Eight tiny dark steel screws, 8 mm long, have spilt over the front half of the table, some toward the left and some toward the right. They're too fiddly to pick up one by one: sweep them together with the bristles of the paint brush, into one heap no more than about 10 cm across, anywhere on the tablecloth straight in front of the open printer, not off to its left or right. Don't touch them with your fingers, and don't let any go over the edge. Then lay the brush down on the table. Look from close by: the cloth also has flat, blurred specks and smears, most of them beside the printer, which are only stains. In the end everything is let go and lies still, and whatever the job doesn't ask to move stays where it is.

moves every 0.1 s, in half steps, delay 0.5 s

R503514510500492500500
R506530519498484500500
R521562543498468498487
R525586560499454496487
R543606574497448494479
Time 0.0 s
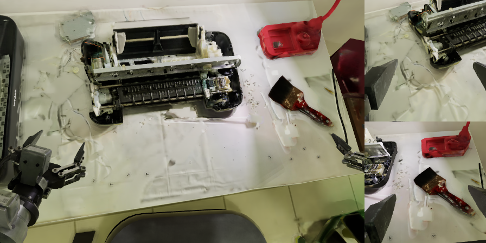C571 R630667299474556579595500531089e667574165 L465668289519557580597502476089e452582148

R542612580497446494486
R544610584499450492483
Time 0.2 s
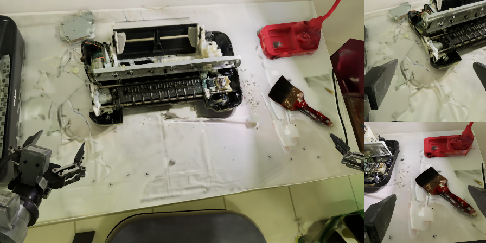C571 R629669300470556577594501535089e669575168 L465668289519557580597502476089e452582148

R537602587499454494489
R517584573498470498490
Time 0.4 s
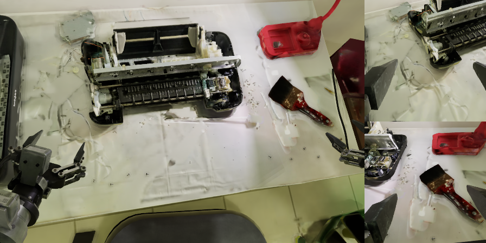C571 R629675304459556572588501548082e673579177 L465668289519557580597502476089e452582148

R502566563500486498495
R490542535
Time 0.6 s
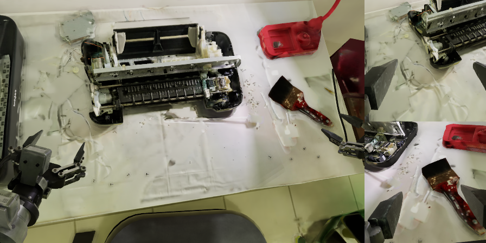C571 R632686309446558561576501565070e676586192 L465668289519557580597502476089e452582148

R490524519
R495510505
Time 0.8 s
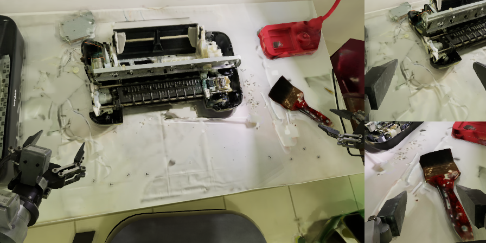C571 R635697315436559549561500579061e674595208 L465668289519557580597502476089e452582148

R496506501
hold
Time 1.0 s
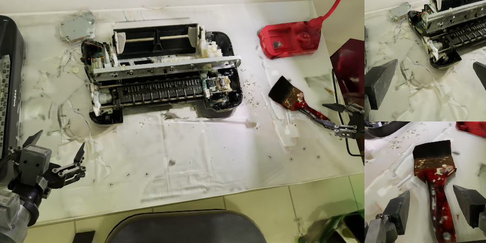C571 R637705322433560543553500585055e668602221 L465668289519557580597502476089e452582148

hold
hold
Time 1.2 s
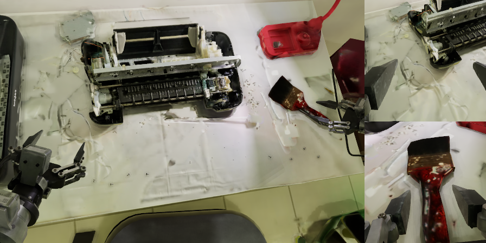C571 R635709325432560542552500585054e665605226 L465668289519557580597502476089e452582148

hold
R498506498
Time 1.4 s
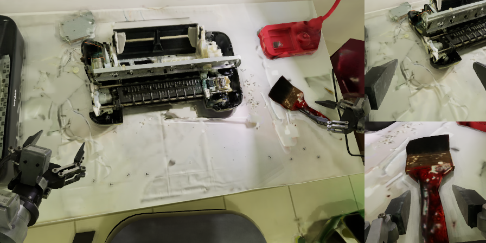C571 R635710325432560542552500585054e664605227 L465668289519557580597502476089e452582148

R499512496500502500500
R499510496
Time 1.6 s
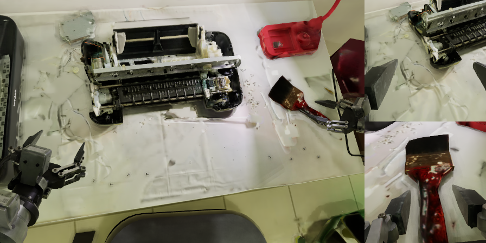C571 R635710325432560542552500585054e664606228 L465668289519557580597502476089e452582148

R499510496
R502514498
R500514500
R500512500
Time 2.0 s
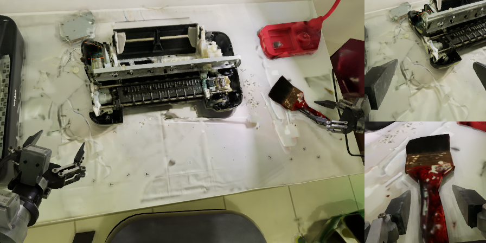C571 R635710325432560542552499585054e664606228 L465668289519557580597502476089e452582148

R500510500
R500510500
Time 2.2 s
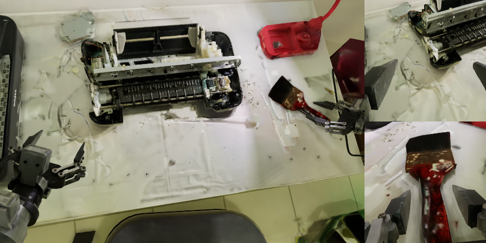C571 R635711325432560542553500585054e663606228 L465668289519557580597502476089e452582148

R500508502
R500508500
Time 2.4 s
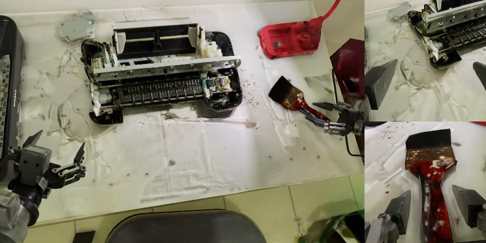C571 R635713325433560543553500585054e663607228 L465668289519557580597502476089e452582148

R500508500
R500510498
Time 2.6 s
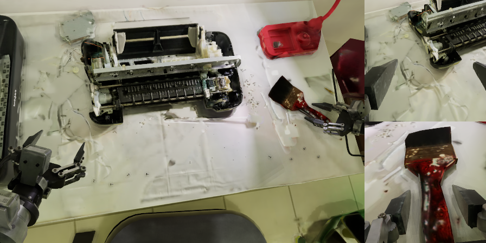C571 R635714325433560543553499585054e662607229 L465668289519557580597502476089e452582148

R500500500
R500500500500500500500
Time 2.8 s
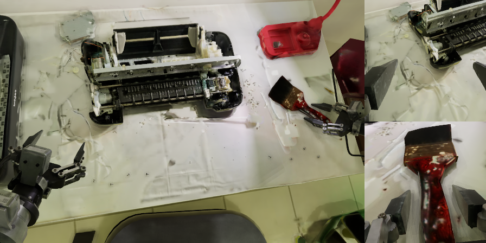C571 R635715325433560543553500585054e661608230 L465668289519557580597502476089e452582148

hold
hold
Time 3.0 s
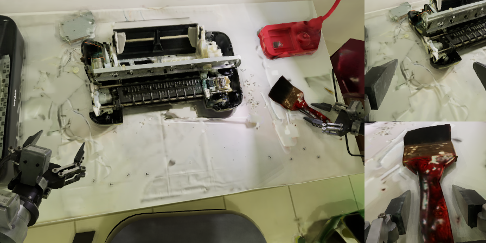C571 R635715325432560543553499585054e661608231 L465668289519557580597502476089e452582148

R500500500500500500484
R500498500500500500484
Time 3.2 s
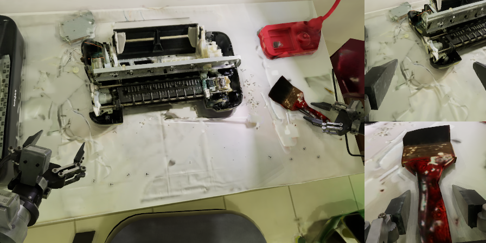C571 R635715326432560543553499585054e661608231 L465668289519557580597502476089e452582148

R500500500500500500460
R502500500500500500460
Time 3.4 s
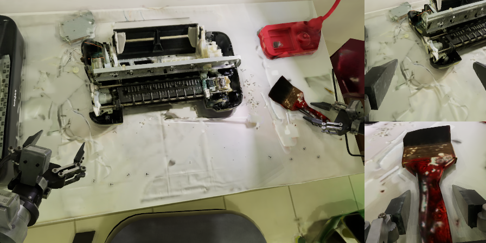C571 R635715326432560543553499585054e661608231 L465668289519557580597502476089e452582148

R502500500500500500470
R502500500500500500474
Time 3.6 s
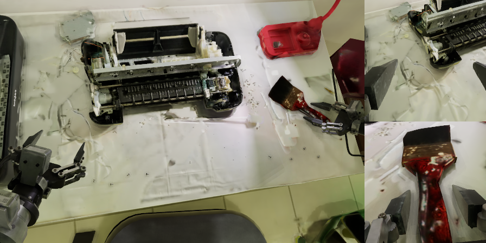C571 R635715326432560543553499585052e661608231 L465668289519557580597502476089e452582148

R502500500500500500474
R502500500500500500474
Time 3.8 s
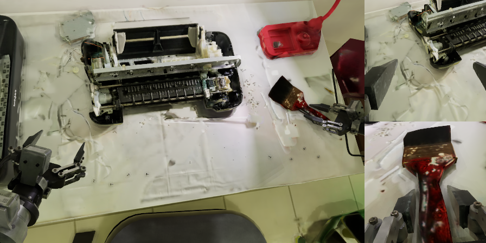C571 R634715326432560543553499585036e661608231 L465668289519557580597502476089e452582148

R500490500
R500480500
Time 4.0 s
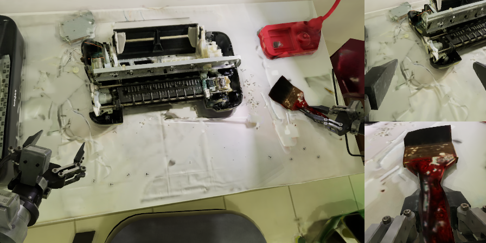C571 R635715326432560543553499585028e661608231 L465668289519557580597502476089e452582148

R511460493
R520444488
R515462490
R504484497
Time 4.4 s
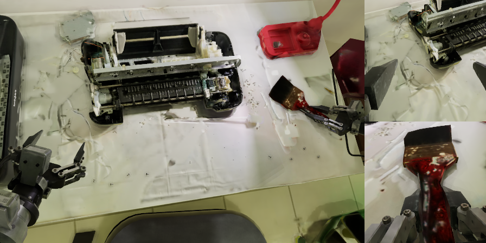C571 R635715325432560543553499585028e661608231 L465668289519557580597502476089e452582148

R498496502
R500496504
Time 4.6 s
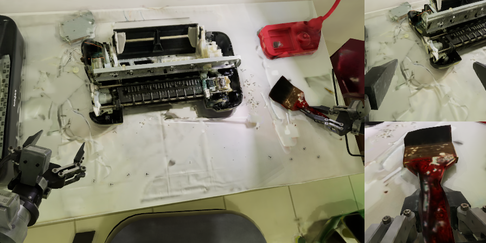C571 R635713325432560542553500585028e662607229 L465668289519557580597502476089e452582148

R502498502
hold
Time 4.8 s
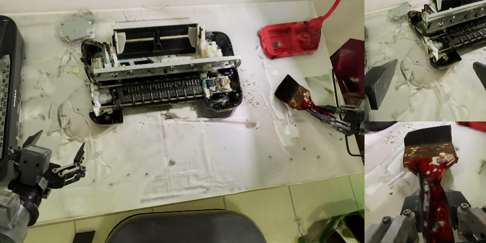C571 R637708324432560543553499585028e666605225 L465668289519557580597502476089e452582148

hold
hold
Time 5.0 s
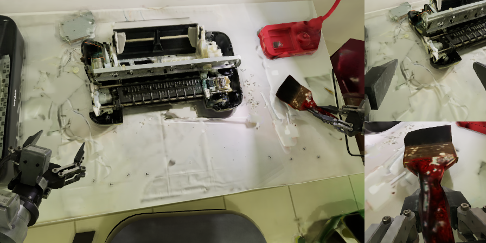C571 R637707323432560542552499585028e666604224 L465668289519557580597502476089e452582148

R498498502e502498500
R491496505500496498490e503496506
R485494506500490496490e506492515
R477492509502486496490e509488525
R472490511503482494490e512482534
R471490508501478492490e513478538
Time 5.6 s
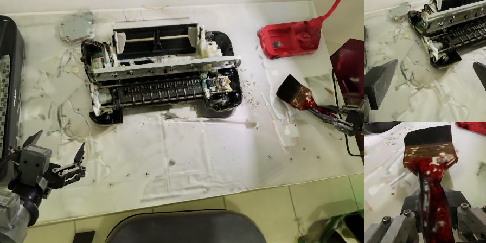C571 R637707324432560543553499585028e667604224 L465668289519557580597502476089e452582148

R471488506503476492490e515472542
R475488503503474490490e519466545
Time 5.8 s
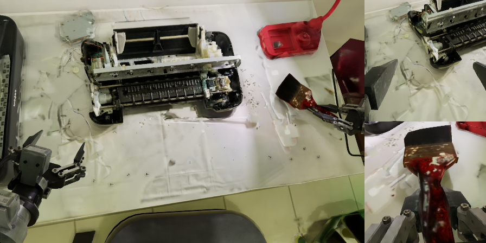C571 R636706324432560542551499586028e667603225 L465668289519557580597502476089e452582148

R485492494500472488490e518462547
R495490491500472486490e520456547
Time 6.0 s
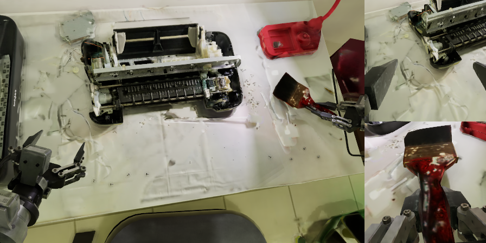C571 R634706325431561539547497588028e668602228 L465668289519557580597502476089e452582148

R506490485500474486490e521452543
R519492476498474484490e521448541
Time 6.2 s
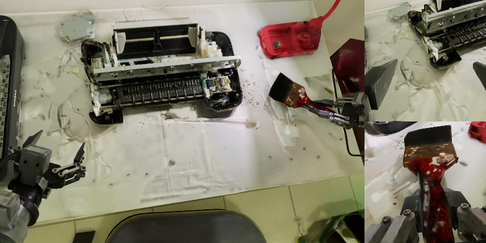C571 R631704326429562534540495592028e669600232 L465668289519557580597502476089e452582148

R534496470496476483490e521446539
R546494467494478483490e520444535
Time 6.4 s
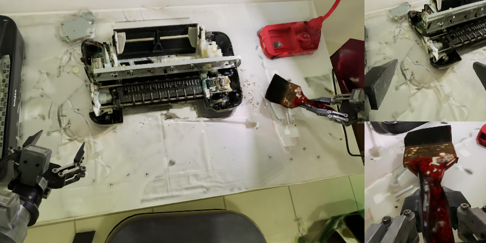C571 R629703326429564528531493595028e671596236 L465668289519557580597502476089e452582148

R560496459492480481490e521442529
R568494454492482483490e519440523
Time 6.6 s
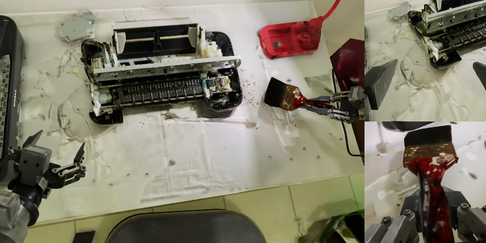C571 R628702325429567521522492597028e673592240 L465668289519557580597502476089e452582148

R575494449492484483490e520442517
R583494446492488483490e519444508
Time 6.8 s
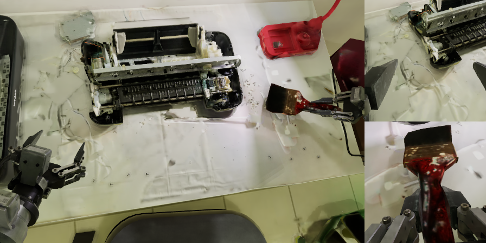C571 R630701323431571515513492599028e675586244 L465668289519557580597502476089e452582148

R584490444492492485490e518446504
R582490440490494485490e516450500
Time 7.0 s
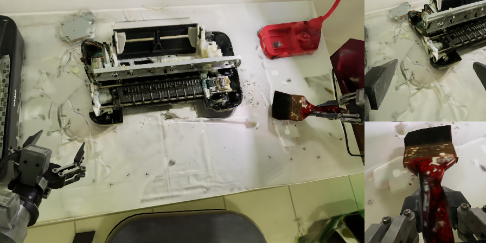C571 R635701319435575508505494600028e677581247 L465668289519557580597502476089e452582148

R578490439490494487490e514454498
R569490444491496489490e512460498
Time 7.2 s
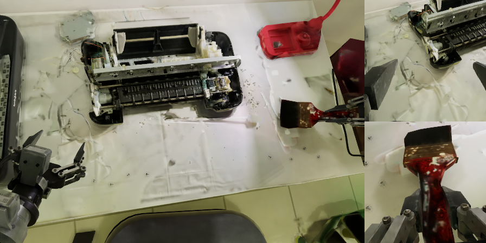C571 R642700315439579503499496600028e679575249 L465668289519557580597502476089e452582148

R563490447493498491490e511466495
R554490452493500493490e509472493
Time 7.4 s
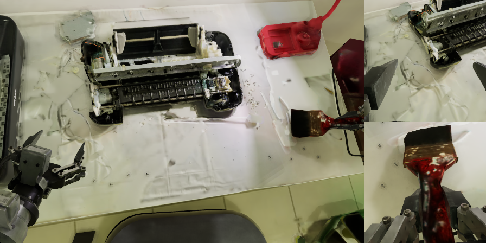C571 R650699310443582498495499600028e681570250 L465668289519557580597502476089e452582148

R545494459495500493490e507478493
R532496468497500496490e505484495
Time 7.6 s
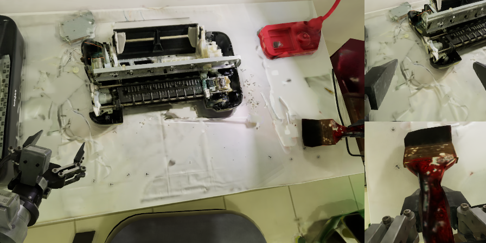C571 R658698304447585494493502600028e683565250 L465668289519557580597502476089e452582148

R517496478e502490496
R507498489e500496500
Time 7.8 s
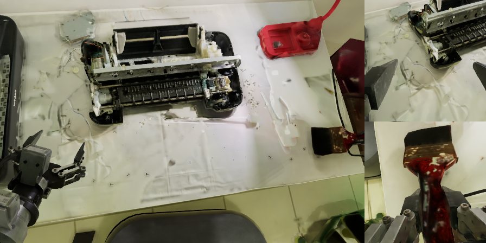C571 R665697298450586492492505600028e684561250 L465668289519557580597502476089e452582148

hold
hold
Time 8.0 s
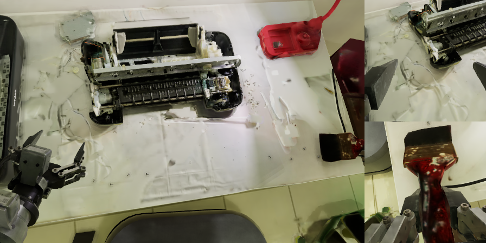C571 R670696294452587490493507599028e685559249 L465668289519557580597502476089e452582148

hold
hold
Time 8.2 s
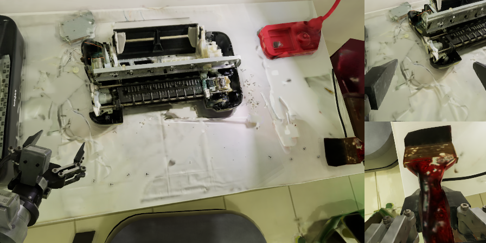C571 R673696292453588489493508599028e685557249 L465668289519557580597502476089e452582148

R500508498498500498490
R500514500
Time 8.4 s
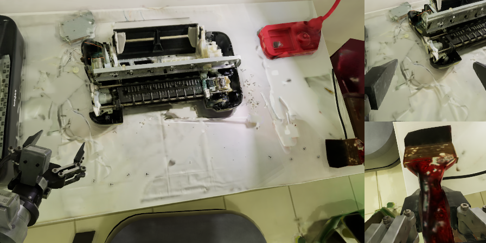C571 R673695291453588489493509599028e685557249 L465668289519557580597502476089e452582148

R496526501499498494490
R494536499497498492490
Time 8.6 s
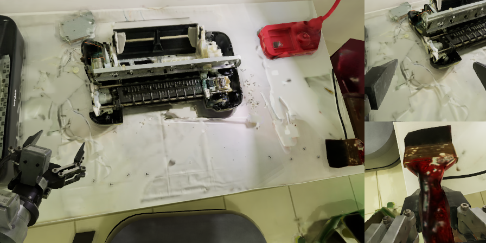C571 R673695291453588489493509599028e685557249 L465668289519557580597502476089e452582148

R472530501497492496490
R457522505498488498490
R438512510500486500490
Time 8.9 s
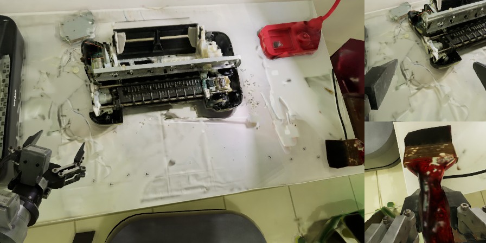C571 R673696291454588489493509599028e685557249 L465668289519557580597502476089e452582148

R424506511500484502490
R416504508500484504490
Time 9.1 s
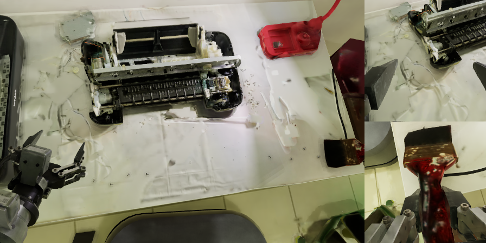C571 R673699292456589489493509599028e684558250 L465668289519557580597502476089e452582148

R417504506500486504490
R417504502498488504490
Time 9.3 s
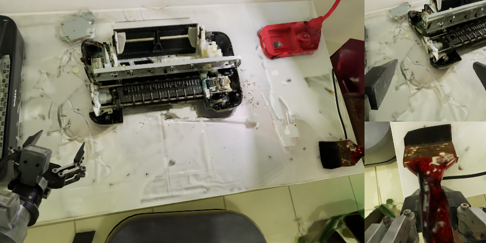C571 R671701292458590487491510599028e683559252 L465668289519557580597502476089e452582148

R415504500500490504490
R416504494500492502490e496510503
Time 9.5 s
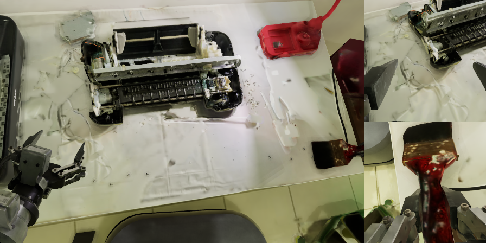C571 R665702293459590485486510598028e682560254 L465668289519557580597502476089e452582148

R417504488500496502490e498510500
R414502481499502506490
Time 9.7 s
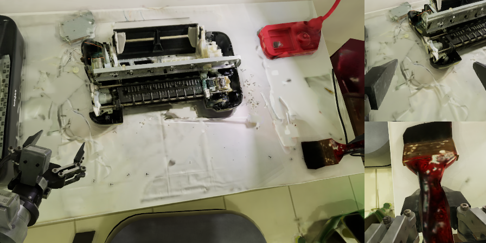C571 R657703293459589482481510598027e681560256 L465668289519557580597502476089e452582148

R416504475498504504490
R418504476498506504490
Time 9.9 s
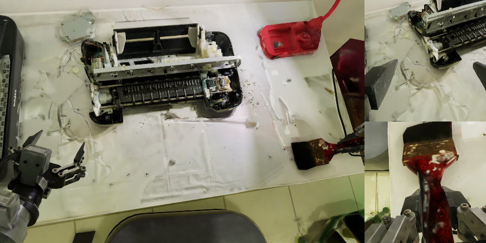C571 R649703294458589481477511597027e681560257 L465668289519557580597502476089e452582148

R414502477500508504490
R416502475500508504490
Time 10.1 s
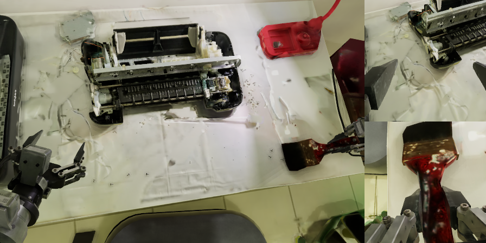C571 R641704293459589480476511596027e680561258 L465668289519557580597502476089e452582148

R416502477497506506490
R415504483
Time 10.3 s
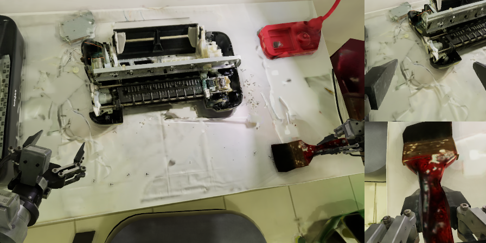C571 R633704291457588480477510597027e680562257 L465668289519557580597502476089e452582148

R417504490
R412502491500498504490
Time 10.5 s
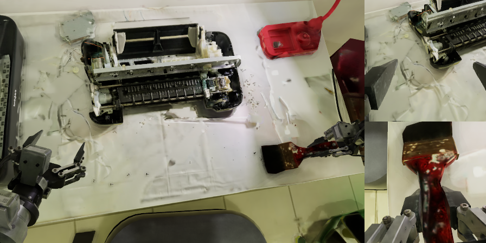C571 R626705289456588481480511597027e680562258 L465668289519557580597502476089e452582148

R414502493499496506490
R414502495500494504490
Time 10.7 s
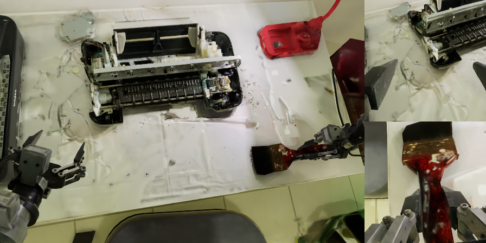C571 R618705287455587483483511598027e680563258 L465668289519557580597502476089e452582148

R416504498500494504490
R412502497500494504490
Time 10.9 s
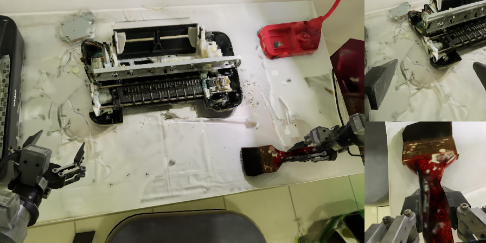C571 R610706286454587483484511598027e678564259 L465668289519557580597502476089e452582148

R416504496498494502490
R416502496498492504490
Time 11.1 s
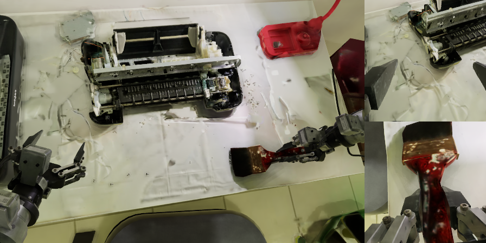C571 R602706286453586482483511598027e676566262 L465668289519557580597502476089e452582148

R418504496500492504490
R428504497500492502490
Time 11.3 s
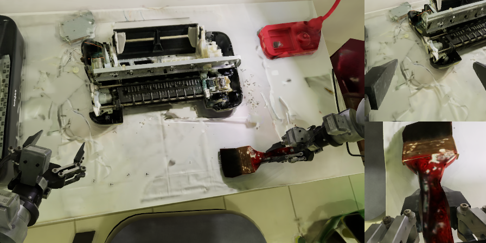C571 R594706285452586481481511598027e674569265 L465668289519557580597502476089e452582148

R432504496500494502490
R444502497500496502490
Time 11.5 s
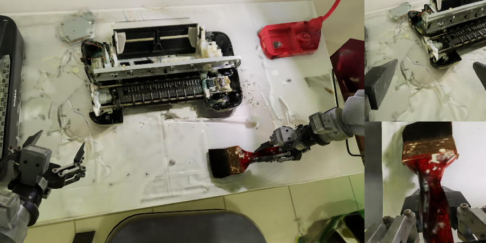C571 R586707285452585480480511597027e670571268 L465668289519557580597502476089e452582148

R452502494500496502490
R460502495
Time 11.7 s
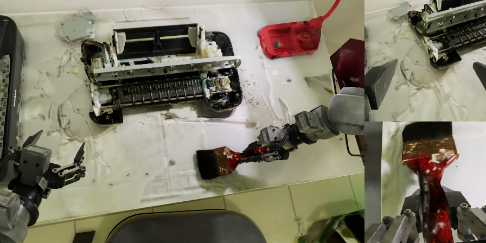C571 R578707285451585478477512597027e666574271 L465668289519557580597502476089e452582148

R464502498500498502490
R476500499
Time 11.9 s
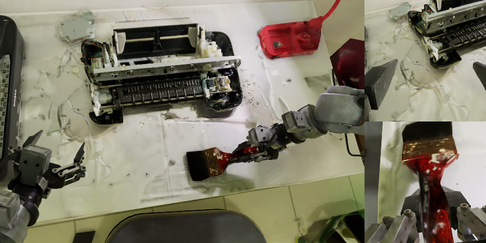C571 R571707284452584477475511596027e663576274 L465668289519557580597502476089e452582148

R484498500
R502490502
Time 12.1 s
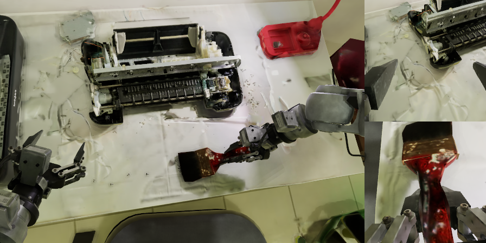C571 R566707284451584476473511596027e660578275 L465668289519557580597502476089e452582148

R514480504
R523476507
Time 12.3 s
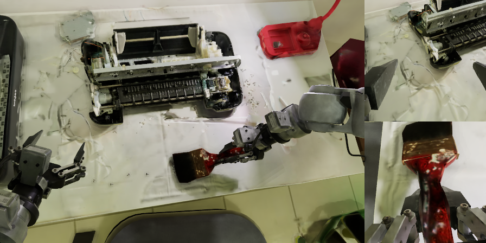C571 R562708283451584476472511595027e658579276 L465668289519557580597502476089e452582148

R523476507
R514486504
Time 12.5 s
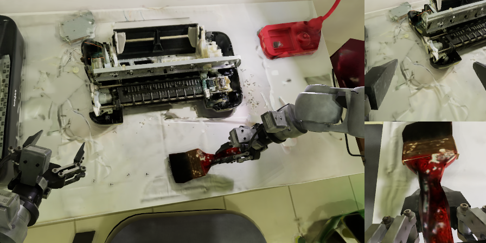C571 R560708283451584476472511595027e657579277 L465668289519557580597502476089e452582148

R504496500
hold
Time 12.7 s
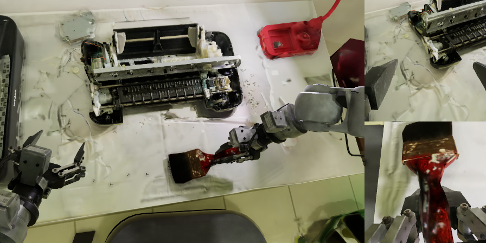C571 R560706283451584475472511595027e658579277 L465668289519557580597502476089e452582148

hold
hold
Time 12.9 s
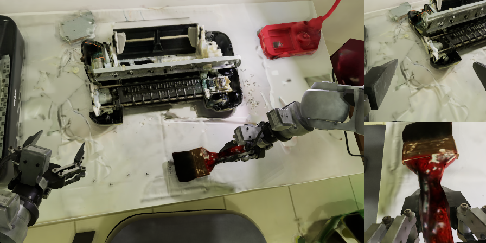C571 R563704284451584476472511595027e660577276 L465668289519557580597502476089e452582148

hold
R498500498500506500490
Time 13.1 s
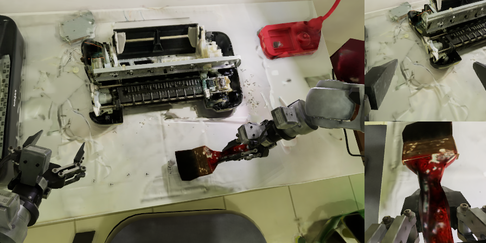C571 R564703284451584476472511595027e661576276 L465668289519557580597502476089e452582148

R497500496502514502490
R489500491503532504490
R486502486505548505490
R483502476503554504490
R481500471503556504490
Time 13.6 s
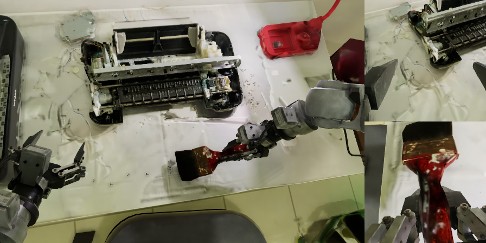C571 R564703284451584476473511596027e661576275 L465668289519557580597502476089e452582148

R480502479505556507490
R480504481505558507490
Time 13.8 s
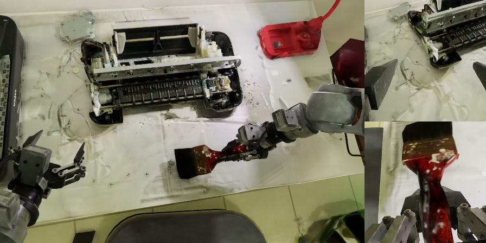C571 R563703285448584482480509598027e663576273 L465668289519557580597502476089e452582148

R479508487505558505490
R475508489505556507490
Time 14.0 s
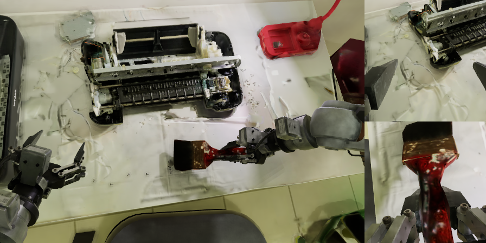C571 R561704285445583494499506600027e667578268 L465668289519557580597502476089e452582148

R471506490505556509490
R473510491505558507490
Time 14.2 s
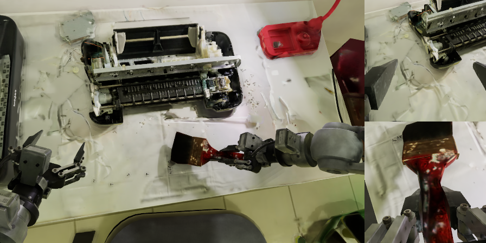C571 R560704284444582509520503598027e669581262 L465668289519557580597502476089e452582148

R471510490505558507490
R471510492505558507490
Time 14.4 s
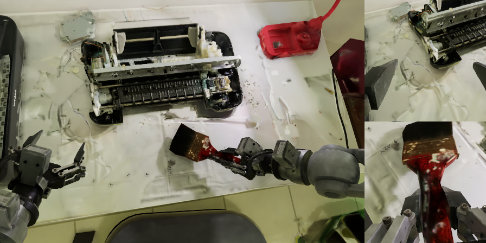C571 R559704284446581524541501591027e670585257 L465668289519557580597502476089e452582148

R474512495505558507490
R474512495505558507490
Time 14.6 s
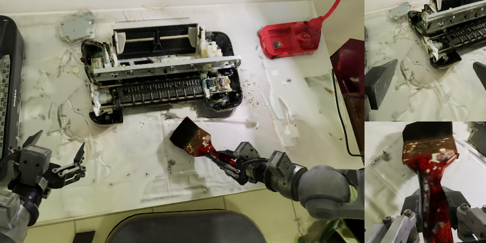C571 R557705285451579537559499581027e668592252 L465668289519557580597502476089e452582148

R474514495505558507490
R474514497505558507490
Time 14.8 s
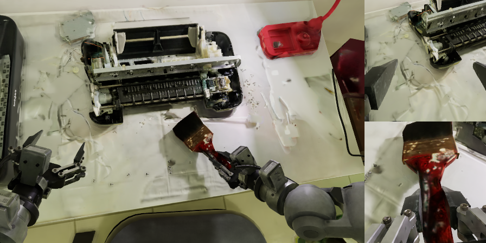C571 R555706285459577549575498566027e664599248 L465668289519557580597502476089e452582148

R476516499505556505490
R478516499505556505490
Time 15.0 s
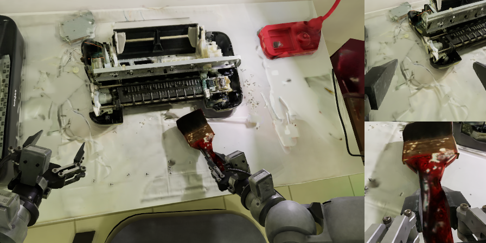C571 R553706286469574559588498548027e657607243 L465668289519557580597502476089e452582148

R484524500503544504490e405536440
R488532499502532502490e423524442
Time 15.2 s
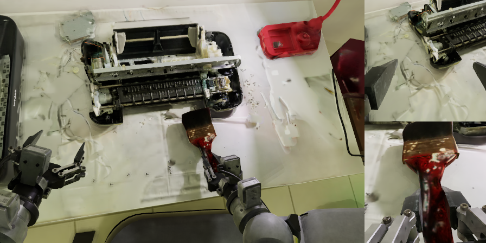C571 R551707286481572567596499528027e648615238 L465668289519557580597502476089e452582148

R502532496500520500490
R502524496498510498490
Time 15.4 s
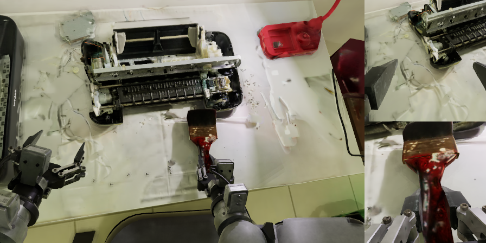C571 R549708286494570571600501507027e638621233 L465668289519557580597502476089e452582148

R506516497
R504508497e496502481
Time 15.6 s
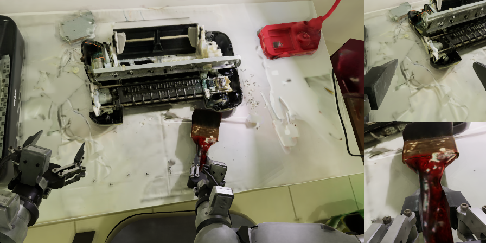C571 R547709287506568573599503489027e628626228 L465668289519557580597502476089e452582148

R504504497e500500482
R504504497
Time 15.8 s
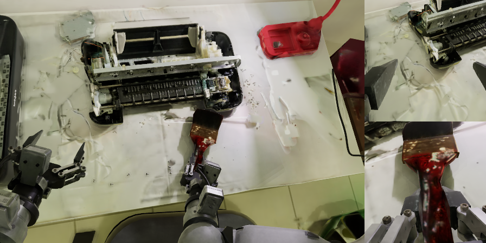C571 R546712287512568573598504480027e621628224 L465668289519557580597502476089e452582148

hold
hold
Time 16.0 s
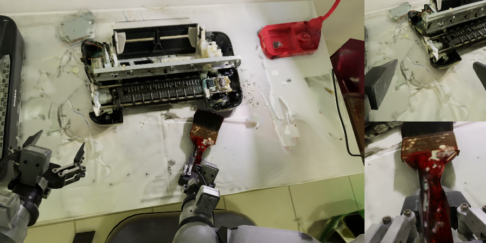C571 R546714287514568572597503478027e619628222 L465668289519557580597502476089e452582148

hold
hold
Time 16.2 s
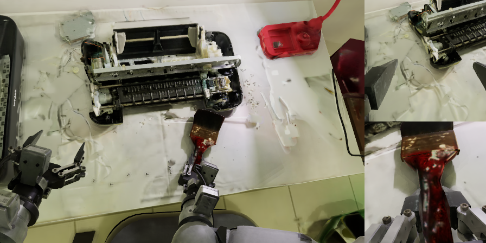C571 R546714287515568572597503477027e619629221 L465668289519557580597502476089e452582148

L502502500
R500500500500500500514 L524512499
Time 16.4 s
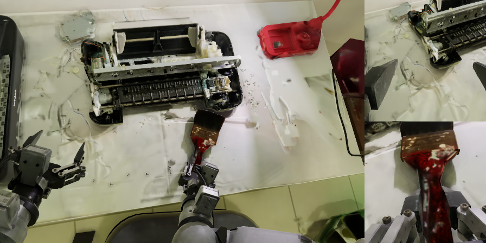C571 R547714287515568572597503477027e619629220 L465668288519557580597502476089e452582148

R500498500500500500508e501500474 L544522499500504500500
R504482500500496500523e518498470 L581538500500506498493
R508470497500492502517 L600550502500508498493
R508476503502494502518e530494502 L573534499499506496489e515528510
R532470506502482500510 L573534499500504498492
R553454509504466500505 L595550500500506500495
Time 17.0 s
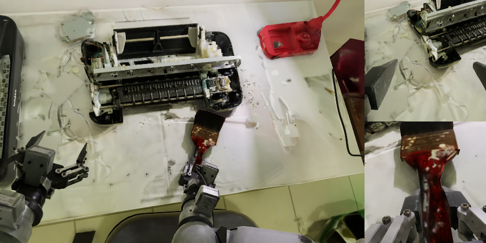C571 R547714287515568572597503477031e619629220 L468670288519558579597502475089e453583148

R593450514504452499508 L628562496499508496493
R607454513504444499507e687398521 L621560501498508498494
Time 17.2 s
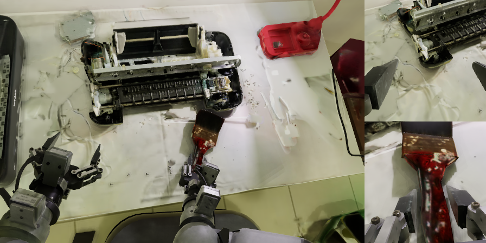C571 R547713286514569571598503478044e620628217 L476674288521558579596502473085e454586149

R617452517506444499511e682370525 L623562499498510498491
R621452515506444497507 L621562499498510498493
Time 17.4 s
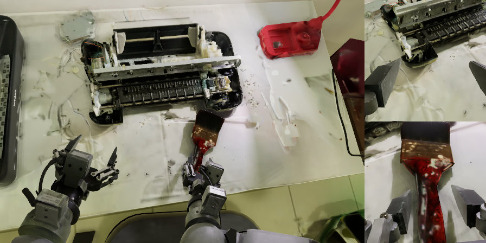C571 R549711286511569572598503482054e625627218 L483677288523557579596502471079e456589150

R621454515504442497511 L615560496500506498491
R623456515504442497508 L609558496500502498494
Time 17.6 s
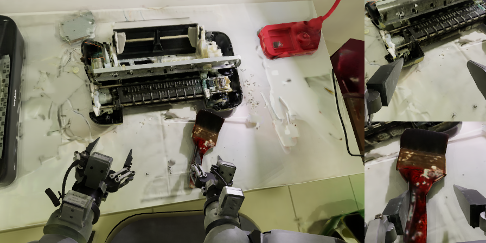C571 R555707287501568573600504496058e639622220 L494683288525557578595502469076e460594152

R625456518507444495511 L598556492500496496492
R625458516507444495507 L590550493502492496494
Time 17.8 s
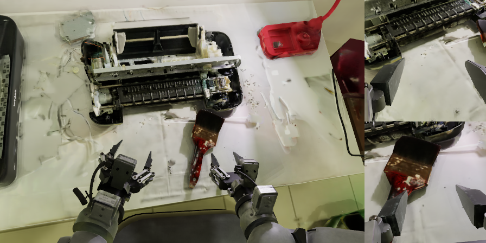C571 R565703287485567572599504516063e657611222 L507689288527558577594501466072e465600154

R621464515507446495510 L578548488504492499493e541528523
R617468517507450495507 L574546489504492499495e531528530
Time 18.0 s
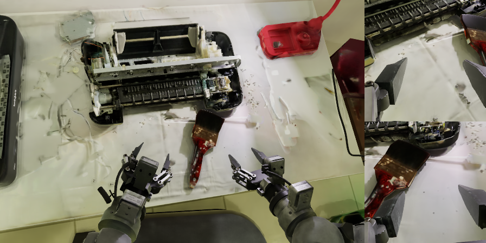C571 R576698288470566569593504537069e672596225 L518695288530557576593501463067e470605157

R587478517505466495506 L554536491502494498500
R560486518505478495500 L539522493
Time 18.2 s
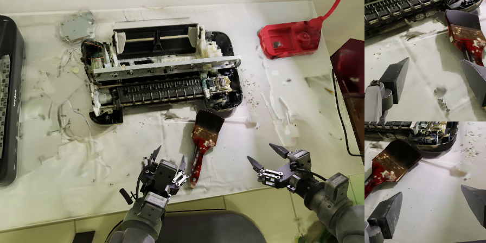C571 R587694289456565562583504555075e683580228 L529700288530557577593501463062e476609159

R522492505502488498500 L515512496e494508513
R511498505 L506504499e486506512
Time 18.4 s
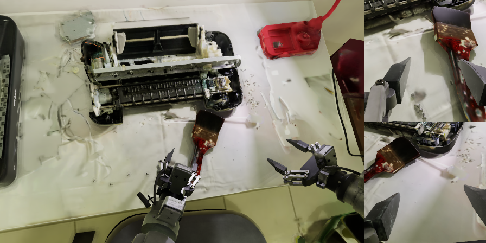C571 R597690289444564552570504571081e688567228 L537704288528555579594500467058e482612160

hold
hold
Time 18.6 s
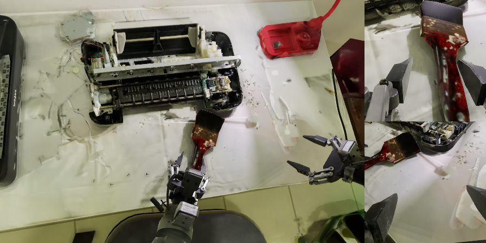C571 R608687290437564544558502581086e690559228 L544708287525553581595500470055e485615163

hold
hold
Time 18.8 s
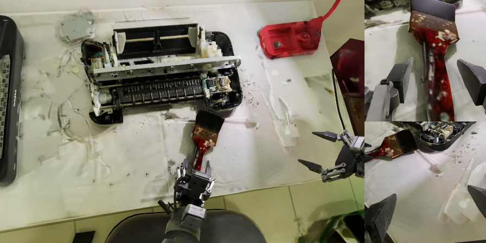C571 R612686291435564541553501585088e690557228 L547710286525553581596500470055e487616164

hold
hold
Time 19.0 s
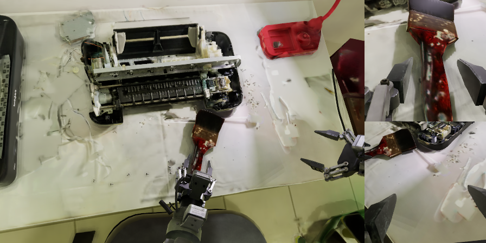C571 R613686292435564541553500585088e690556228 L547710286525553581595500470055e486616165

hold
hold
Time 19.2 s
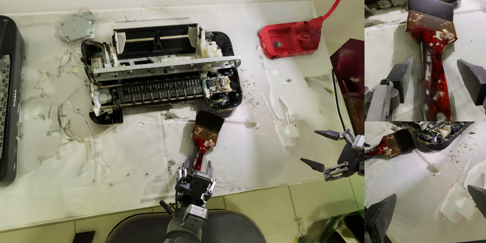C571 R613686292435564541553500585088e690556228 L547710286525553581595500470055e486616165

L500506504
L501510508
L501510508
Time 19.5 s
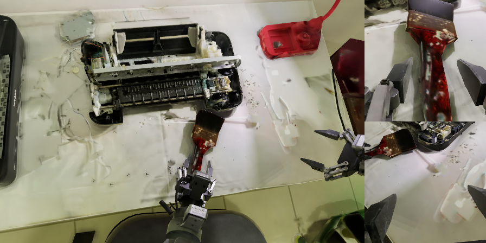C571 R613686292435564540552500585088e690556228 L547710286525553581595500470055e486616165

L501512504e479510526
L502514502e472510529
L504512500
L504508499
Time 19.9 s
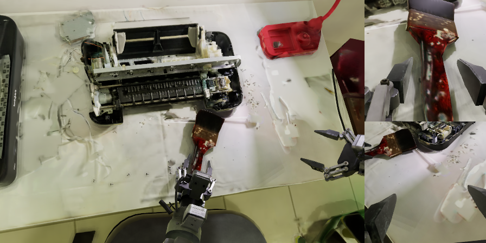C571 R613685292435564540552500585088e690556228 L547711287525553581595500470055e486616166

L500512498
L502510500e483506520
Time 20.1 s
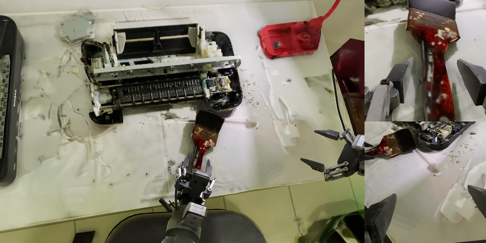C571 R613686292435564540552500585088e690556228 L547712287525553581596500471055e485617167

L502510500e481508522
L500500500500500500500
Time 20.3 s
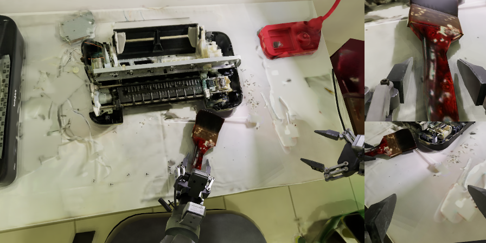C571 R613686292435564540552500585088e690556228 L547713288525553581596500470055e483618169

L500500500
hold
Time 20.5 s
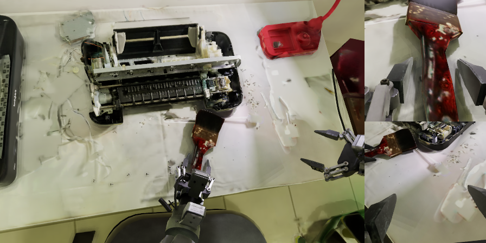C571 R613686292435564540552500585088e690556228 L547714287525553581595500470055e482619170

hold
L500500498500502500482
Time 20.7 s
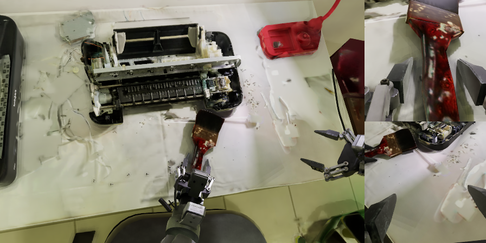C571 R613686292435564540552500585088e690556228 L547715288525553581596500471055e481619172

L500498498500502500482
L500498500500500500460
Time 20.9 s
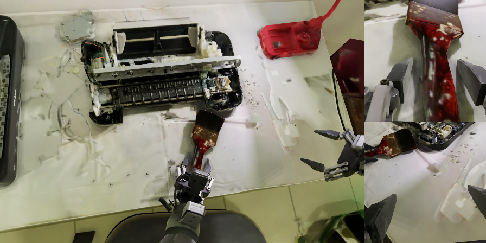C571 R613686292435564540552500585088e690556228 L547715288525553581596500471055e480619173

L502500500500500500460
L502500498500500500470
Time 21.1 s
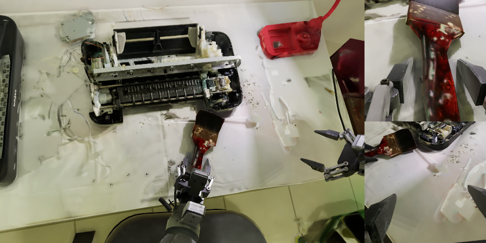C571 R613686292435564540552500585088e690556228 L547715288525553581596500471055e480619173

L500500500500500500470
L500500500500500500470
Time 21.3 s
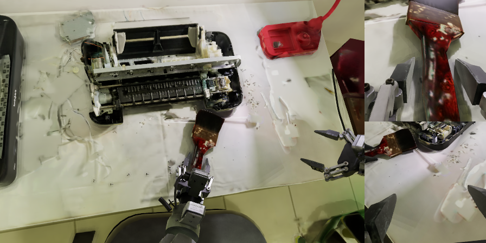C571 R613686292435564540552500585088e690556228 L547715288525553581596500471046e480619173

L500490498500504500490
L502480498500508500490
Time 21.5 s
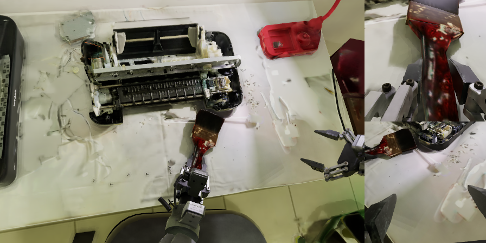C571 R613686292435564540552500585088e690556228 L547715288525553581596500471031e480619173

L492460499502510500490e449486502
L486444498502510498490e442480497
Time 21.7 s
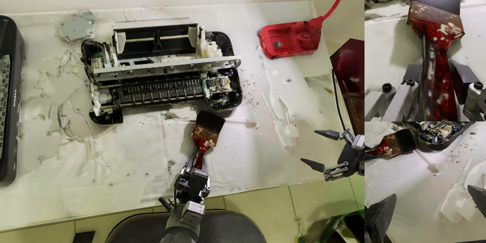C571 R613686292435564540552500585088e690556228 L547715288525553581596500471031e480619173

L492460503502506498490
L501480504
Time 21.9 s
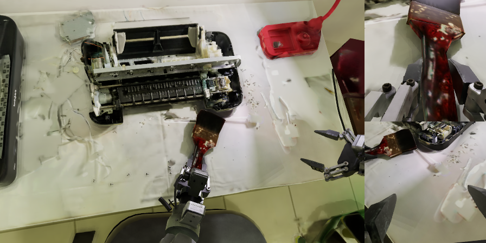C571 R613686292435564540552500585088e690556228 L547715288525553581595500470031e480619173

L502494500
L502496500
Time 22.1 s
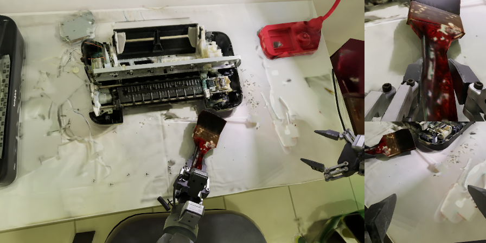C571 R613686292435564540552500585088e690556228 L547713287528554580594500467031e477618172

L502496502
hold
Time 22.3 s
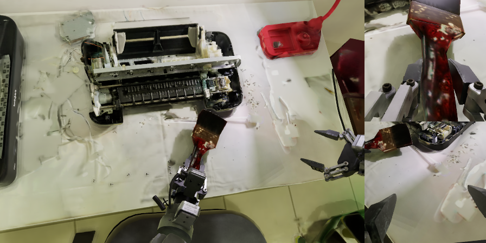C571 R613686292435564540552500585088e690556228 L545708287530553579593500464031e472616172

hold
hold
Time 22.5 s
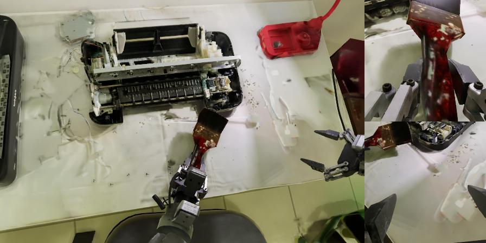C571 R613686292435564540552500585088e690556228 L545707287531553579593500464031e471616172

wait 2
L504504499500508500490
L509506495500516500490
L513512494500534502490
L522516489500548502490
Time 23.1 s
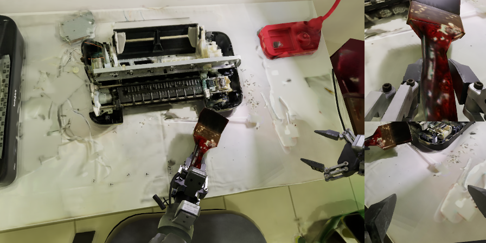C571 R613686292435564540552500585088e690556228 L545707287531553579593500464031e471616172

L513524494502544502490
L515528494502536502490
L509530493500522502490
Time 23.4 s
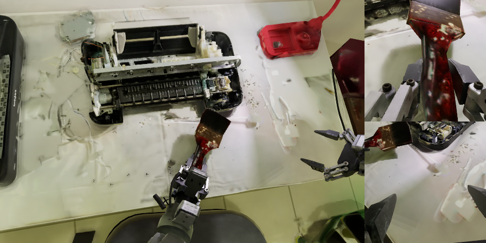C571 R613686292435564540552500585088e690556228 L546707287534553578592499460031e469616173

L500526500500510502490
L498518500500504502514
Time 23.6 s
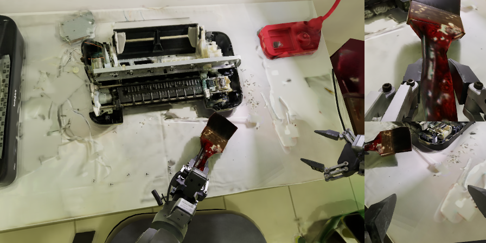C571 R613686292435564540552500585088e690556228 L549708285545553572585499447031e465615176

L500508500
L502502500500500500518
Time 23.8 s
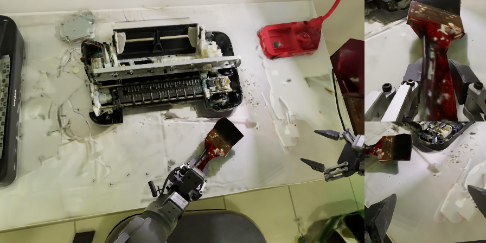C571 R613686292435564540552500585088e690556228 L551710284555553564576500435031e460616182

L500502498500500500511
L500502498500500500505
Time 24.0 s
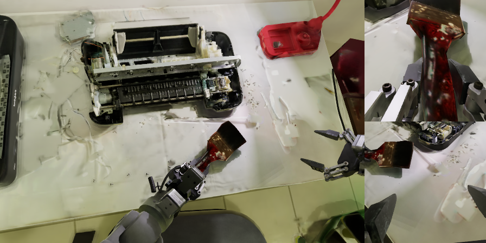C571 R613686292435564540552500585088e690556228 L552713284559553561572500430031e459616185

hold
hold
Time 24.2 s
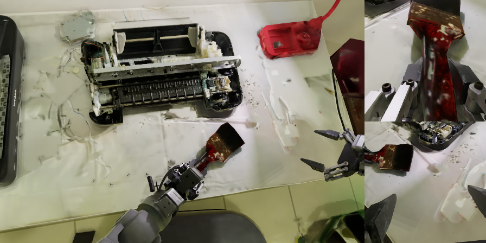C571 R613686292435564540552500585088e690556228 L551714284559554560571500430035e459617186

hold
hold
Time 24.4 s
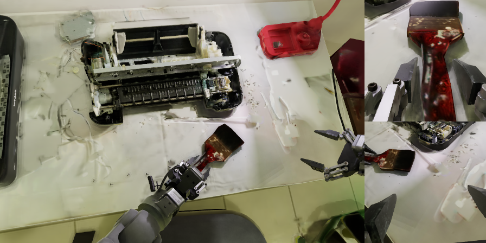C571 R613686292435564540552500585088e690556228 L552714284559553560571500430046e459617186

hold
hold
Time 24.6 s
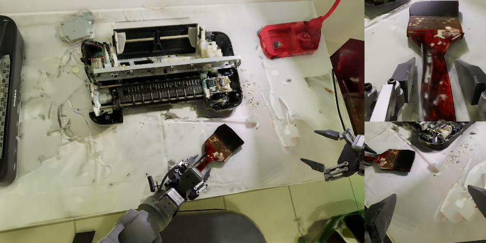C571 R613686292435564540552500585088e690556228 L552714284559553560571500430048e459617186

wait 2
L496502500500494500488
L494502497500490500488
L497502494500494500460
L498500498500498500460
L498500504500498500472
L498500504500498500472
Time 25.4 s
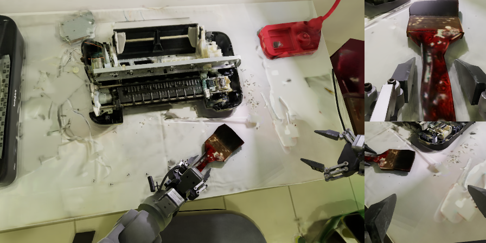C571 R613686292435564540552500585088e690556228 L551714284559553561572500430047e460617185

L498500502500500500472
L498490500
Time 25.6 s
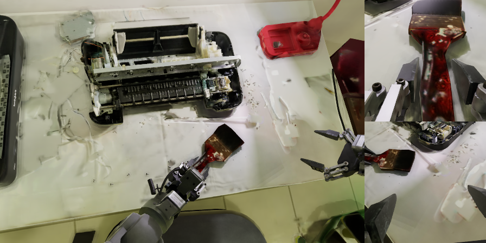C571 R613686292435564540552500585088e690556228 L551715284557553562574500432040e460617184

L498480500
L493460493
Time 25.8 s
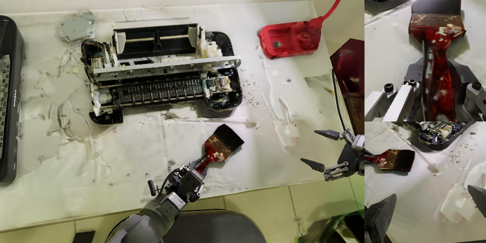C571 R613686292435564540552500585088e690556228 L551715283557553563574500433029e460617184

L488446486
L493462491
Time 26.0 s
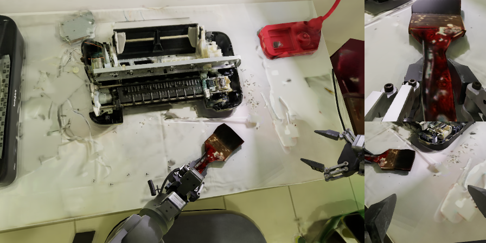C571 R613686292435564540552500585088e690556228 L551715284557553563574500433029e461617184

L502482500
L502494502
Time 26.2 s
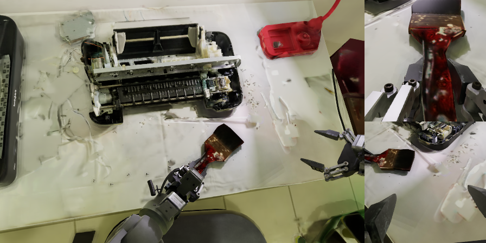C571 R613686292435564540552500585088e690556228 L551714283556554563574501433029e460616183

hold
hold
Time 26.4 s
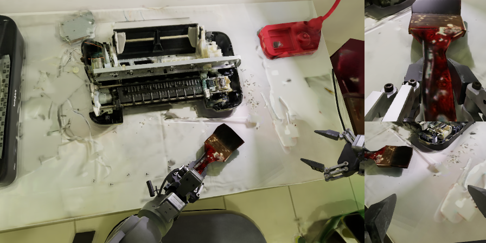C571 R613686292435564540552500585088e690556228 L549710282556554563574501433029e458614182

hold
hold
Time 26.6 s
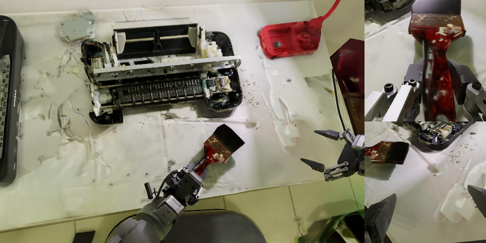C571 R613686292435564540552500585088e690556228 L549707281557554563574501433029e456613180

L482498496498500502490
L467498490498502504490
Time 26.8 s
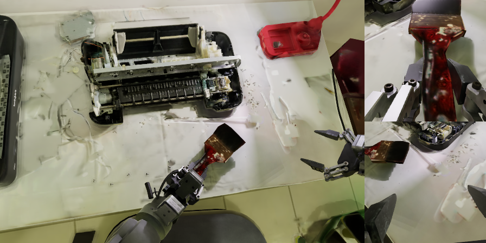C571 R613686292435564540552500585088e690556228 L549707281557553563574501433029e456613180

L430494481497506508490
L405488472495508509490
L381486469494510513490
L381484465494510513490
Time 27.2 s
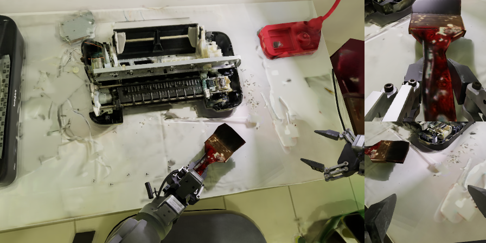C571 R613686292435564540552500585088e690556228 L549707281556554563574500433029e455612180

L377484465494510513490
L380484463494510513490
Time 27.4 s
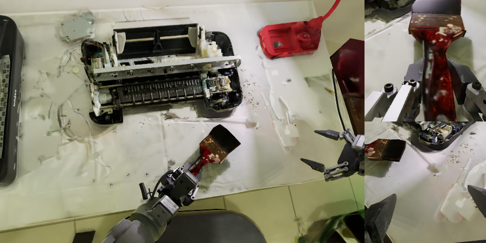C571 R613686292435564540552500585088e690556228 L544706280556555561573501432029e451609180

L375484464494510515490e441412505
L378486463492510515490e448412510
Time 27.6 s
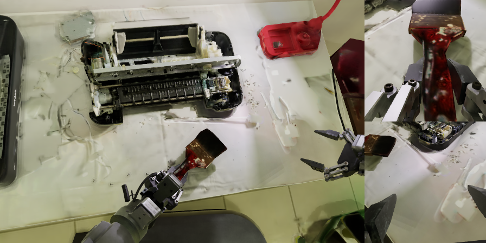C571 R613686292435564540552500585088e690556228 L533706277556559558571502430029e444603180

L375486464492510513490
L375486464494510513490
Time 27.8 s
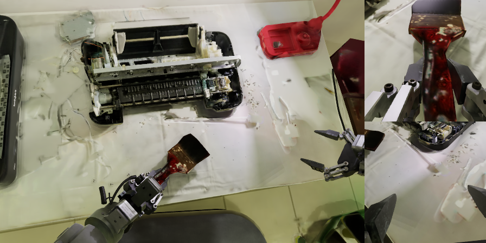C571 R613686292435564540552500585088e690556228 L520704273555563555569504427029e436595180

L370490462492510515490
L370492458492510515490
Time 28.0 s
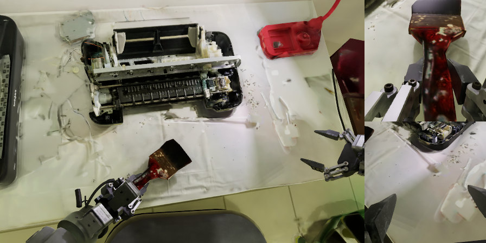C571 R613686292435564540552500585088e690556228 L507703269553567552566506425029e429585181

L368492461492510515490
L368492457492510517490
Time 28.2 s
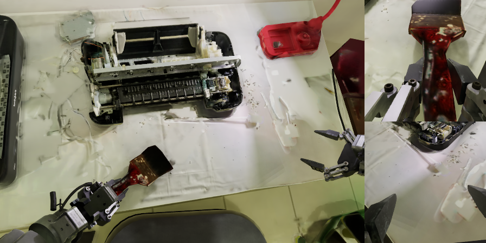C571 R613686292435564540552500585088e690556228 L494701266552571548563507422029e423576182

L386500464492510517490
L405508468492508515490
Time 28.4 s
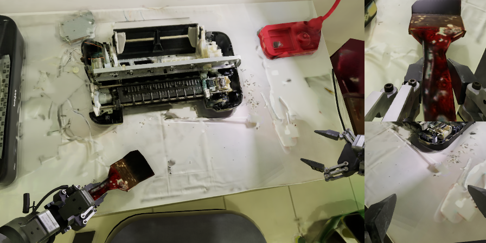C571 R613686292435564540552500585088e690556228 L482699262550574545560508420029e418566186

L443520485495506511490
L472528499497508510490
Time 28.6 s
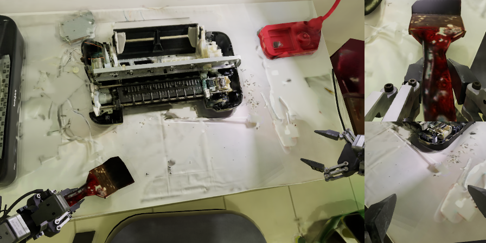C571 R613686292435564540552500585088e690556228 L469698258548578541556509418029e415557191

L509522523500514504490
L523514541502518500490
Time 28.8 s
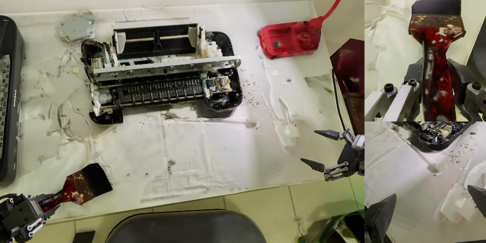C571 R613686292435564540552500585088e690556228 L456697255544581537553510416029e413550196

L538508551504520499490
L546508552504520497490
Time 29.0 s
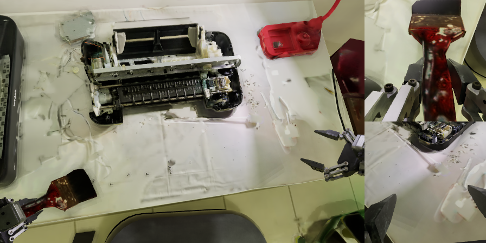C571 R613686292435564540552500585088e690556228 L448698252541584534550510414029e412548198

L556506551505516495490e521568478
L561506544505512495490e522566483
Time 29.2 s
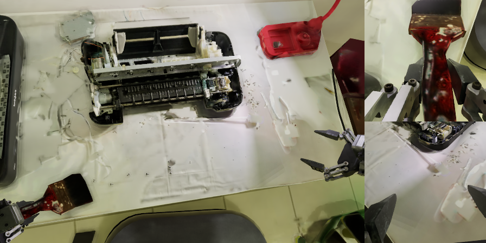C571 R613686292435564540552500585088e690556228 L447701252541586531546510412029e413551196

L566506536505508495490
L571506531505504495490
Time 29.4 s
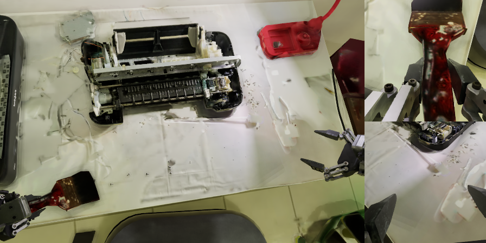C571 R613686292435564540552500585088e690556228 L451702255543586528539510408029e414556193

L574506519503500492490
L577506512503496492490
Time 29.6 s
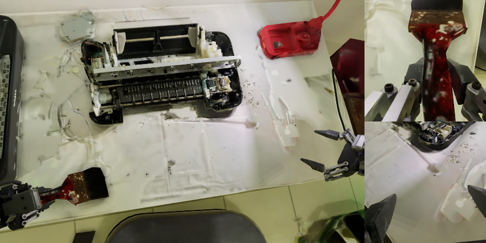C571 R613686292435564540552500585088e690556228 L457703260547585525532510406029e416563191

L573506509503492494490
L572506505503490494490
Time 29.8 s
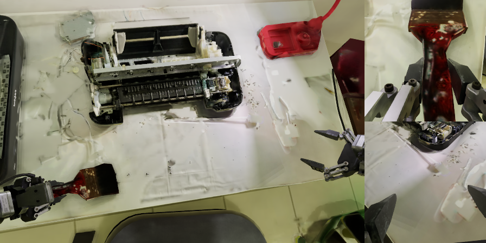C571 R613686292435564540552500585088e690556228 L463704263549584524529511405029e418569189

L562506502501490494490
L557506499501492494490
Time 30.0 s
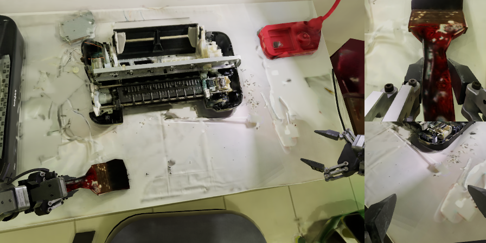C571 R613686292435564540552500585088e690556228 L470705266551582525528512405029e420574188

L546504504502494496490
L540504501500494496490
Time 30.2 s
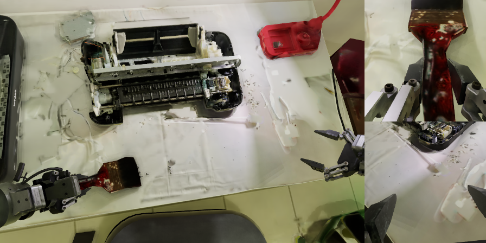C571 R613686292435564540552500585088e690556228 L477706267552581527531512406029e422577187

L532504502
L528502501500498498490
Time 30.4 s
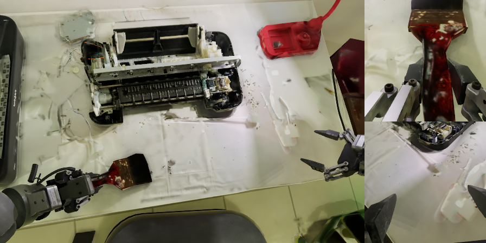C571 R613686292435564540552500585088e690556228 L484706268552580530535512407029e424580186

L514498502
L504494499
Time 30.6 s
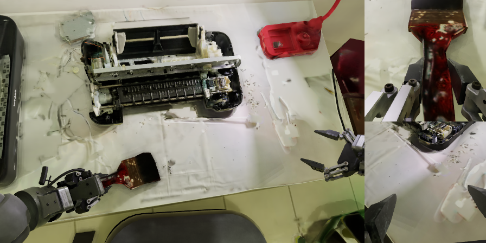C571 R613686292435564540552500585088e690556228 L489707269553579532538512408029e425583185

L489486495
L479476491
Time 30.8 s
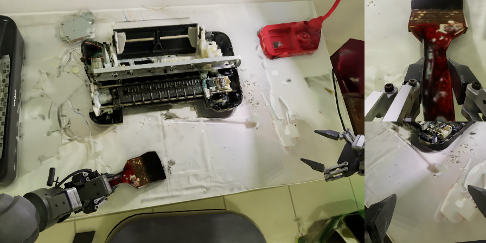C571 R613686292435564540552500585088e690556228 L492707269553578533540512409029e427584184

L479478493
L487484494
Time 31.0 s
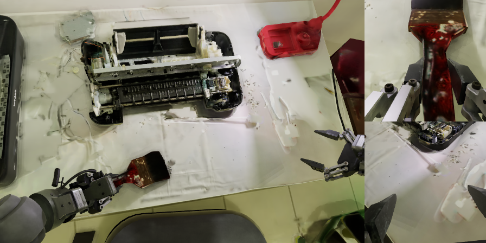C571 R613686292435564540552500585088e690556228 L495707269553578534541512409029e427585183

L494492497
L498496500
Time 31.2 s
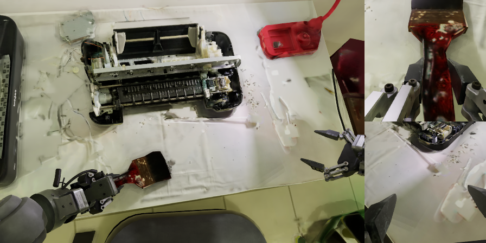C571 R613686292435564540552500585088e690556228 L495706269553578534541512409029e427584183

hold
hold
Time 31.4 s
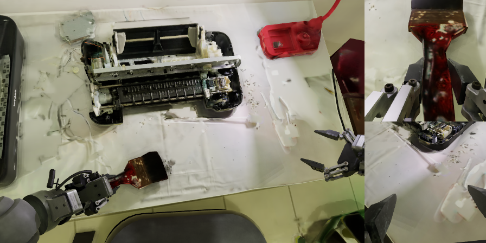C571 R613686292435564540552500585088e690556228 L492704268553578534541512409029e425581183

hold
hold
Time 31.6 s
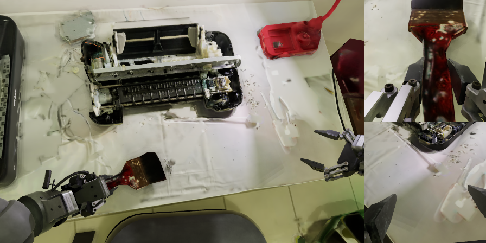C571 R613686292435564540552500585088e690556228 L491703268553578534541512409029e424580183

L492506499501496492490
L484514496504492484490
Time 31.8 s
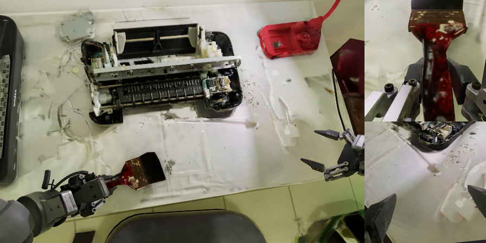C571 R613686292435564540552500585088e690556228 L491703268553578534541512409029e424579183

L463538489503488476490
L453550488504486466490
L451558492501486476490
L459558493500490488490
L482536500500496496490
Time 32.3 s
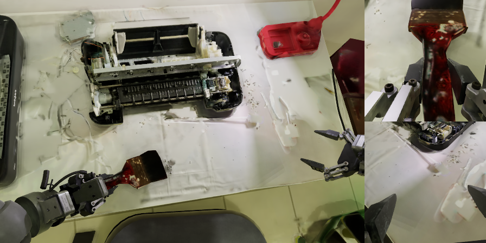C571 R613686292435564540552500585088e690556228 L491702268556574536542511410028e425580183

L488526500
L496510501
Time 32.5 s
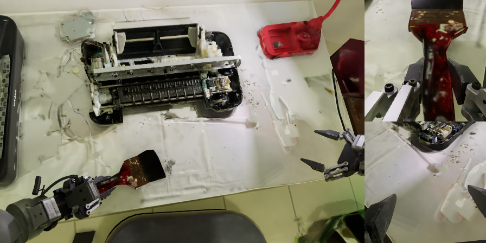C571 R613686292435564540552500585088e690556228 L489705267564566540547508412028e427584182

L500506498
hold
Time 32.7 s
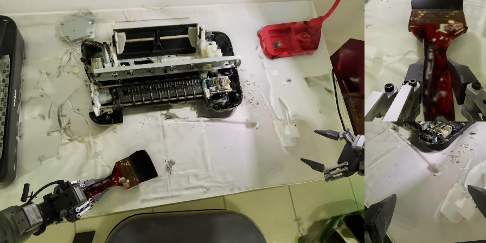C571 R613686292435564540552500585088e690556228 L485710266567561543551505414028e430589182

hold
hold
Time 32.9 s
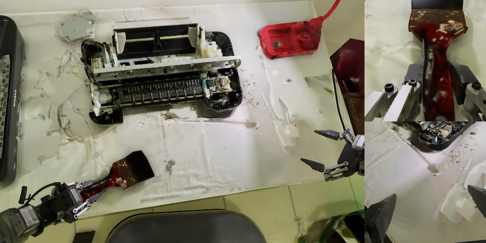C571 R613686292435564540552500585088e690556228 L483713266567560544552504415028e432592182

hold
hold
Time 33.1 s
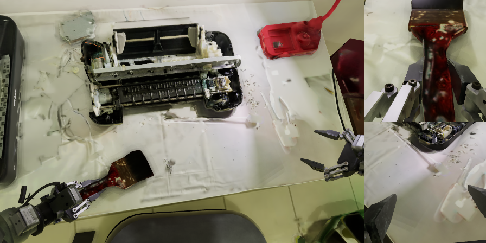C571 R613686292435564540552500585088e690556228 L483714267567560544552504415028e433592183

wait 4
L500498500500500500514
L500496500500500500505
L498480500500502500521
L494468497500504500517
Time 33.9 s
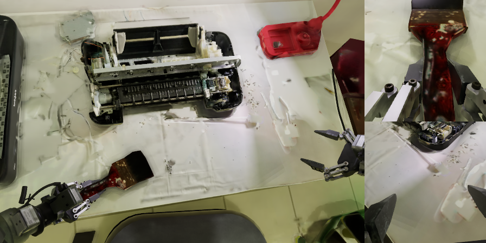C571 R613686292435564540552500585088e690556228 L483714266567560544552504415028e433593183

L483440488500504500527
L479418475498502500519
L472410466500500500528e456400480
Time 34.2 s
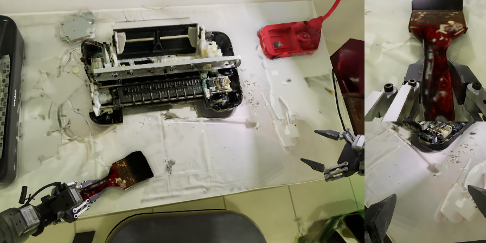C571 R613686292435564540552500585088e690556228 L483714266567560544552504415032e433592183

L475408461500498498520e459392487
L482432466498496500519
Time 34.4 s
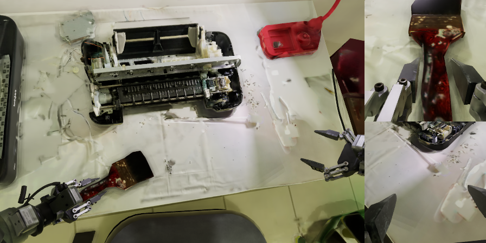C571 R613686292435564540552500585088e690556228 L483712266567560543551504414042e431590182

L491456475498500500511
L500478486500500498506
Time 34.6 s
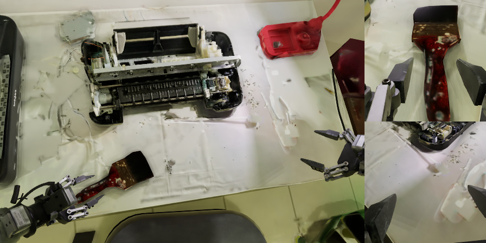C571 R613686292435564540552500585088e690556228 L481705265568560543551504414057e427584182

L499494496e501494494
hold
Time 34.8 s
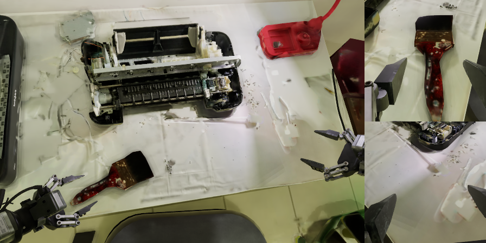C571 R613686292435564540552500585088e690556228 L477696262567560543551504414073e423574181

hold
hold
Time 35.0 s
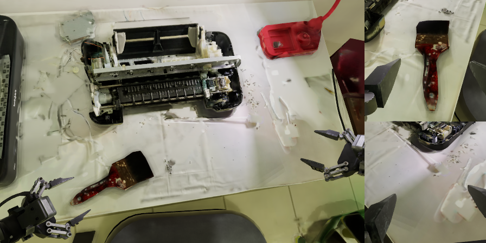C571 R613686292435564540552500585088e690556228 L475690259567560544552504415084e420565181

hold
hold
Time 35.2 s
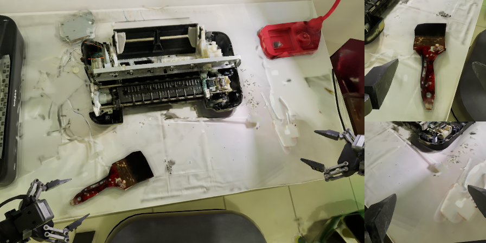C571 R613686292435564540552500585088e690556228 L475688258567560544552504415087e419563181

hold
hold
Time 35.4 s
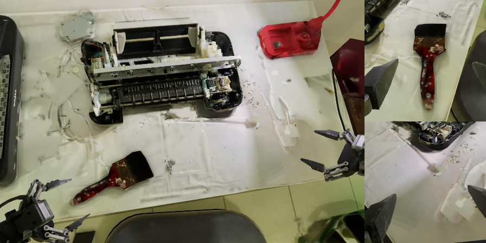C571 R613686292435564540552500585088e690556228 L475688258567560544552504415087e419563181

hold
hold
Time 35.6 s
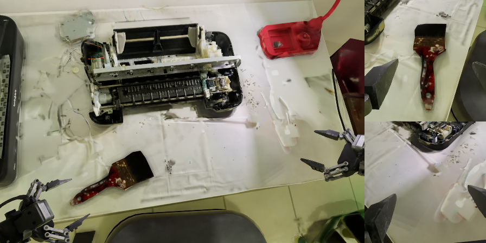C571 R613686292435564540552500585088e690556228 L475688258567560544552504415087e419563181

hold
hold
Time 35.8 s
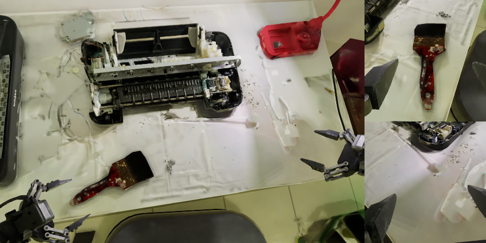C571 R613686292435564540552500585088e690556228 L475688258567560544552504415087e419563181

hold
hold
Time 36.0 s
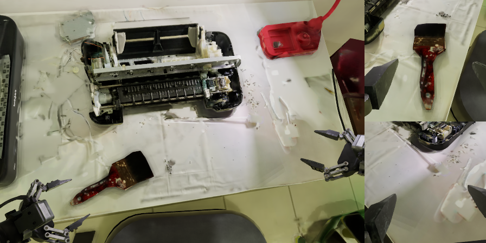C571 R613686292435564540552500585088e690556228 L475688258567560544552504415087e419563181

hold
hold
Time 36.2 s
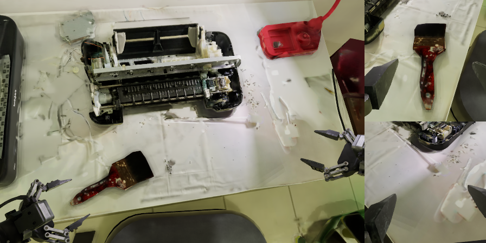C571 R613686292435564540552500585088e690556228 L475688258567560544552504415087e419563181

hold
hold
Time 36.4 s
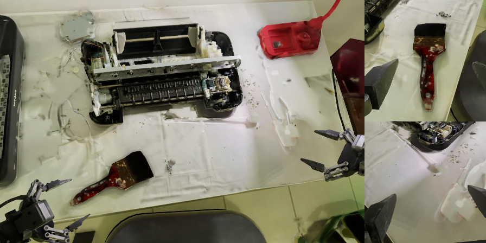C571 R613686292435564540552500585088e690556228 L475688258567560544552504415087e419563181

done
